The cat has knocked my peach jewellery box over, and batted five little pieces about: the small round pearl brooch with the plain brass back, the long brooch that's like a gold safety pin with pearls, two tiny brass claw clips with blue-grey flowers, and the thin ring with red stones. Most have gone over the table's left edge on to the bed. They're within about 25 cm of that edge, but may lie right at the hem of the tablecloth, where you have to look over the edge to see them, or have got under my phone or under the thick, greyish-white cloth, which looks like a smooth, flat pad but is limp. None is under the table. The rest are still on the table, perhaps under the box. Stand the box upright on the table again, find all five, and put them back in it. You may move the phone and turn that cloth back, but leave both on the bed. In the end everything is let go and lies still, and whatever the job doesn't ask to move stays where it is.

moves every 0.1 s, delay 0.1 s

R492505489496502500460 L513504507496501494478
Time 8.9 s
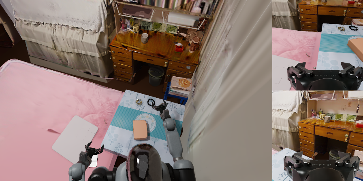C556 R540823442479527594598499522102e570820282 L414823342522558579597496476102e416775195

R484510478492505500460 L526508513492502488478
R475510472491505500460 L530508518491503487484e453507528
R475508471491505500460e495501489 L529510517491503487495e432484531
R477508472491506501460e518497497 L529513515490503487500
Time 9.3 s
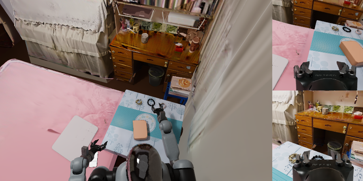C556 R536827435485537592599500516062e565821279 L423825347532560573595480475081e407779201

R477509472491505499460 L529515513489503487500
R477509472491504498467 L528513515490503487500e452489545
R477507473491503498481e534488523 L528513515490503487500e459493546
R477507474491504499500e518492522 L527513516490502488500
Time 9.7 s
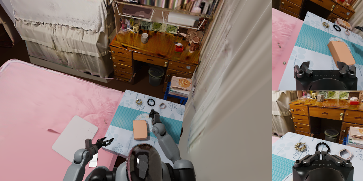C556 R526833421495552586600503505002e576818282 L438830354550561561586454476080e381773220

R478506475492505499500 L527512517490502488500
R477508474490505499500 L528512517490503487500e478501548
R477511472487506500500e489499522 L527513517490502487500e481501548
R482510474491505500500 L525513517490502487500
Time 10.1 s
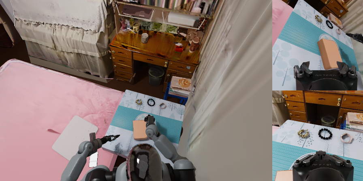C556 R519838409503565576600501495000e578817289 L451834361564558550574435481080e372775238

R483513474494504500500 L527513517490502487500
R487520471495503500500e501501495 L526512517490502486500e494506545
R489522471496501501500e513497498 L525512515489503486500e493500548
R498519478498500499500 L522515516489502486500
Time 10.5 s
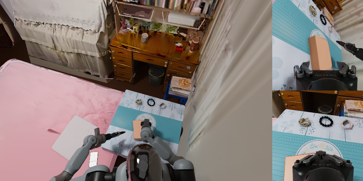C556 R513845398507572570599501489000e574818290 L463837367578549540557418489080e369779256

R500516482498501499500 L524516515489502487500
R501511489e511496504 L514512509493501492500e499498532
R501504496e514494511 L510510508497501497500e501500521
R502499502 L513511508498501498500
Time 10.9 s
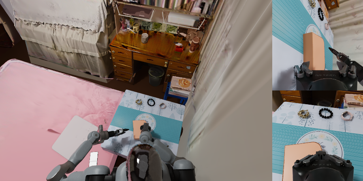C556 R513850392508573568599500488000e578817289 L471842372586540532543410498080e369780271

L516508507498500497500
L511508505e502500514
Re509495509 L508506505499500499500e499494517
Re510494511 L506505504499501499500
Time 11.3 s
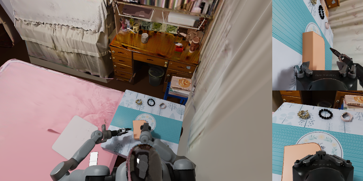C556 R513850392508573568599500489000e580816291 L477845374587538531540408500080e371783276

R502499501 L505505503499500499500
L506504502499500498500
L505504502e498492515
L504504502499501499500e496489518
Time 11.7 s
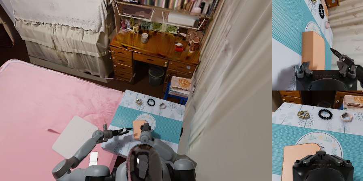C556 R513850392508573568599500489000e582815293 L480847375588536531538407501080e372783279

Re507495508 L503504502
Re507495508 L502503502499500499500
R501498502 L502501501
R500500500 Le498494506
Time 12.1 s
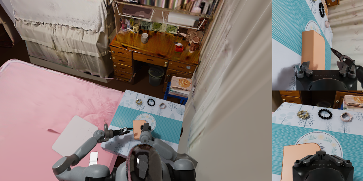C556 R513850392508573568599499489000e583814295 L481848376589536530537407501080e371781283

Le497494506
hold
hold
hold
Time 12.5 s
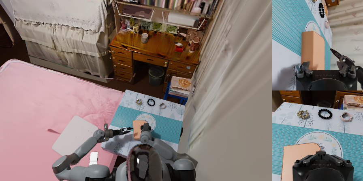C556 R513850392508573568599500489000e583814295 L481847377589535530537407501080e371780285

hold
hold
hold
hold
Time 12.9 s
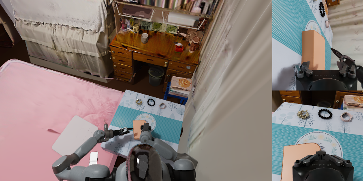C556 R513850392508573568599500489000e584814295 L481848376589536529537407502080e371780285

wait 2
R499503500
R499506500
R500507501
R500508501
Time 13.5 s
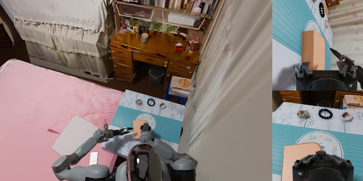C556 R513851392508573568599500488000e584814295 L481848376589535529537407502080e371780285

R500509500
R500508500
R500508500
R500509500
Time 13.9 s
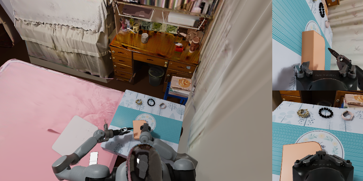C556 R513853393508573568599500489000e584814295 L481848376589535529537407502080e371780285

R500509499
R500507499
R500505499
R500505499
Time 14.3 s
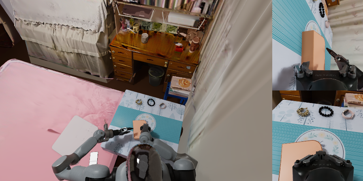C556 R513855393508573568599500488000e584814295 L481848376589535529537407502080e371780285

R500505499
R500505499
R501505499
R501505499
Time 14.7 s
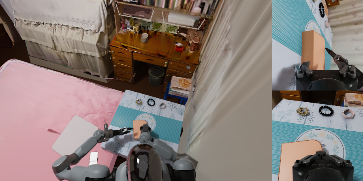C556 R512856393508573568599500488000e584814295 L481848376589535529537407502080e371780285

R501505499
R500505499
R500505499
R500505499
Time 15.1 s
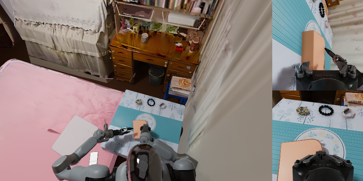C556 R513857393508573568599500488000e584814295 L481848376589535529537407502080e371780285

R500505499
R500505499
R500506499
R500500500
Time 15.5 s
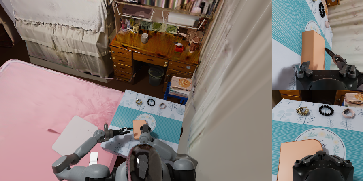C556 R513857393508572569599500488000e584814295 L481848376589535529537407502080e371780285

R500500500500500500500
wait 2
R499503499
R499504499
R500503499
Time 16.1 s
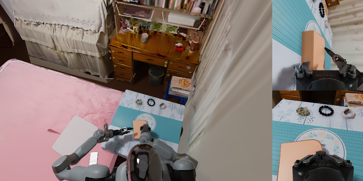C556 R513857394508572569599500488000e584814295 L481848376589535529537407502080e371780285

R500502499
R500502499
R500502499
R500502499
R500502499
R500502499
R500502499
R500502499
R500503499
R500503499
R501503499
R503503499
R505502499
R507502499
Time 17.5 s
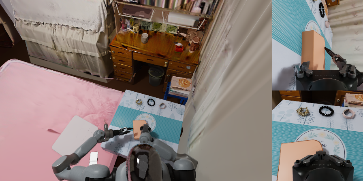C556 R513857394508572569599500488000e584814295 L481848376589535529537407502080e371780285

R508502499
R509502499
R509503499
R509503499
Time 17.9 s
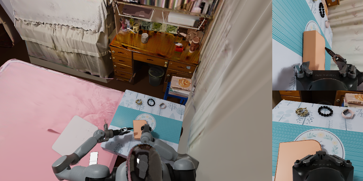C556 R514857394507572569599501489000e586813294 L481848376589535529537407502080e371780285

R508503498
R508503498
R505503498
R503503498
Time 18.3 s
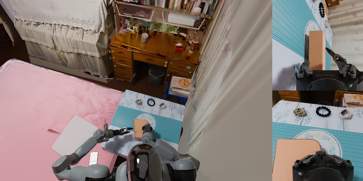C556 R517857394508572569599500488000e588812294 L481848376589535529537407502080e371780285

R501503498
R501503498
R501503498
R501503498
R501503498
R501503498
R501503498 L502506501500500497487
R501503498 L505512503501500495487
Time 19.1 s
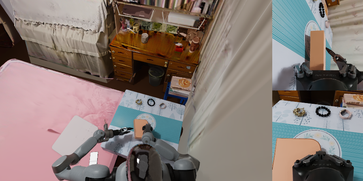C556 R517857394508572569599500488000e588812293 L481848377589534530536407501079e371781285

R501503498 L506518502500500494491
R501503498 L506518502500500494500e511508515
R501503498 L509516503e508503517
R501503498 L512512505
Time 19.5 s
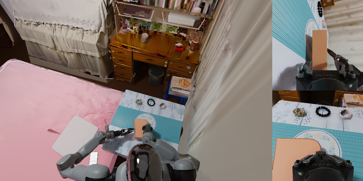C556 R517857394508572569599500488000e588812293 L484853378592526530528404500069e375785289

R501503498 L514505505
R501503498 L512504503
R501503498 L509503503e503498512
R501503498 L506502502e500494513
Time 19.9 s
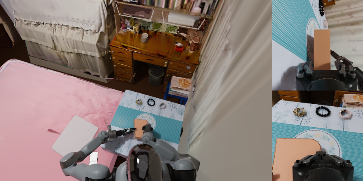C556 R517857394508572569599500488000e588812293 L489855379592526530528404500069e378787292

R501503498 L505502501
R501503498 L505503501
R501503498 L507502502
R501503498 L507501502
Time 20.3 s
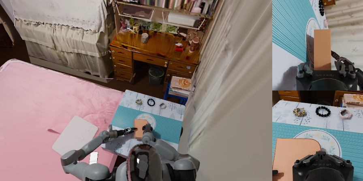C556 R517857394508572569599500488000e588812293 L491856380592526530528404500069e378785296

R501503498 L506502502e502496511
R501503498 L505502501e500493512
R501503498 L502501499
R501503498
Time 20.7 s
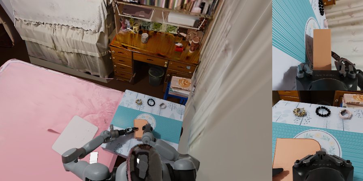C556 R517857394508572569599500488000e588812293 L493857381592526530528404500069e379785298

R501503498
R501503498
R501503498
R501503498
R501503498
R501503498
R501503498 L501500500500500500460
R501503498 L501500500500500500460
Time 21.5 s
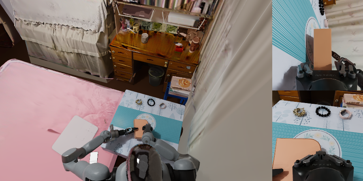C556 R517857394508572569599500488000e588812293 L493857381592527530528404500068e379784299

R501503498 L501500500500500500460
R500503498 L501499500500500500460
R500503498 L500500500500500500460
R500503498 L500500500500500500460
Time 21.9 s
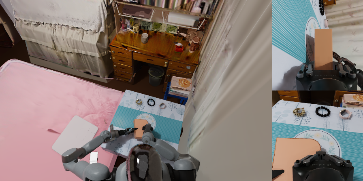C556 R517858394508572569599500488000e588812293 L493857381592527530528404500049e379784299

R500503498
R500503498
R500503498
R500503498
R500503498
R500503498
R500503498
R500503498
R510491498499500500538
R520480499499501500538
R525470503501501500530
R516475505502501500511
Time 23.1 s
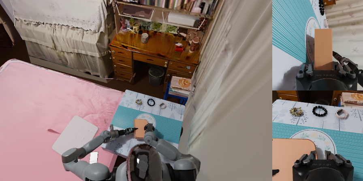C556 R522854393508573567599500488031e591811293 L493857381592527530528404500049e378784299

R516483504502506500500 L495486502503500501490e491486503
R517486503501510500500 L490472504507500502490e484478499
R518485504501512500500 L488463505509501503490
R511488503501508500500 L494474501505501502490
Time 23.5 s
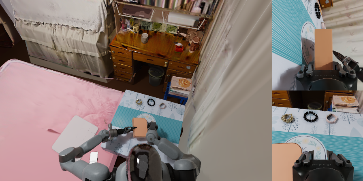C556 R531848394516573567597499478037e592811292 L489851382591527532531405495049e375779298

R517488504502509501500 L494478502509501504490
R528485505502513501500 L491479504515501508490
R533483505502514500500 L489477505516501509490
R532488500500515502500 L492478504514501509490
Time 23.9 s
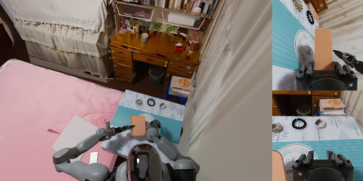C556 R540843396527571565593499463037e584815288 L485842383588531535539410480049e370772295

R525490502500511501500 L496486502510501507490
R510495501500506501500 L495485503510501508490
R503497501 L491484504512502512490
L490481505514503514490
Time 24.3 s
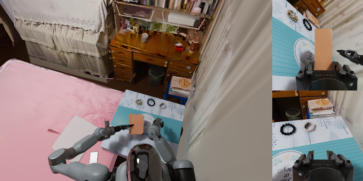C556 R547841397534571561588500452037e569820279 L481837385584537539551421465049e366767293

R501497501 L492481505513503514490
R501497501 L492484504512504515490
R501498501 L492485505512504515490e495492494
R501498500 L492487505511505515490e497494496
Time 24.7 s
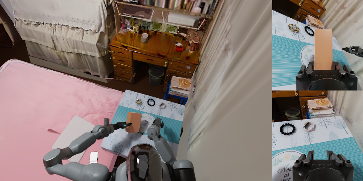C556 R547841397534571561588499452037e568820279 L477832387576548544565443450049e363760291

L492489503510505515490
L491489505510506515490
L492489506510507515490
L491491506511507515490
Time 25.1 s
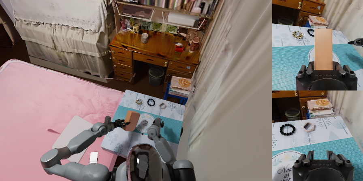C556 R548841397534571561588500452037e568820279 L473828389567558546571467438049e362757291

L491493505511507514490
L491496505511508513490
L491497506512508513490
L491499505513508512490
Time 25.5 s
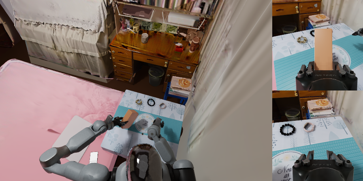C556 R548841397534571561588500452037e568820279 L469826392559564549568493427049e362755291

L493499504514509511490
L493501504515508510490
L494502504515507509490
L495505502515507508490
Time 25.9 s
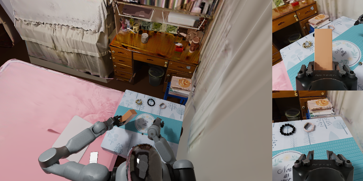C556 R548841397534571561588500452037e568820279 L465826395555562556557521421049e361753290

L495507502515507508490
L494509501515506508490
L495509502516506507490
L495512501516505508490
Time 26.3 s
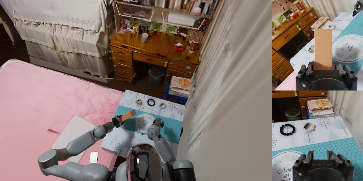C556 R548841397534571561588500452037e568820279 L463828396554554565545546424049e361753289

L494514501516504509490
L497514501516503509490
L497515501516503509490
L497516500515503510490
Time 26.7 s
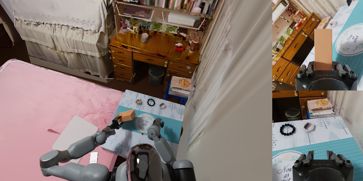C556 R548841397534571561588500452037e568820279 L462832398551544574533570436049e361756288

L496518500514502511490
L497519500514501512490
L497521500513501513490e508520502
L497523500512501515490e508521502
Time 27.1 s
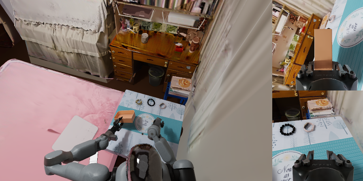C556 R548841397534571561588500452037e568820279 L461838398548535581517586453049e364762291

L496523501512500516490
L498523501508500512490
L499523499503500507490
L497518500503500506490
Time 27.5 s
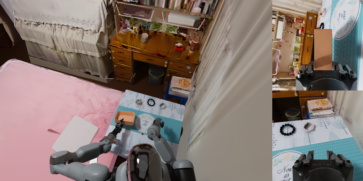C556 R548841397534571561588500452037e568820279 L461847398542532585500594465049e367769293

L497515500502500505490
L498513500501500504490
L498507500
L498506500
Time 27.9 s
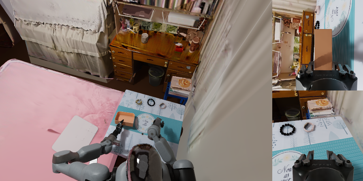C556 R548841397534571561588500452037e568820279 L461852398541532586494594467049e369772294

L498507500e502507496
L499508500e502508495
L499508499
L499507500
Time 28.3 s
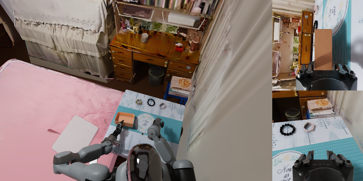C556 R548841397534571561588500452037e568820279 L460854398540532586493594467049e370774293

L499504500
L499502500
hold
hold
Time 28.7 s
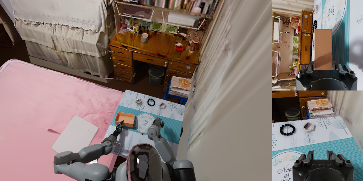C556 R548841397534571561588500452037e568820279 L460856398540532586494594468049e370774293

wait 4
L500504502493500501527
L501506504485500503527
L502505505483500503523
L504502506484500503508
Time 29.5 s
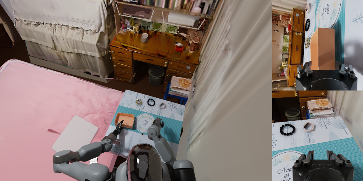C556 R548841397534571561588500452037e568820279 L460860398539546580491588454070e369772295

L503506505483500503500
L503505506484500503500
L502500498492501501500e500499502
L498497489e495500490
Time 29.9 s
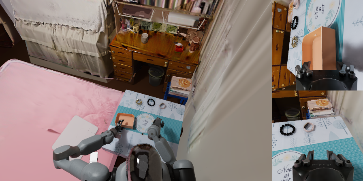C556 R548841397534571561588500452037e568820279 L461863399537565567487575435074e370768299

L496501477
L498498477
L509477478495500501500
L519459477490501503500
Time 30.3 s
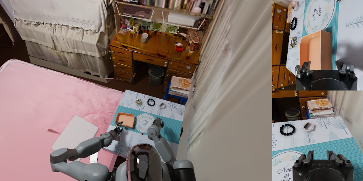C556 R548841397534571561588500452037e568820279 L458862392536567565487572432074e368767296

L532459485488503503500
L532480486484503504500e512505524
L533493486483503504500e520512530
L533493489485502504500
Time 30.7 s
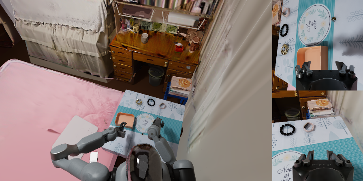C556 R548841397534571561588500452037e568820279 L469853383533582547481555418074e370765303

L532497489484501505500
L532500489483502505500
L531504491483502505500
L529507493483501506500e551552514
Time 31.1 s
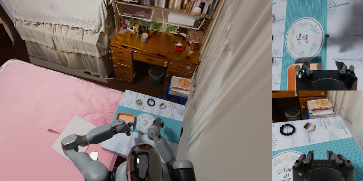C556 R548841397534571561588500452037e568820279 L483853377529593523475531408074e383770318

L529511495487500505500e553559504
L531515490488498502500e545540505
L517511496493499501500
L513509500495499501500
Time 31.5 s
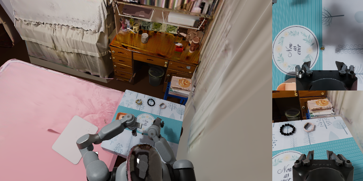C556 R548841397534571561588500452037e568820279 L495857374523597507472513405074e400785324

L512511499494500502500
L514510498495500502500
L509507500496500501500e511492513
L505505500e505490511
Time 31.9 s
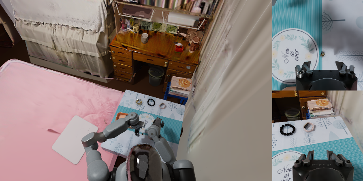C556 R548841397534571561588500452037e568820279 L500861373522598499472505404074e407787327

L503504504499500502500
L505504500
L505503500498500501500
L503504500e504493508
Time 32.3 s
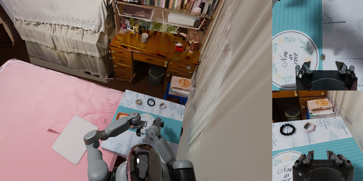C556 R548841397534571561588500452037e568820279 L503863373520598497471503404074e410784331

L504504500498500500500e504490509
L504503501498500501500
L502501502
hold
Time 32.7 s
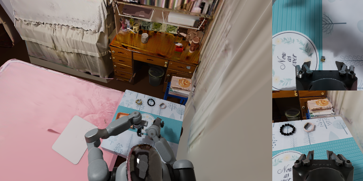C556 R548841397534571561588500452037e568820279 L504864373520598494471500404074e412783333

hold
hold
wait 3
L501503500500500500463
L501505500500500500463
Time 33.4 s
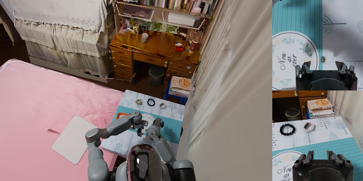C556 R548841397534571561588500452037e568820279 L504864373520598494471499404074e412783333

L502506499500500500473
L502507498500501500491
L502508498e500496503
L501507499e499495503
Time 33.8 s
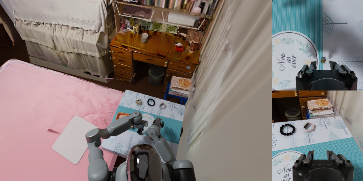C556 R548841397534571561588500452037e568820279 L505866373520598493471499404039e413783333

L499506501
L500506501
L500506500
L501505498
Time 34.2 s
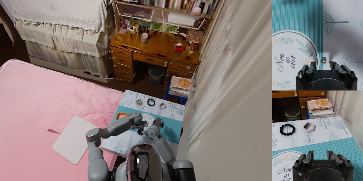C556 R548841397534571561588500452037e568820279 L505869373519598494471500404039e413782334

L501504499
L501504499
L501504499e499497502
L501504499e499496503
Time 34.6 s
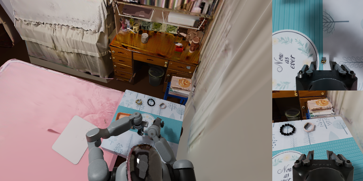C556 R548841397534571561588500452037e568820279 L505870373519598494471499404039e413783334

L499504500
L499505500
L500500500
hold
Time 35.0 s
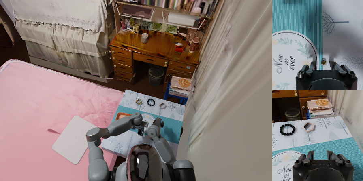C556 R548841397534571561588500452037e568820279 L505870373520598494471500404038e413781334

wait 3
L500501500500500500494
L500501500500500500494
L500501500500500500488
L500500500500500500488
L500500499500500500488
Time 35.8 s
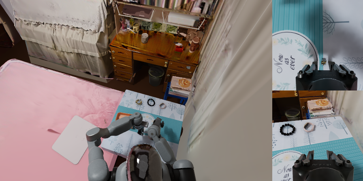C556 R548841397534571561588500452037e568820279 L505870373520598494471500404029e413781334

L500500499500500500488
L500500500500500500488
L500500500500500500489
L500500500500500500491
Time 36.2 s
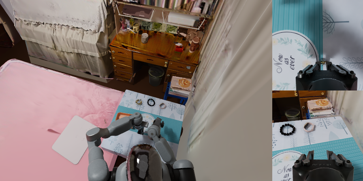C556 R548841397534571561588500452037e568820279 L505870373519598494471500404016e413781334

L501500500500500500494
L501500500500500500495
L500500500500500500504
hold
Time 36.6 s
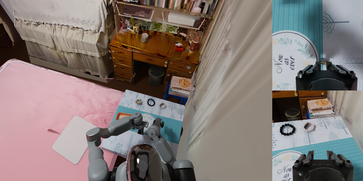C556 R548841397534571561588500452037e568820279 L505870373519598494471500404016e413781335

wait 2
L495477504500501499500
L490454508
L480448524501502498500
L473458530500504498500
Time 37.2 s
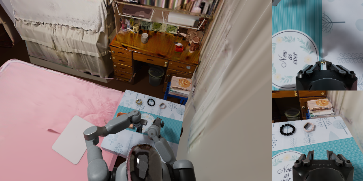C556 R548841397534571561588500452037e568820279 L502860375520598492470499405016e410776336

L468478530500503499500e483472506
L472490529501502499500e487476505
L472498526500502499500
L473499526500502499500
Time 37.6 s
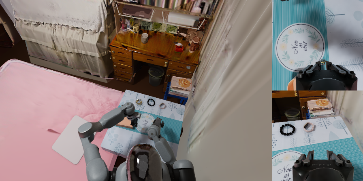C556 R548841397534571561588500452037e568820279 L490851385522597491465499406016e403766338

L472503527500502499500
L474507527500503499500e498487504
L478516522e502490505
L482520519
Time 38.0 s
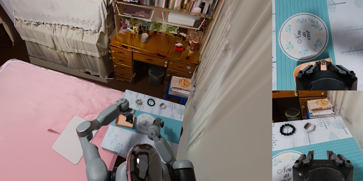C556 R548841397534571561588500452037e568820279 L480854394523597489461499408016e402764338

L489517510499500500500
L495515506
L497515504
L499514502500501499500e503498502
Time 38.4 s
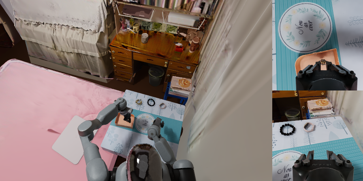C556 R548841396534571561588500452037e568820279 L476861399523597489461499408016e404764339

L498512502e502496503
L497507504
L500505504
L501503503
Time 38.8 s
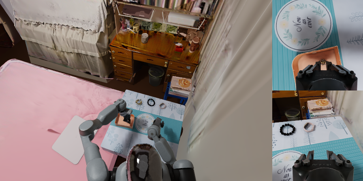C556 R548841396534571561588500452037e568820279 L475865399523597489460499408016e405764340

L501505501
L500506501
L500507500
L500504501e502495503
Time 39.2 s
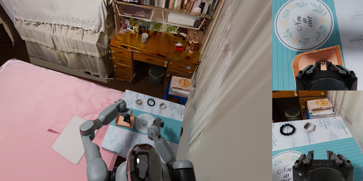C556 R548841396534571561588500452037e568820279 L475867399523597489460499408016e406765340

L501502500e501494503
L500499502
L502497502
L502498502
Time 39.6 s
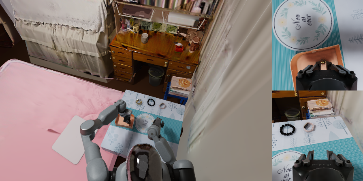C556 R548841396534571561588500452037e568820279 L474869399523597489460499408016e406764341

L502498502
L501498501
L500499501
hold
hold
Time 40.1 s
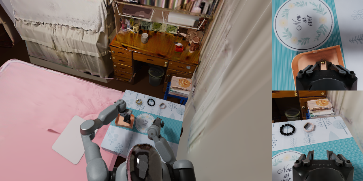C556 R548841396534571561588500452037e568820279 L475868399523597489460499408016e406764341

hold
L500500500500500500523
L500500500500500500523
L500500500500500500517
L500500500500500500505
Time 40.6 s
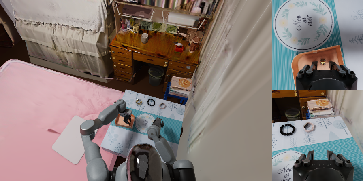C556 R548841396534571561588500452037e568820279 L475868399523597489460499408035e406763341

hold
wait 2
L494477500
L488454500
L476452501501499501500
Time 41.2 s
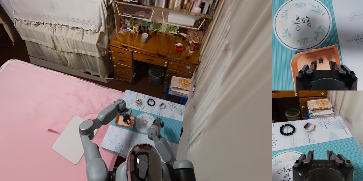C556 R548841396534571561588500452037e568820279 L473863399523597488460498408037e403761340

L469465496
L465485492500499501500
L467494494501498501500
L468501493
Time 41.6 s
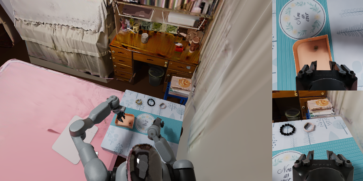C556 R548841396534571561588500452037e568820279 L459851398522597490462499407037e392754335

L466504494e481491487
L465505494500499501500e482490488
L465504494
L467504494501499501500
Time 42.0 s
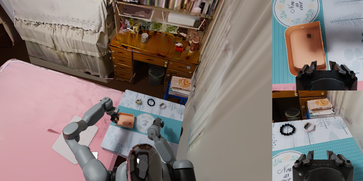C556 R548841396534571561588500452037e568820279 L445852396521597491463499407037e385751330

L466504494
L466505493500499501500
L466506493
L465509493500498501500
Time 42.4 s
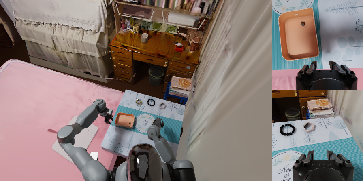C556 R548841396534571561588500452037e568820279 L431853394521598492465500406037e378750324

L464511494
L467516493500498502500
L469520493500498502500
L476527492
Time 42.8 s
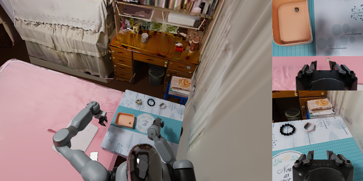C556 R548841396534571561588500452037e568820279 L418858392519598493467500406037e374750319

L479532493499498502500
L488536493
L494537494
L499537494500499501500
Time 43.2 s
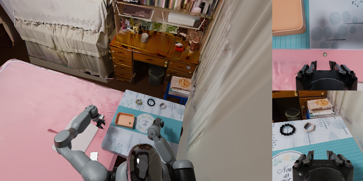C556 R548841396534571561588500452037e568820279 L412870390518598494469500405037e375754318

L500537494
L502534494
L501529495499499501500
L499523497
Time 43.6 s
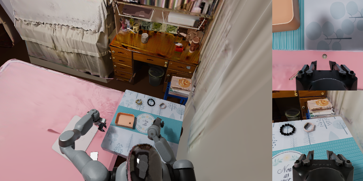C556 R548841396534571561588500452037e568820279 L413883388518598494469500405037e378759319

L499514498
L499512497e502510498
L500512498e503510498
L502513496500499500500
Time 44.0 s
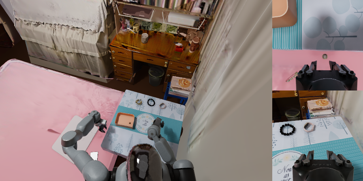C556 R548841396534571561588500452037e568820279 L413890388517598494470499405037e380763320

L500510499
L500509498
L500508498
L500508498
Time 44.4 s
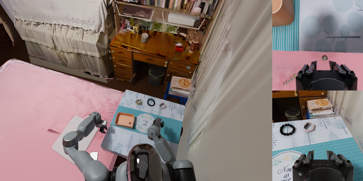C556 R548841396534571561588500452037e568820279 L414893387517598495471500404037e381766320

L500508498
L500507498
L499505497
L499503498
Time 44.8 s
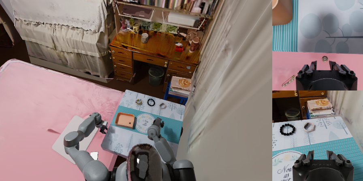C556 R548841396534571561588500452037e568820279 L414895387517598495471500404037e382767321

L499502498
L499502498
L499502498
L499502498
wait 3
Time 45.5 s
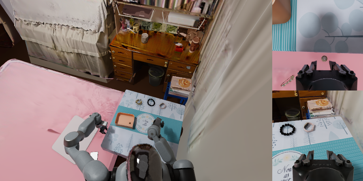C556 R548841396534571561588500452037e568820279 L414896387517598494471500404037e382767321

L501502499
L502505498
L502506497
L501506497
L500505498
L501505498
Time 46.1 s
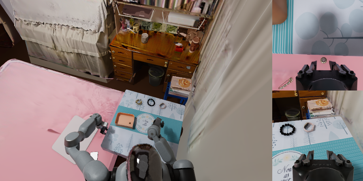C556 R548841396534571561588500452037e568820279 L415898386517598494471500404037e383768321

L501506499
L500507499
L500506499
L499505499
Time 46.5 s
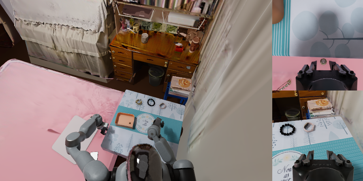C556 R548841396534571561588500452037e568820279 L415901385517598494471500404037e384769321

L500503500
L500500500
hold
L500499500
L500498500
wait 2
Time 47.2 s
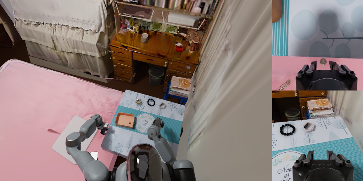C556 R548841396534571561588500452037e568820279 L415901385517598494471500404037e384770321

L499499500500500500494
L499499500500500500494
L500499500500500500488
L500499500500500500488
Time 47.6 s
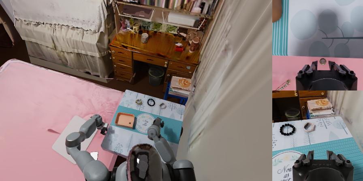C556 R548841396534571561588500452037e568820279 L415901385517598494471499404033e384770321

L500499501500500500488
L500500501500500500488
L500500501500500500488
L500500500500500500489
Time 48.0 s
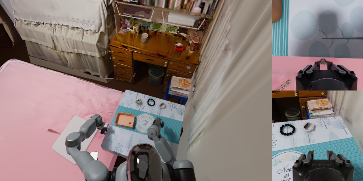C556 R548841396534571561588500452037e568820279 L415901385517598494471499404020e384770321

L500500500500500500494
L500500500500500500494
L500500500500500500494
L500500500500500500504
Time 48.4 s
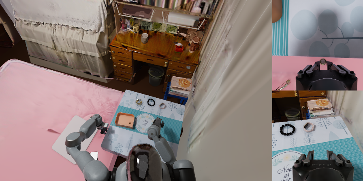C556 R548841396534571561588500452037e568820279 L415901385517598494471499404020e384770321

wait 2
L498476502
L496452504500501499500
L496440509501502498500
L499442506500502498500
L503443506500502498500
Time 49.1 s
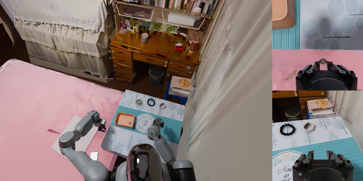C556 R548841396534571561588500452037e568820279 L412883386518598493470499405020e377761318

L505442509500502498500e488485491
L518446514500503498500e497491500
L528452519501502498500
L534467519500502498500
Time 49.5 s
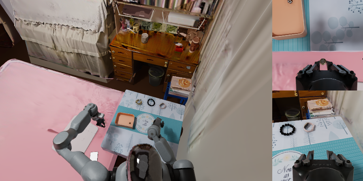C556 R548841396534571561588500452037e568820279 L413863389519598492468498405020e374755316

L532479517500502498500
L530489515
L528491516500501499500
L531492516e519493522
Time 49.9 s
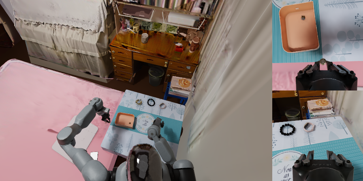C556 R548841396534571561588500452037e568821279 L427853397521597491465499406020e379753323

L530492517500501499500e520492522
L528498517
L529505515499501499500
L526515512
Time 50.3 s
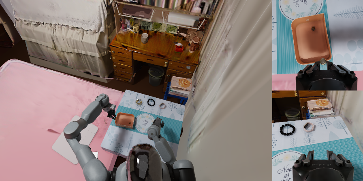C556 R548841396534571561588500452037e568821279 L442850404522597491462500407020e388752333

L520522510
L510518505
L505517502e510501506
L503519502500500499500e509501506
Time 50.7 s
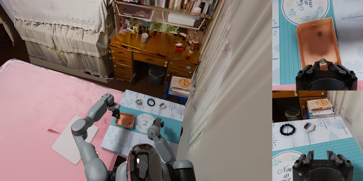C556 R548841396534571561588500452037e568821279 L449856408523597490462499407020e396755338

L503518501
L501515502
L501511500
L501509499
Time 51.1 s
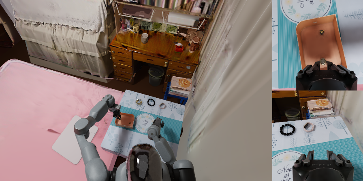C556 R548841396534571561588500452037e568821279 L451862409524597490462500408020e399756339

L501508500
L501509499
L501509499
L501509499
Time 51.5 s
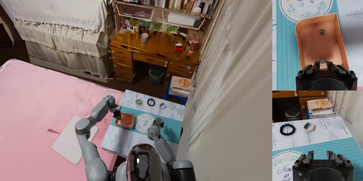C556 R548841396534571561588500452037e568821279 L451864409524597490462500408020e400757340

L501509499e505499503
L500507499e505498503
L498503500
hold
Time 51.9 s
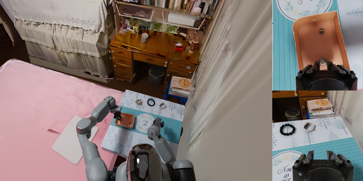C556 R548841396534571561588500452037e568821279 L452868408524597490462499408020e402758340

hold
hold
L500500501500501500514
L500500501500501500510
L500500500500500500507
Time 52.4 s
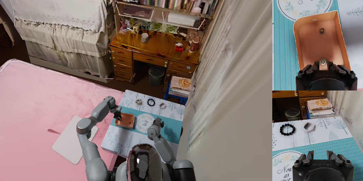C556 R548841396534571561588500452037e568821279 L452868409524597490461500408025e402757341

hold
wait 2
L494477502501504502500
L488454503503507503500
L479454510505509503500
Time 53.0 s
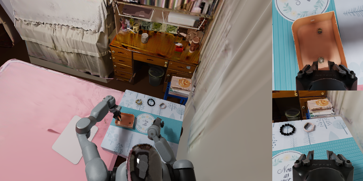C556 R548841396534571561588500452037e568821279 L449862409521597489458499409029e400755340

L473470508504510504500
L468489506504511505500
L466496509506512505500
L466504508505511505500
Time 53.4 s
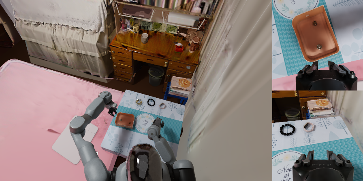C556 R548841396534571561588500452037e568821279 L439851412515599493447502415029e395747339

L467506508504510505500
L467509508504509505500
L465511509504509505500
L467516508504510505500
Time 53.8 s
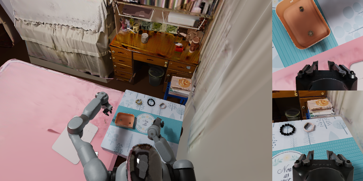C556 R548841396534571561588500452037e568821279 L424854416506600499432503427029e392746337

L469521506505510505500
L473527503504510505500
L477530502503510504500
L484533501503509504500
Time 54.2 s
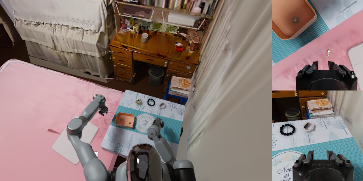C556 R548841396534571561588500452037e568821279 L412863419500600506422503438029e391748336

L487535500503508504500
L492537499503509504500
L492537500503509505500
L493534499503508504500
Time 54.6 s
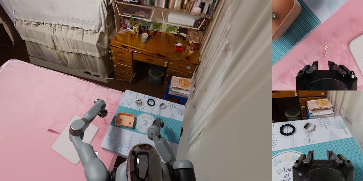C556 R548841396534571561588500452037e568821279 L407876421495599512414501449029e393753336

L494529499502506503500
L494523499501504502500
L497519499
L497516499
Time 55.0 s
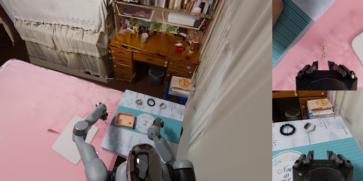C556 R548841396534571561588500452037e568821279 L406887421492599515410500457029e396759337

L497514499
L497511499
L497509498
L498508498
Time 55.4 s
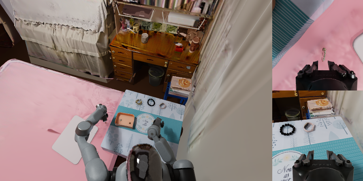C556 R548841396534571561588500452037e568821279 L405891421492598516410500457029e399762337

L499508498
L499508498
L499508498
L499506498
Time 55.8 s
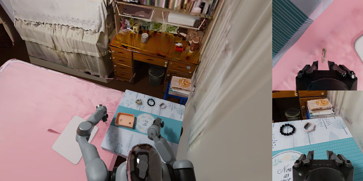C556 R548841396534571561588500452037e568821279 L405894421492598516410500457029e400763337

L499503498
L499502499
L499502499
L499502499
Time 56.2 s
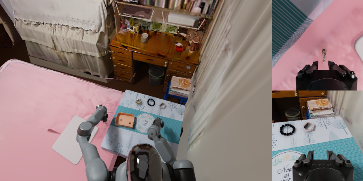C556 R548841396534571561588500452037e568821279 L405895421492598515410500457029e401764338

L499502498
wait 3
L500502498
L500504497
L499506497
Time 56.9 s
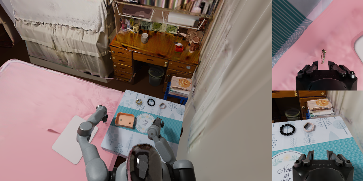C556 R548841396534571561588500452037e568821279 L405895420492599515410499457029e401764337

L499506498
L499506499
L499505499
L499506499
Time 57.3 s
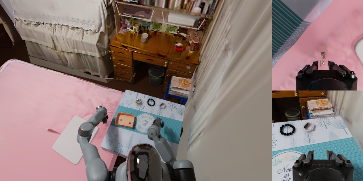C556 R548841396534571561588500452037e568821279 L405898419492599515410499457029e401766337

L498506500
L499506500
L499504500
L499502500
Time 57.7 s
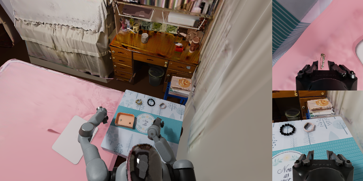C556 R548841396534571561588500452037e568821279 L405900419492599515410499457029e402767337

L499502501
L499502501
L500503500
L500502500
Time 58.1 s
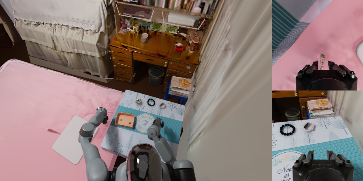C556 R548841396534571561588500452037e568821279 L405901419492599515410499457029e403768337

L500503500e504498503
L500500500
L500500500
L501500499
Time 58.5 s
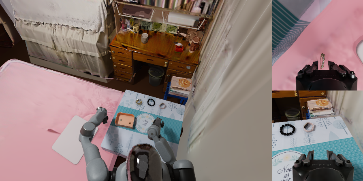C556 R548841396534571561588500452037e568821279 L405901419492599515410499457029e404767338

hold
hold
L501500499500500499494
L501500499500500499494
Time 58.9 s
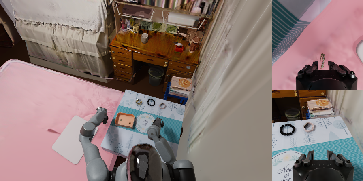C556 R548841396534571561588500452037e568821279 L405901419492598515410499457029e404767338

L500500499500500500488
L500500500500500500488
L499500500500500500488
L499500500500500500490
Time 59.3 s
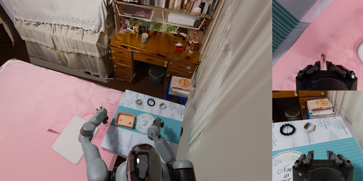C556 R548841396534571561588500452037e568821279 L405901419492599515410500457016e404767338

L499499501500499500492
L499499501500499500494
L500500501500500500495
L501500500500500500495
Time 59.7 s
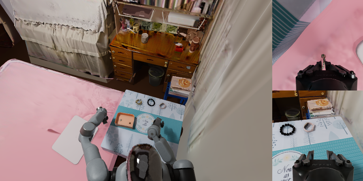C556 R548841396534571561588500452037e568821279 L405901419492599515410500456011e404767338

L501500500500500500504
hold
hold
hold
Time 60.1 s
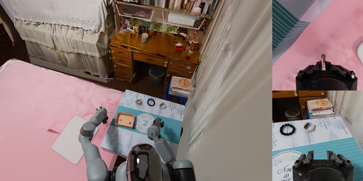C556 R548841396534571561588500452037e568821279 L405901419492599515410500456011e403766338

L502476500
L503452500500499500500
L509438504500493498500
L516441501499489496500
L521445498498488496500
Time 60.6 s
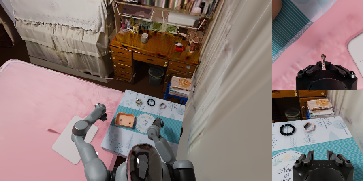C556 R548841396534571561588500452037e568821279 L405883418491599513414499449011e394755336

L518443499498488497500
L529448499499488497500e491486496
L538453497499487497500e497492499
L542468495498489496500
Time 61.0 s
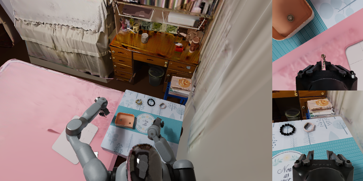C556 R548841396534571561588500452037e568821279 L414862417493599508426500433011e389747335

L537478497499491498500
L534487496499491499500
L536490496499492498500
L535491496499493498500
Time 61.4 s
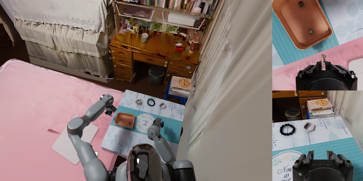C556 R548841396534571561588500452037e568821279 L429854415495600505437501422011e392746337

L534491496499493498500
L536492496499492498500
L536493496499492498500
L535500496498491498500
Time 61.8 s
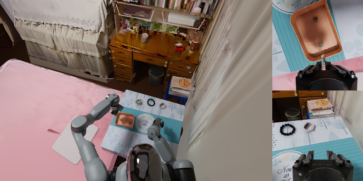C556 R548841396534571561588500452037e568821279 L443851413497600503447501415011e398747341

L534508495498490498500
L525519496498492499500
L516523498499495500500e516508506
L509519499500496500500e511504505
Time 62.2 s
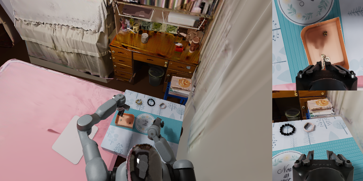C556 R548841396534571561588500452037e568821279 L457855411499600500457500410011e405750344

L503516500
L501515501500498500500
L501514500
L500511500499498500500
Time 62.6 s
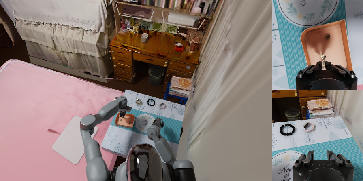C556 R548841396534571561588500452037e568821279 L459862411500600500459500409011e408752345

L500509500
L500508501
L500507501
L500506500500499500500
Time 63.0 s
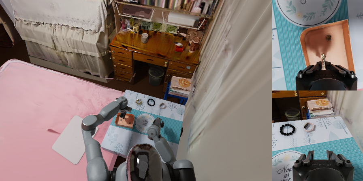C556 R548841396534571561588500452037e568821279 L460865411500600499461499408011e410754345

L500507500
L500506500
L499504500
L499502501
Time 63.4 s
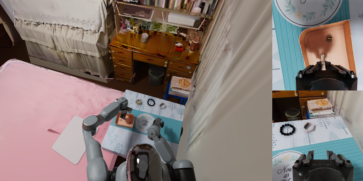C556 R548841396534571561588500452037e568821279 L460867411500600499461499408011e411755346

hold
hold
hold
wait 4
L500500500500499499530
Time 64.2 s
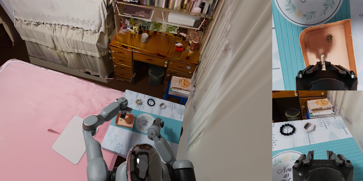C556 R548841396534571561588500452037e568821279 L460868411500600500462499408011e411756346

L500500500500499499530
L499499500500500500522
L500499500500500500506
hold
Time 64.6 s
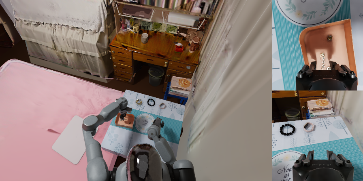C556 R548841396534571561588500452037e568821279 L460868411500600499462499407038e410755345

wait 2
L495476497501496500500
L490453494502492499500
L484453491503491498500
L480468483502490498500
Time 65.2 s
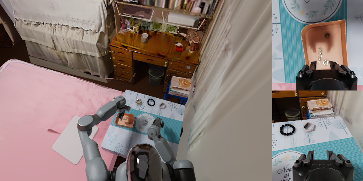C556 R548841396534571561588500452037e568821279 L456856410500600501470501405039e403751343

L475487477502487498500
L475494479503484497500
L475500478503486497500
L474504477502489498500
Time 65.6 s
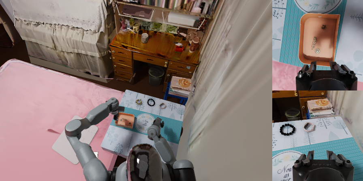C556 R548841396534571561588500452037e568821279 L444850402503600506491506401039e387747333

L475504477502489498500
L475504478502489498500
L474505478501489498500
L474505479502489498500
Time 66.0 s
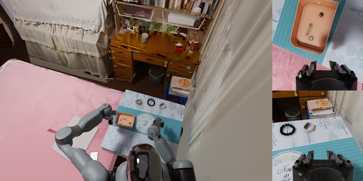C556 R548841396534571561588500452037e568821279 L433852394504599509508509401039e376747321

L469503481503489500500
L466502480502489501500
L468504478501489499500
L470503479502489499500
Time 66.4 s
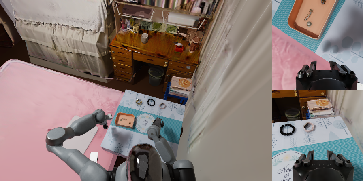C556 R548841396534571561588500452037e568821279 L421854386505599514525512404039e370733314

L471504479502488499500e486487475
L472504480502488499500
L471506480502487498500
L471507480502487498500
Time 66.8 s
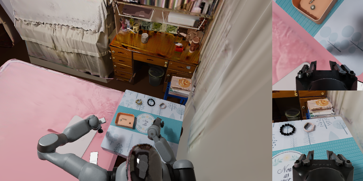C556 R548841396534571561588500452037e568821279 L409855378504598518543514411039e364729303

L472509480502487499500
L473511481503487499500
L474513481502488498500
L474516480501489498500
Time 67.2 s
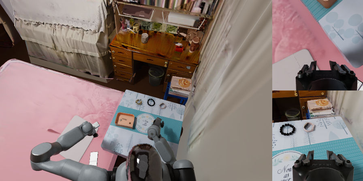C556 R548841396534571561588500452037e568821279 L397859370502597522559517421039e359731291

L474518481502490499500
L473520482502489499500
L474522481501489498500
L474522483501489499500
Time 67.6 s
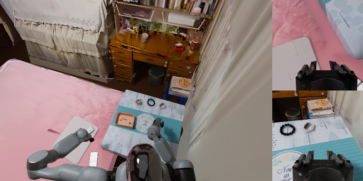C556 R548841396534571561588500452037e568821279 L388866363501597526571517432039e357733282

L473523483501488499500
L474523483502488499500
L472524483502487499500
L474525482501487499500
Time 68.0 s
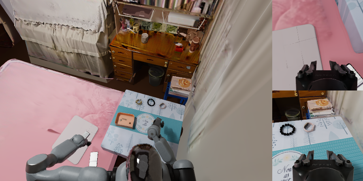C556 R548841396534571561588500452037e568821279 L379874358499596528580517443039e356735278

L476524485501489500500
L481522488501492500500
L486519491501494500500
L490511495500496500500
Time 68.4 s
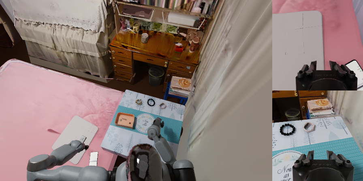C556 R548841396534571561588500452037e568821279 L371883352497595530589517457039e357736279

L494510496
L496511499
L496512497
L495510498
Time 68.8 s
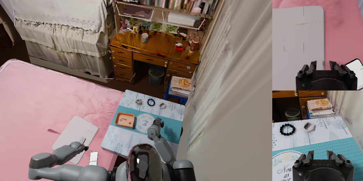C556 R548841396534571561588500452037e568821279 L369888351496595531590516460039e357737282

L496508498
L496507498
L496508498
L496508499
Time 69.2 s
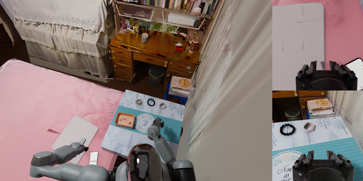C556 R548841396534571561588500452037e568821279 L369891350496595530590516460039e358739285

L497506499
L497504498
L497502499
L497501499
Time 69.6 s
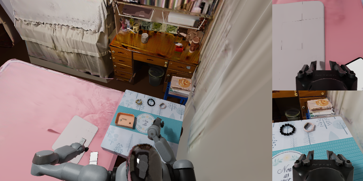C556 R548841396534571561588500452037e568821279 L369893350496595530590516460039e358739287

hold
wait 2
L499503499
L500506499
L500506499
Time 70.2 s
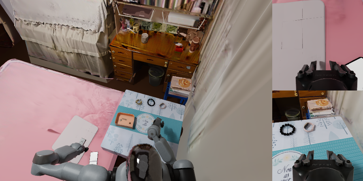C556 R548841396534571561588500452037e568821279 L368894350496595530590517460039e358740287

L500506500
L499507500
L499507500
L498506499
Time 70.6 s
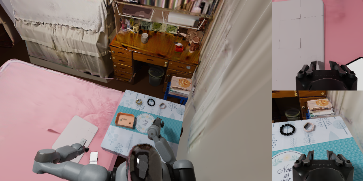C556 R548841396534571561588500452037e568821279 L369896350496595530590516460039e359741290

L499506500
L499506500
L499505500
L499503500
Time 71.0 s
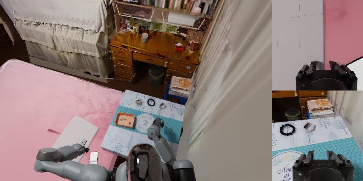C556 R548841396534571561588500452037e568821279 L368899350496595530590517460039e360742292

L499503500
L500500500
L500500500
hold
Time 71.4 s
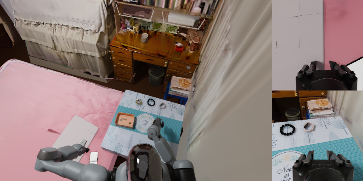C556 R548841396534571561588500452037e568821279 L368899350496595530590517460039e360743292

hold
L500500500500500500461
L500500500500500500461
L502500499500500499472
L500500499500500500491
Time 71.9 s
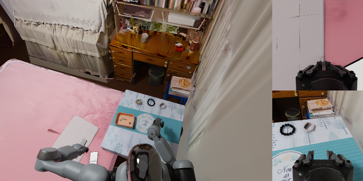C556 R548841396534571561588500452037e568821279 L368899350496595531590517460010e360743292

L500500499500500500491
L500500499500500500491
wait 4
L495477502501500502491
L491454504501500504491
L487444511503500504491
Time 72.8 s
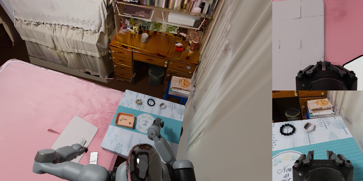C556 R548841396534571561588500452037e568821279 L366894349493595530590519460010e358740287

L487444516504500503491
L479449520504500503491
L472453523504500504491
L469466523503500504491
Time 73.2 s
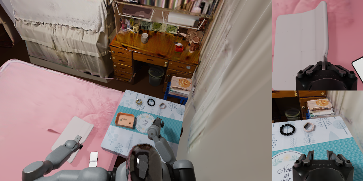C556 R548841396534571561588500452037e568821279 L359875352489594532588525460010e356735269

L471477521503500503491
L467485520503499503491
L464488519503499503491
L464493520502500504491
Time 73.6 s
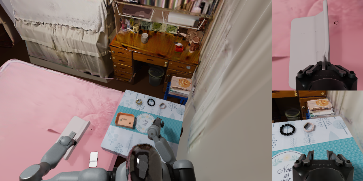C556 R548841396534571561588500452037e568821279 L346865359484592535587530461010e356735265

L463497520502500504491
L464502519502500504491
L463506516502499504491
L464510515501499503491
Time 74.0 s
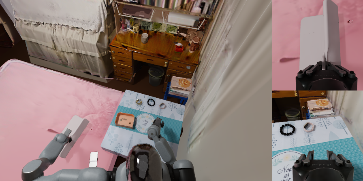C556 R548841396534571561588500452037e568821279 L333865366480591538585535461010e356735271

L463511515501499503491e503511521
L463514514501499504491e503515520
L464516513502499504491
L467517514
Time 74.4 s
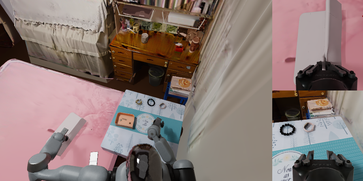C556 R548841396534571561588500452037e568821279 L321872372477589539584538461010e357739281

L467518513
L476510507
L478508506
L481511508
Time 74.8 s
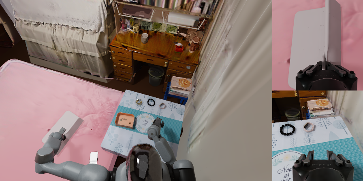C556 R548841396534571561588500452037e568821279 L312879375476589539583539462010e360744291

L482512509
L485505505
L488505504
L489506504
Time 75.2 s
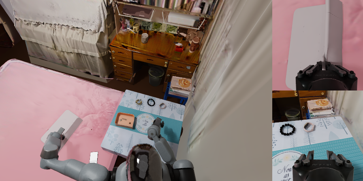C556 R548841396534571561588500452037e568821279 L307883378476589539584540462010e362749297

L489506503
L491505502
L493505502
L494505501
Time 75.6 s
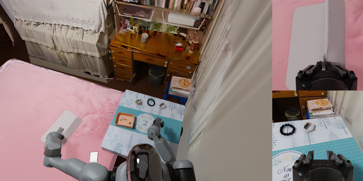C556 R548841396534571561588500452037e568821279 L304885379476589540583540462010e364753300

L494506501
L494506501
L496504500
L498503499
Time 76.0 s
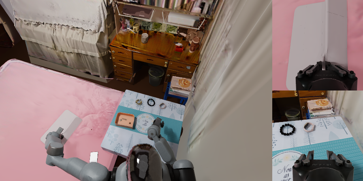C556 R548841396534571561588500452037e568821279 L302887380476588540583540462010e366756302

L499502499
L499502499
L499502498
L500501498
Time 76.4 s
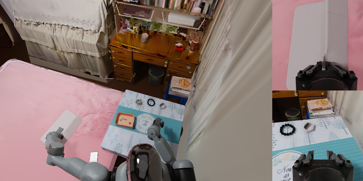C556 R548841396534571561588500452037e568821279 L302887380476588540583540462010e366757302

L500501498
L500502499
L500502499
L500501498499500500529
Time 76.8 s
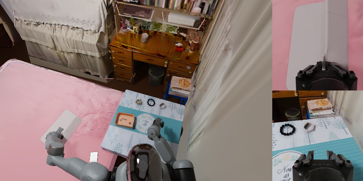C556 R548841396534571561588500452037e568821279 L302887380475588540583540462009e366757302

L500501498499500500529
L501502499500500500524
L501500501500500500508
L501499502
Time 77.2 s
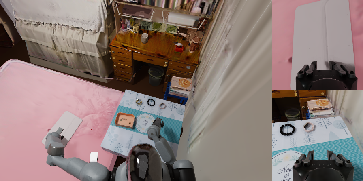C556 R548841396534571561588500452037e568821279 L301888379475589539583540462036e366757302

L500499503
L500499503
L499498501
L503475501499503500500
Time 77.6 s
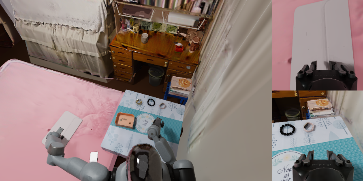C556 R548841396534571561588500452037e568821279 L302888380475589539583540462037e366756302

L508453502497507500500
L520464507495512499500
L536489509493517498500
L541504510492517499500
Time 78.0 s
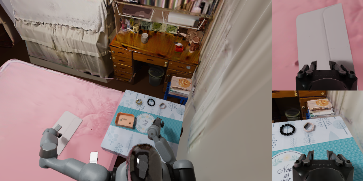C556 R548841396534571561588500452037e568821279 L306875380480591536577538449037e362746298

L536507509493515500500
L538509509493515499500e504504509
L536508509493514499500e505505509
L536509509494514499500
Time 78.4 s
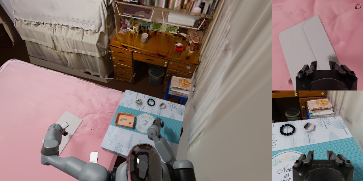C556 R548841396534571561588500452037e568821279 L319876384487594531565532431037e363745301

L537511508494515499500
L535509508493514500500
L535508508493514500500
L535508509494514500500
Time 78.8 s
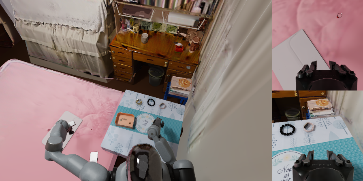C556 R548841396534571561588500452037e568821279 L335881387494597522547523415037e367746308

L533508508493514500500
L533508508493515500500
L532507510494514500500e514509517
L531508508494514500500e514511516
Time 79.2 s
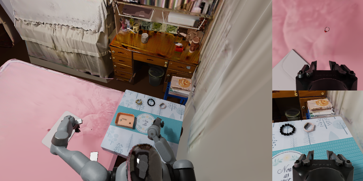C556 R548841396534571561588500452037e568821279 L350884391498599514528514405037e373748317

L533509508493514500500
L530509507492515500500
L526509506492517501500
L510506502495510501500
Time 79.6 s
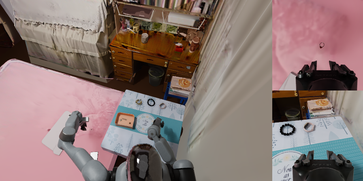C556 R548841396534571561588500452037e568821279 L364887394501600503505503400037e380752325

L509507502498503501500
L508509501499501501500
L516510502
L512508502499502500500
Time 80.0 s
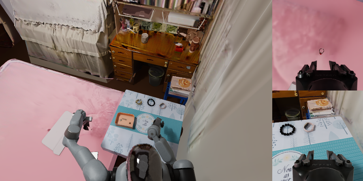C556 R548841396534571561588500452037e568821279 L369890396500600500498500400037e385755329

L506505501
L504506500
L503507500
L504507500
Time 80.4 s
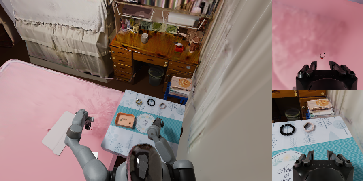C556 R548841396534571561588500452037e568821279 L372892396500600499497499400037e387757330

L504506501
L503506500
L504506500
L503505500
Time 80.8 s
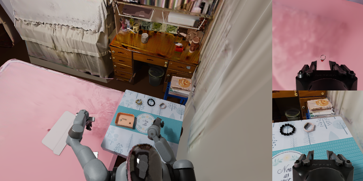C556 R548841396534571561588500452037e568821279 L373895397500600499497499400037e389758331

L502503500
hold
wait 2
L501504500
L501506499
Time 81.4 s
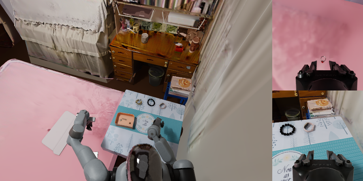C556 R548841396534571561588500452037e568821279 L374896397500600499497499400037e389759331

L501506499
L500506499
L500506500
L500506499
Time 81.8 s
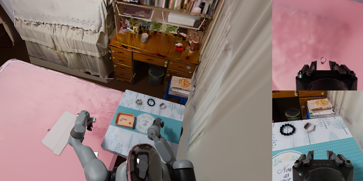C556 R548841396534571561588500452037e568821279 L374898397500600499497499400037e391762332

L500506500
L500506500
L500506500
L499504500
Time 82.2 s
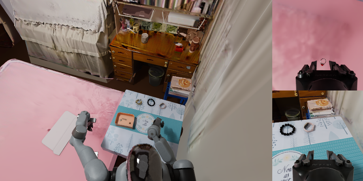C556 R548841396534571561588500452037e568821279 L374900397500600499497499400037e392764332

L499503500
L500502500
L500503500
L501504499
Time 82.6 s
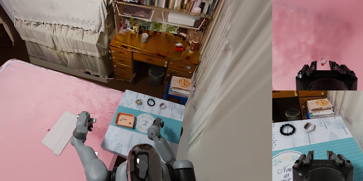C556 R548841396534571561588500452037e568821279 L374901397500600499497499400037e393765332

L500500500
L500500500
hold
hold
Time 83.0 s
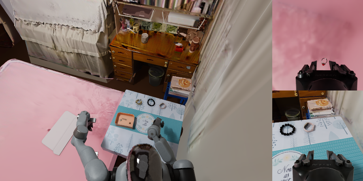C556 R548841396534571561588500452037e568821279 L374901397500600499497499400037e394766332

hold
L500501499500500500494
L500501499500500500494
L500500499500500500488
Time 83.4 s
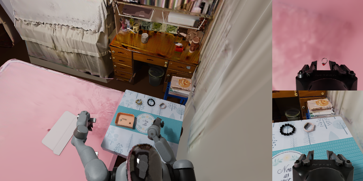C556 R548841396534571561588500452037e568821279 L374901398500600500497500400034e394766332

L500500499500500500488
L500500499500500500488
L500500499500500500488
L500500500500500500488
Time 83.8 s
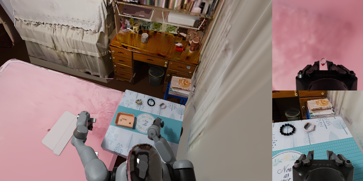C556 R548841396534571561588500452037e568821279 L374901397500600500497500400020e394766332

L500500500500500500490
L500500500500500500491
L499500501500500500494
L500500501500500500494
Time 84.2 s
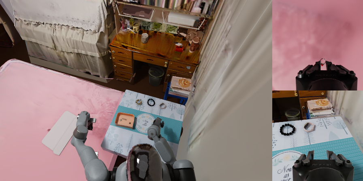C556 R548841396534571561588500452037e568821279 L374901397500600499497499400016e394765332

L500500501500500500504
hold
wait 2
L506477500
L512454500
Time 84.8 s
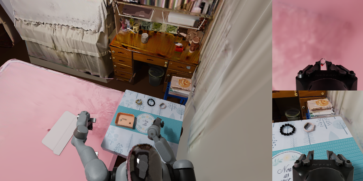C556 R548841396534571561588500452037e568821279 L374900397499600499498499400016e393763332

L528446504501504498500
L544454501500507497500
L548458498499508498500
L544457500499507498500e487476492
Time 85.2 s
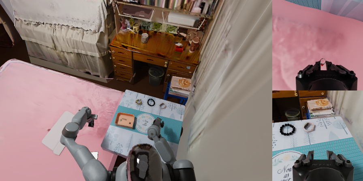C556 R548841396534571561588500452037e568821279 L382883398500600500494500400016e383747330

L545458500499506498500e490481492
L547459502500505498500
L543467503501505498500
L536476502501504498500
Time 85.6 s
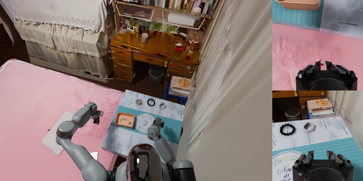C556 R548841396534571561588500452037e568821279 L401864399502600499486499401016e380738328

L532483500500504499500
L534483502500504499500
L536485502500504499500
L535487502500504499500e507502506
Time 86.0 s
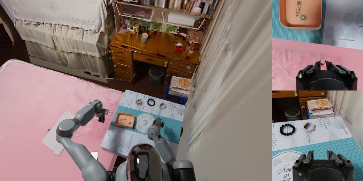C556 R548841396534571561588500452037e568821279 L414857399504600498481499402016e382734329

L536490502500504499500e508504507
L537493502500504499500
L536494500500504499500
L536494500500503499500
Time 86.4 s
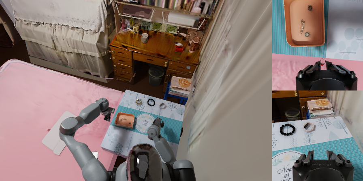C556 R548841396534571561588500452037e568821279 L428853400505600498475499403016e386734333

L536494501500503499500
L537493502500504499500
L536493502500504500500
L535493502500503500500e515508510
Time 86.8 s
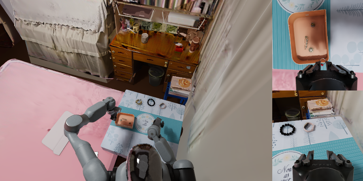C556 R548841396534571561588500452037e568821279 L443851400506600497471499404016e391735338

L536497502500504499500e515511510
L535504501500505498500
L530515501500504499500
L524521503
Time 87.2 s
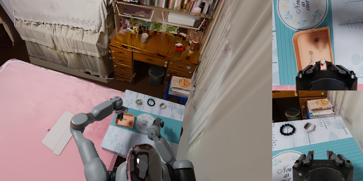C556 R548841396534571561588500452037e568821279 L456851400507600496465499406016e397737342

L513516501
L506515502
L503516504500500500500
L504518500
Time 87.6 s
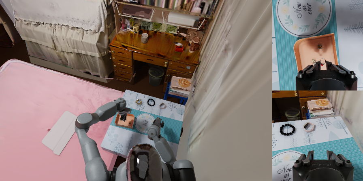C556 R548841396534571561588500452037e568821279 L464859401508600496464499407016e403742345

L502514502500501500500
L501512502
L500510502e501510499
L500508501e500510499
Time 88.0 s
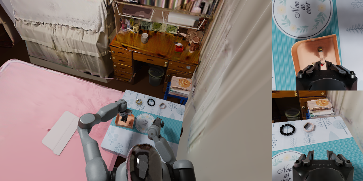C556 R548841396534571561588500452037e568821279 L465864401508600496462499407016e406746345

L501506500
L500506501
L501506502
L501506502501501500500
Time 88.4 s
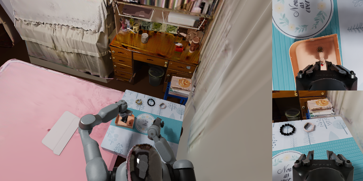C556 R548841396534571561588500452037e568821279 L466867401508600495463499407016e407749345

L500504502
L499502500
hold
hold
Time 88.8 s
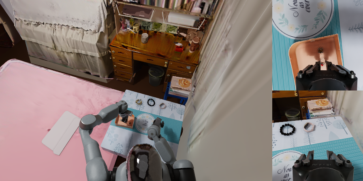C556 R548841396534571561588500452037e568821278 L466868401508600496462499408016e407750345

hold
R502504486499501501500 L499500501500500500520
R504507472498503502500 L499500500500500500520
R504508469498503502500 L495486501500499500516
R503507475498503502500 L491471502500498500505
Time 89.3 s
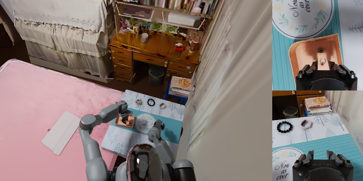C556 R549842390535573560586500450037e566821273 L465868401508600496462499408033e406749345

R505505478498503501500 L492462505
R502504485 L497474503
R502504484499502501500 L489480502500498499500
R504504481499502501500 L478479502499496500500
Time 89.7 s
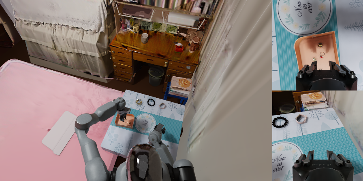C556 R550844383535574557585500447037e564821265 L462858402508600497463500407035e402743344

R503506477498502502500 L472473506500496500500
R503504485 L485481504e486494492
R504505480498503501500 L482489503500498499500e486498491
R506507470498504502500 L475492501500497499500
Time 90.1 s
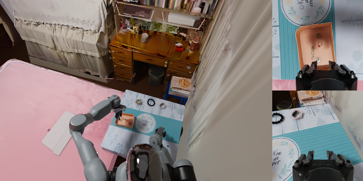C556 R552846375536576554583500445037e564820257 L452849403508600496468499405035e395739340

R505510464497504503500 L465492503500495500500
R507509465497504502500 L467491505500496499500
R508511466497505502500 L467492505500497499500
R509513465496505502500 L463492505500496500500
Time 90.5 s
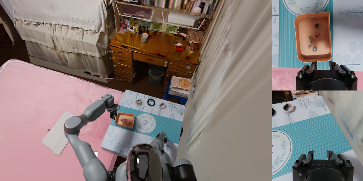C556 R554850361536579549580501440037e564816246 L439847404509599496473499404035e389738335

R509515468497503501500 L466492505500496500500
R507515474 L470493505501497500500
R506512481499501500500 L478494504
R504511485 L483495504500498500500
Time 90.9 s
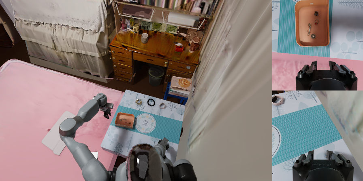C556 R557856350537581545577500436037e568812236 L427845405510599497477499403035e384737331

R504510488e514493493 L486496503
R505510489499501500500e513494494 L487496503
R504509492 L489496503500499500500
R503508493 L492496503
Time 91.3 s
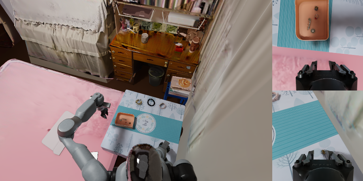C556 R558859346537582544576501435037e573809232 L421844405510599497478499402035e382737330

R503507493 L493497502500499500500
R502505495 L494497502
R502505496 L497497501
R503506496 L499498501e500492501
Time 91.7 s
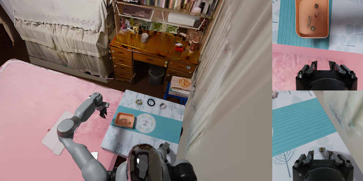C556 R559861344537582544576500435037e574807231 L419843406510599497479499402035e382736330

R503506495499501500500 L500498501e501491501
R503504496e496499496 L500498502
R501502498 L501498502
R500502499
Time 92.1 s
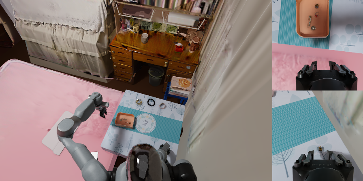C556 R560863343537582543576500435037e574807229 L419843406510599497479499402035e382735330

hold
hold
hold
hold
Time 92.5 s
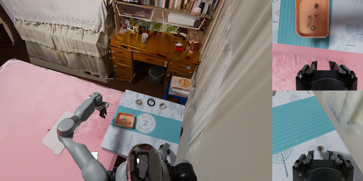C556 R560863342537582543576500435037e574807229 L419843406510599497479499402035e382735330

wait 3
R502501502
R503503504
R503503504
R503503504
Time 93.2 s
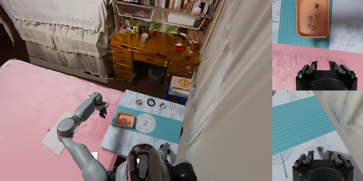C556 R560864343537582543576500435037e573807229 L419843406510599497479499402035e382734330

R504504504
R504503504
R503504503
R503505504
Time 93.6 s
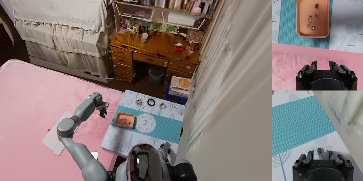C556 R561866344537582543576500435037e574807230 L419843406510599497479499402035e382734330

R503505503
R503505503
R502506502
R502504502
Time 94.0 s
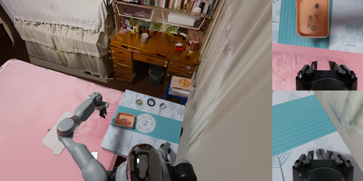C556 R562868345537582543576500435037e574808231 L419843406510599497479499402035e382734330

R501503501
R501502501
R501502501
R501502501
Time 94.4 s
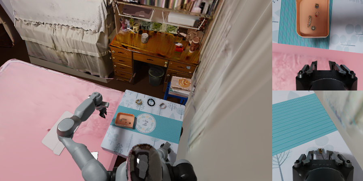C556 R562869345537583543576500435037e574808231 L419843406510599497479499402035e382734330

R501502501
R501502501
R501503500
R501504500
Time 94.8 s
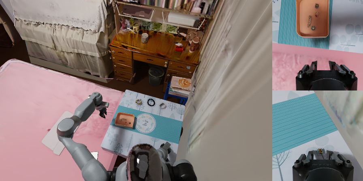C556 R562870346537582543576500435037e574808231 L419843406510599497479499402035e382734330

R500504499
R500500500
hold
hold
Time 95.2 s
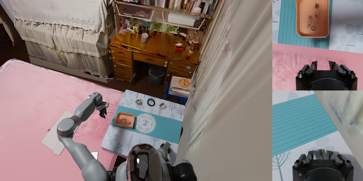C556 R562870346537582543576500435037e575808231 L419843406510599497479499402035e382734330

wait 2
R500501500500500500494
R500501500501500500494
R500500500501500500488
R500500499500500500488
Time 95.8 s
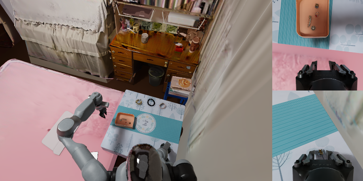C556 R563870346537582544576501434032e575808232 L419843406510599497479499402035e382734330

R499500499500500500488
R499500500500500500488
R500500500500500500488
R500500500500500500490
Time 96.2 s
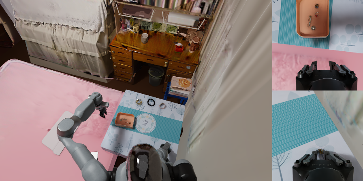C556 R562870346537582544576500435018e575808232 L419843406510599497479499402035e382734330

R500500500500500500491
R500500500500500500494
R500500500500500500494
R500500500500500500504
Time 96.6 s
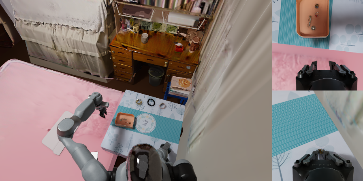C556 R562870346537582543576500435017e575808232 L419843406510599497479499402035e382734330

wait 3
R499479513501498499500
R497459525503497497500
R491458534505496498500
R486471531504494499500
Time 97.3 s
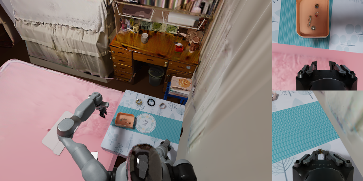C556 R562861352538580546578499437017e574810236 L419843406510599497479499402035e382734330

R483481530503493499500
R480485530503492499500e508510530
R478490530503492499500e510509533
R480491531503492499500
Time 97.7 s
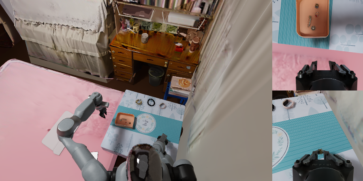C556 R555854362534579551583500444017e573815245 L419843406510599497479499402035e382734330

R478493530502492499500
R478492530502492499500
R475493528502492499500e505505535
R474494527502493499500e508504536
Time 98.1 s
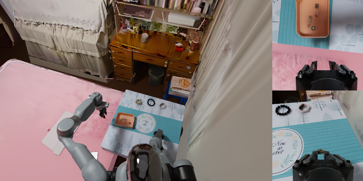C556 R545851374528577558590500456017e573818258 L419843406510599497479499402035e382734330

R475494526503493498500
R473494525503493499500
R471496522501493500500
R470496522500494500500e499501537
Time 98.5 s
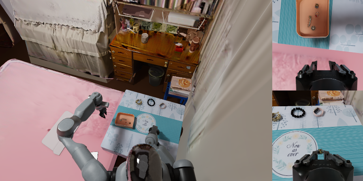C556 R534850384523575563594500465017e573819271 L419843406510599497479499402035e382734330

R468496520499494500500e501499541
R470495521500493499500
R469497518500494499500
R466498516499494500500e493496534
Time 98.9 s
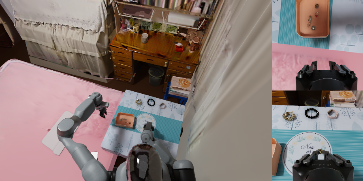C556 R521849391517575563596500474017e571819284 L419843406510599497479499402035e382734330

R465499514499494501500e497494537
R469497516500495499500
R468499514499495499500
R465499513499494500500e491492533
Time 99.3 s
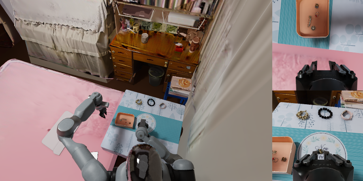C556 R507849397512577563598500482017e567818296 L419843406510599497479499402035e382734330

R466499513499494500500e495489536
R470497516500495499500
R468498514499495500500
R465499513499494500500e488487531
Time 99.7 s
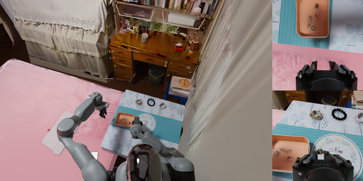C556 R493849401507578562599500490017e562815307 L419843406510599497479499402035e382734330

R466502514499494500500e493484535
R468502517499493500500
R472510516499495500500
R475517517499496500500e490484526
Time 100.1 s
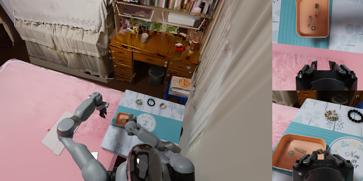C556 R478851406500580561600501499017e557810318 L419843406510599497479499402035e382734330

R484523514e497483526
R494520515500499498500
R497520511
R498510506e502488516
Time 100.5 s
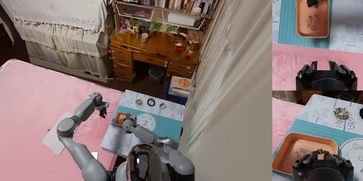C556 R472859411498581559600500502017e554805325 L419843406510599497479499402035e382734330

R499507505499500500500e506486518
R502506509
R502509507
R500509505500499499500e503491510
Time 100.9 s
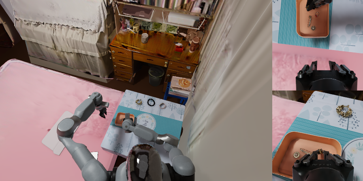C556 R471863413498581558600501503017e555802330 L419843406510599497479499402035e382734330

R499506504e503489513
R502504507
R502506505
R501506504
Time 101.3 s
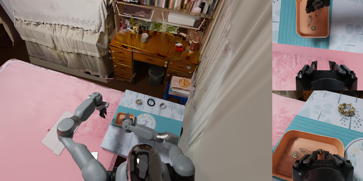C556 R470867414498582558600500504017e555799332 L419843406510599497479499402035e382734330

R499503503e502492508
R499500502e502492508
R501497504
R502499503
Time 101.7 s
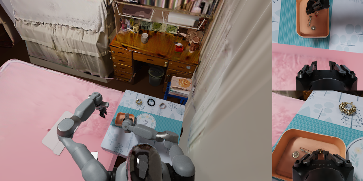C556 R470868414498582558600500504017e555798334 L419843406510599497479499402035e382734330

R502499502
R502499502
R501499502
hold
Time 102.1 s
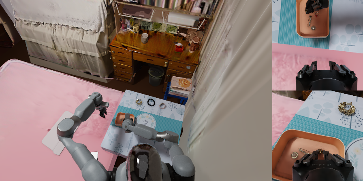C556 R470868414498582558600500504017e555798334 L419843406510599497479499402035e382734330

hold
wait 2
R500500500499500500514
R500500500499500500514
R500500500500500500511
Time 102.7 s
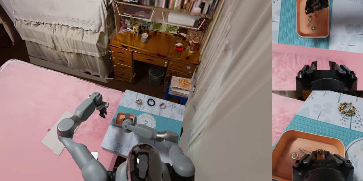C556 R470868415498582558600500504023e555798334 L419843406510599497479499402035e382734330

hold
hold
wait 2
R502476497502500500500
R505453495503500500500
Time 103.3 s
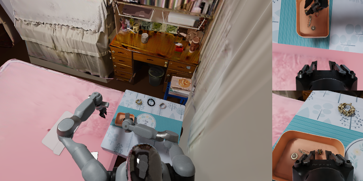C556 R471867414499581558600499503030e556797335 L419843406510599497479499402035e382734330

R515444500507499501500
R527446504511500502500
R533462504510501501500
R530474503509500501500
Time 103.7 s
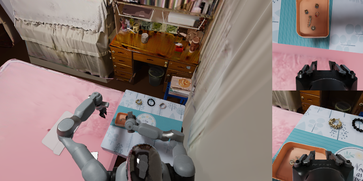C556 R479847415498575566600500503030e566796335 L419843406510599497479499402035e382734330

R523486502506500500500
R516493500503500500500
R509495501503500500500e512494501
R509496501e510494501
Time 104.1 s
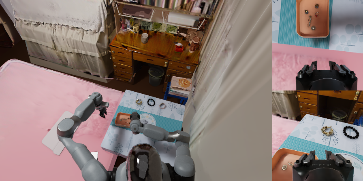C556 R487841416498570572600500503030e575795334 L419843406510599497479499402035e382734330

R508495502
R507495502502500500500
R507495502
R507496501502500500500
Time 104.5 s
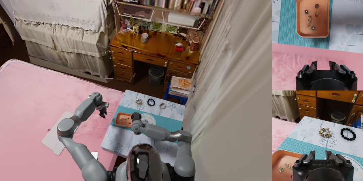C556 R490840416498568574600500502030e578793334 L419843406510599497479499402035e382734330

R505498501
R502500500
hold
hold
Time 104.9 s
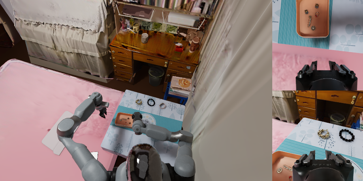C556 R492839417498567574600500502030e580793333 L419843406510599497479499402035e382734330

hold
hold
hold
hold
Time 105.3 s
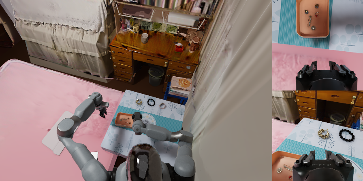C556 R492839417498567574600500502030e580793333 L419843406510599497479499402035e382734330

hold
hold
hold
hold
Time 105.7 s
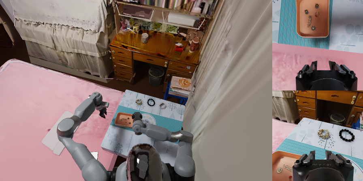C556 R492839417498567575600500502030e580793333 L419843406510599497479499402035e382734330

hold
hold
hold
hold
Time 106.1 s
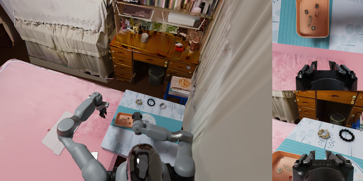C556 R492839417498567575600500502030e580793333 L419843406510599497479499402035e382734330

done
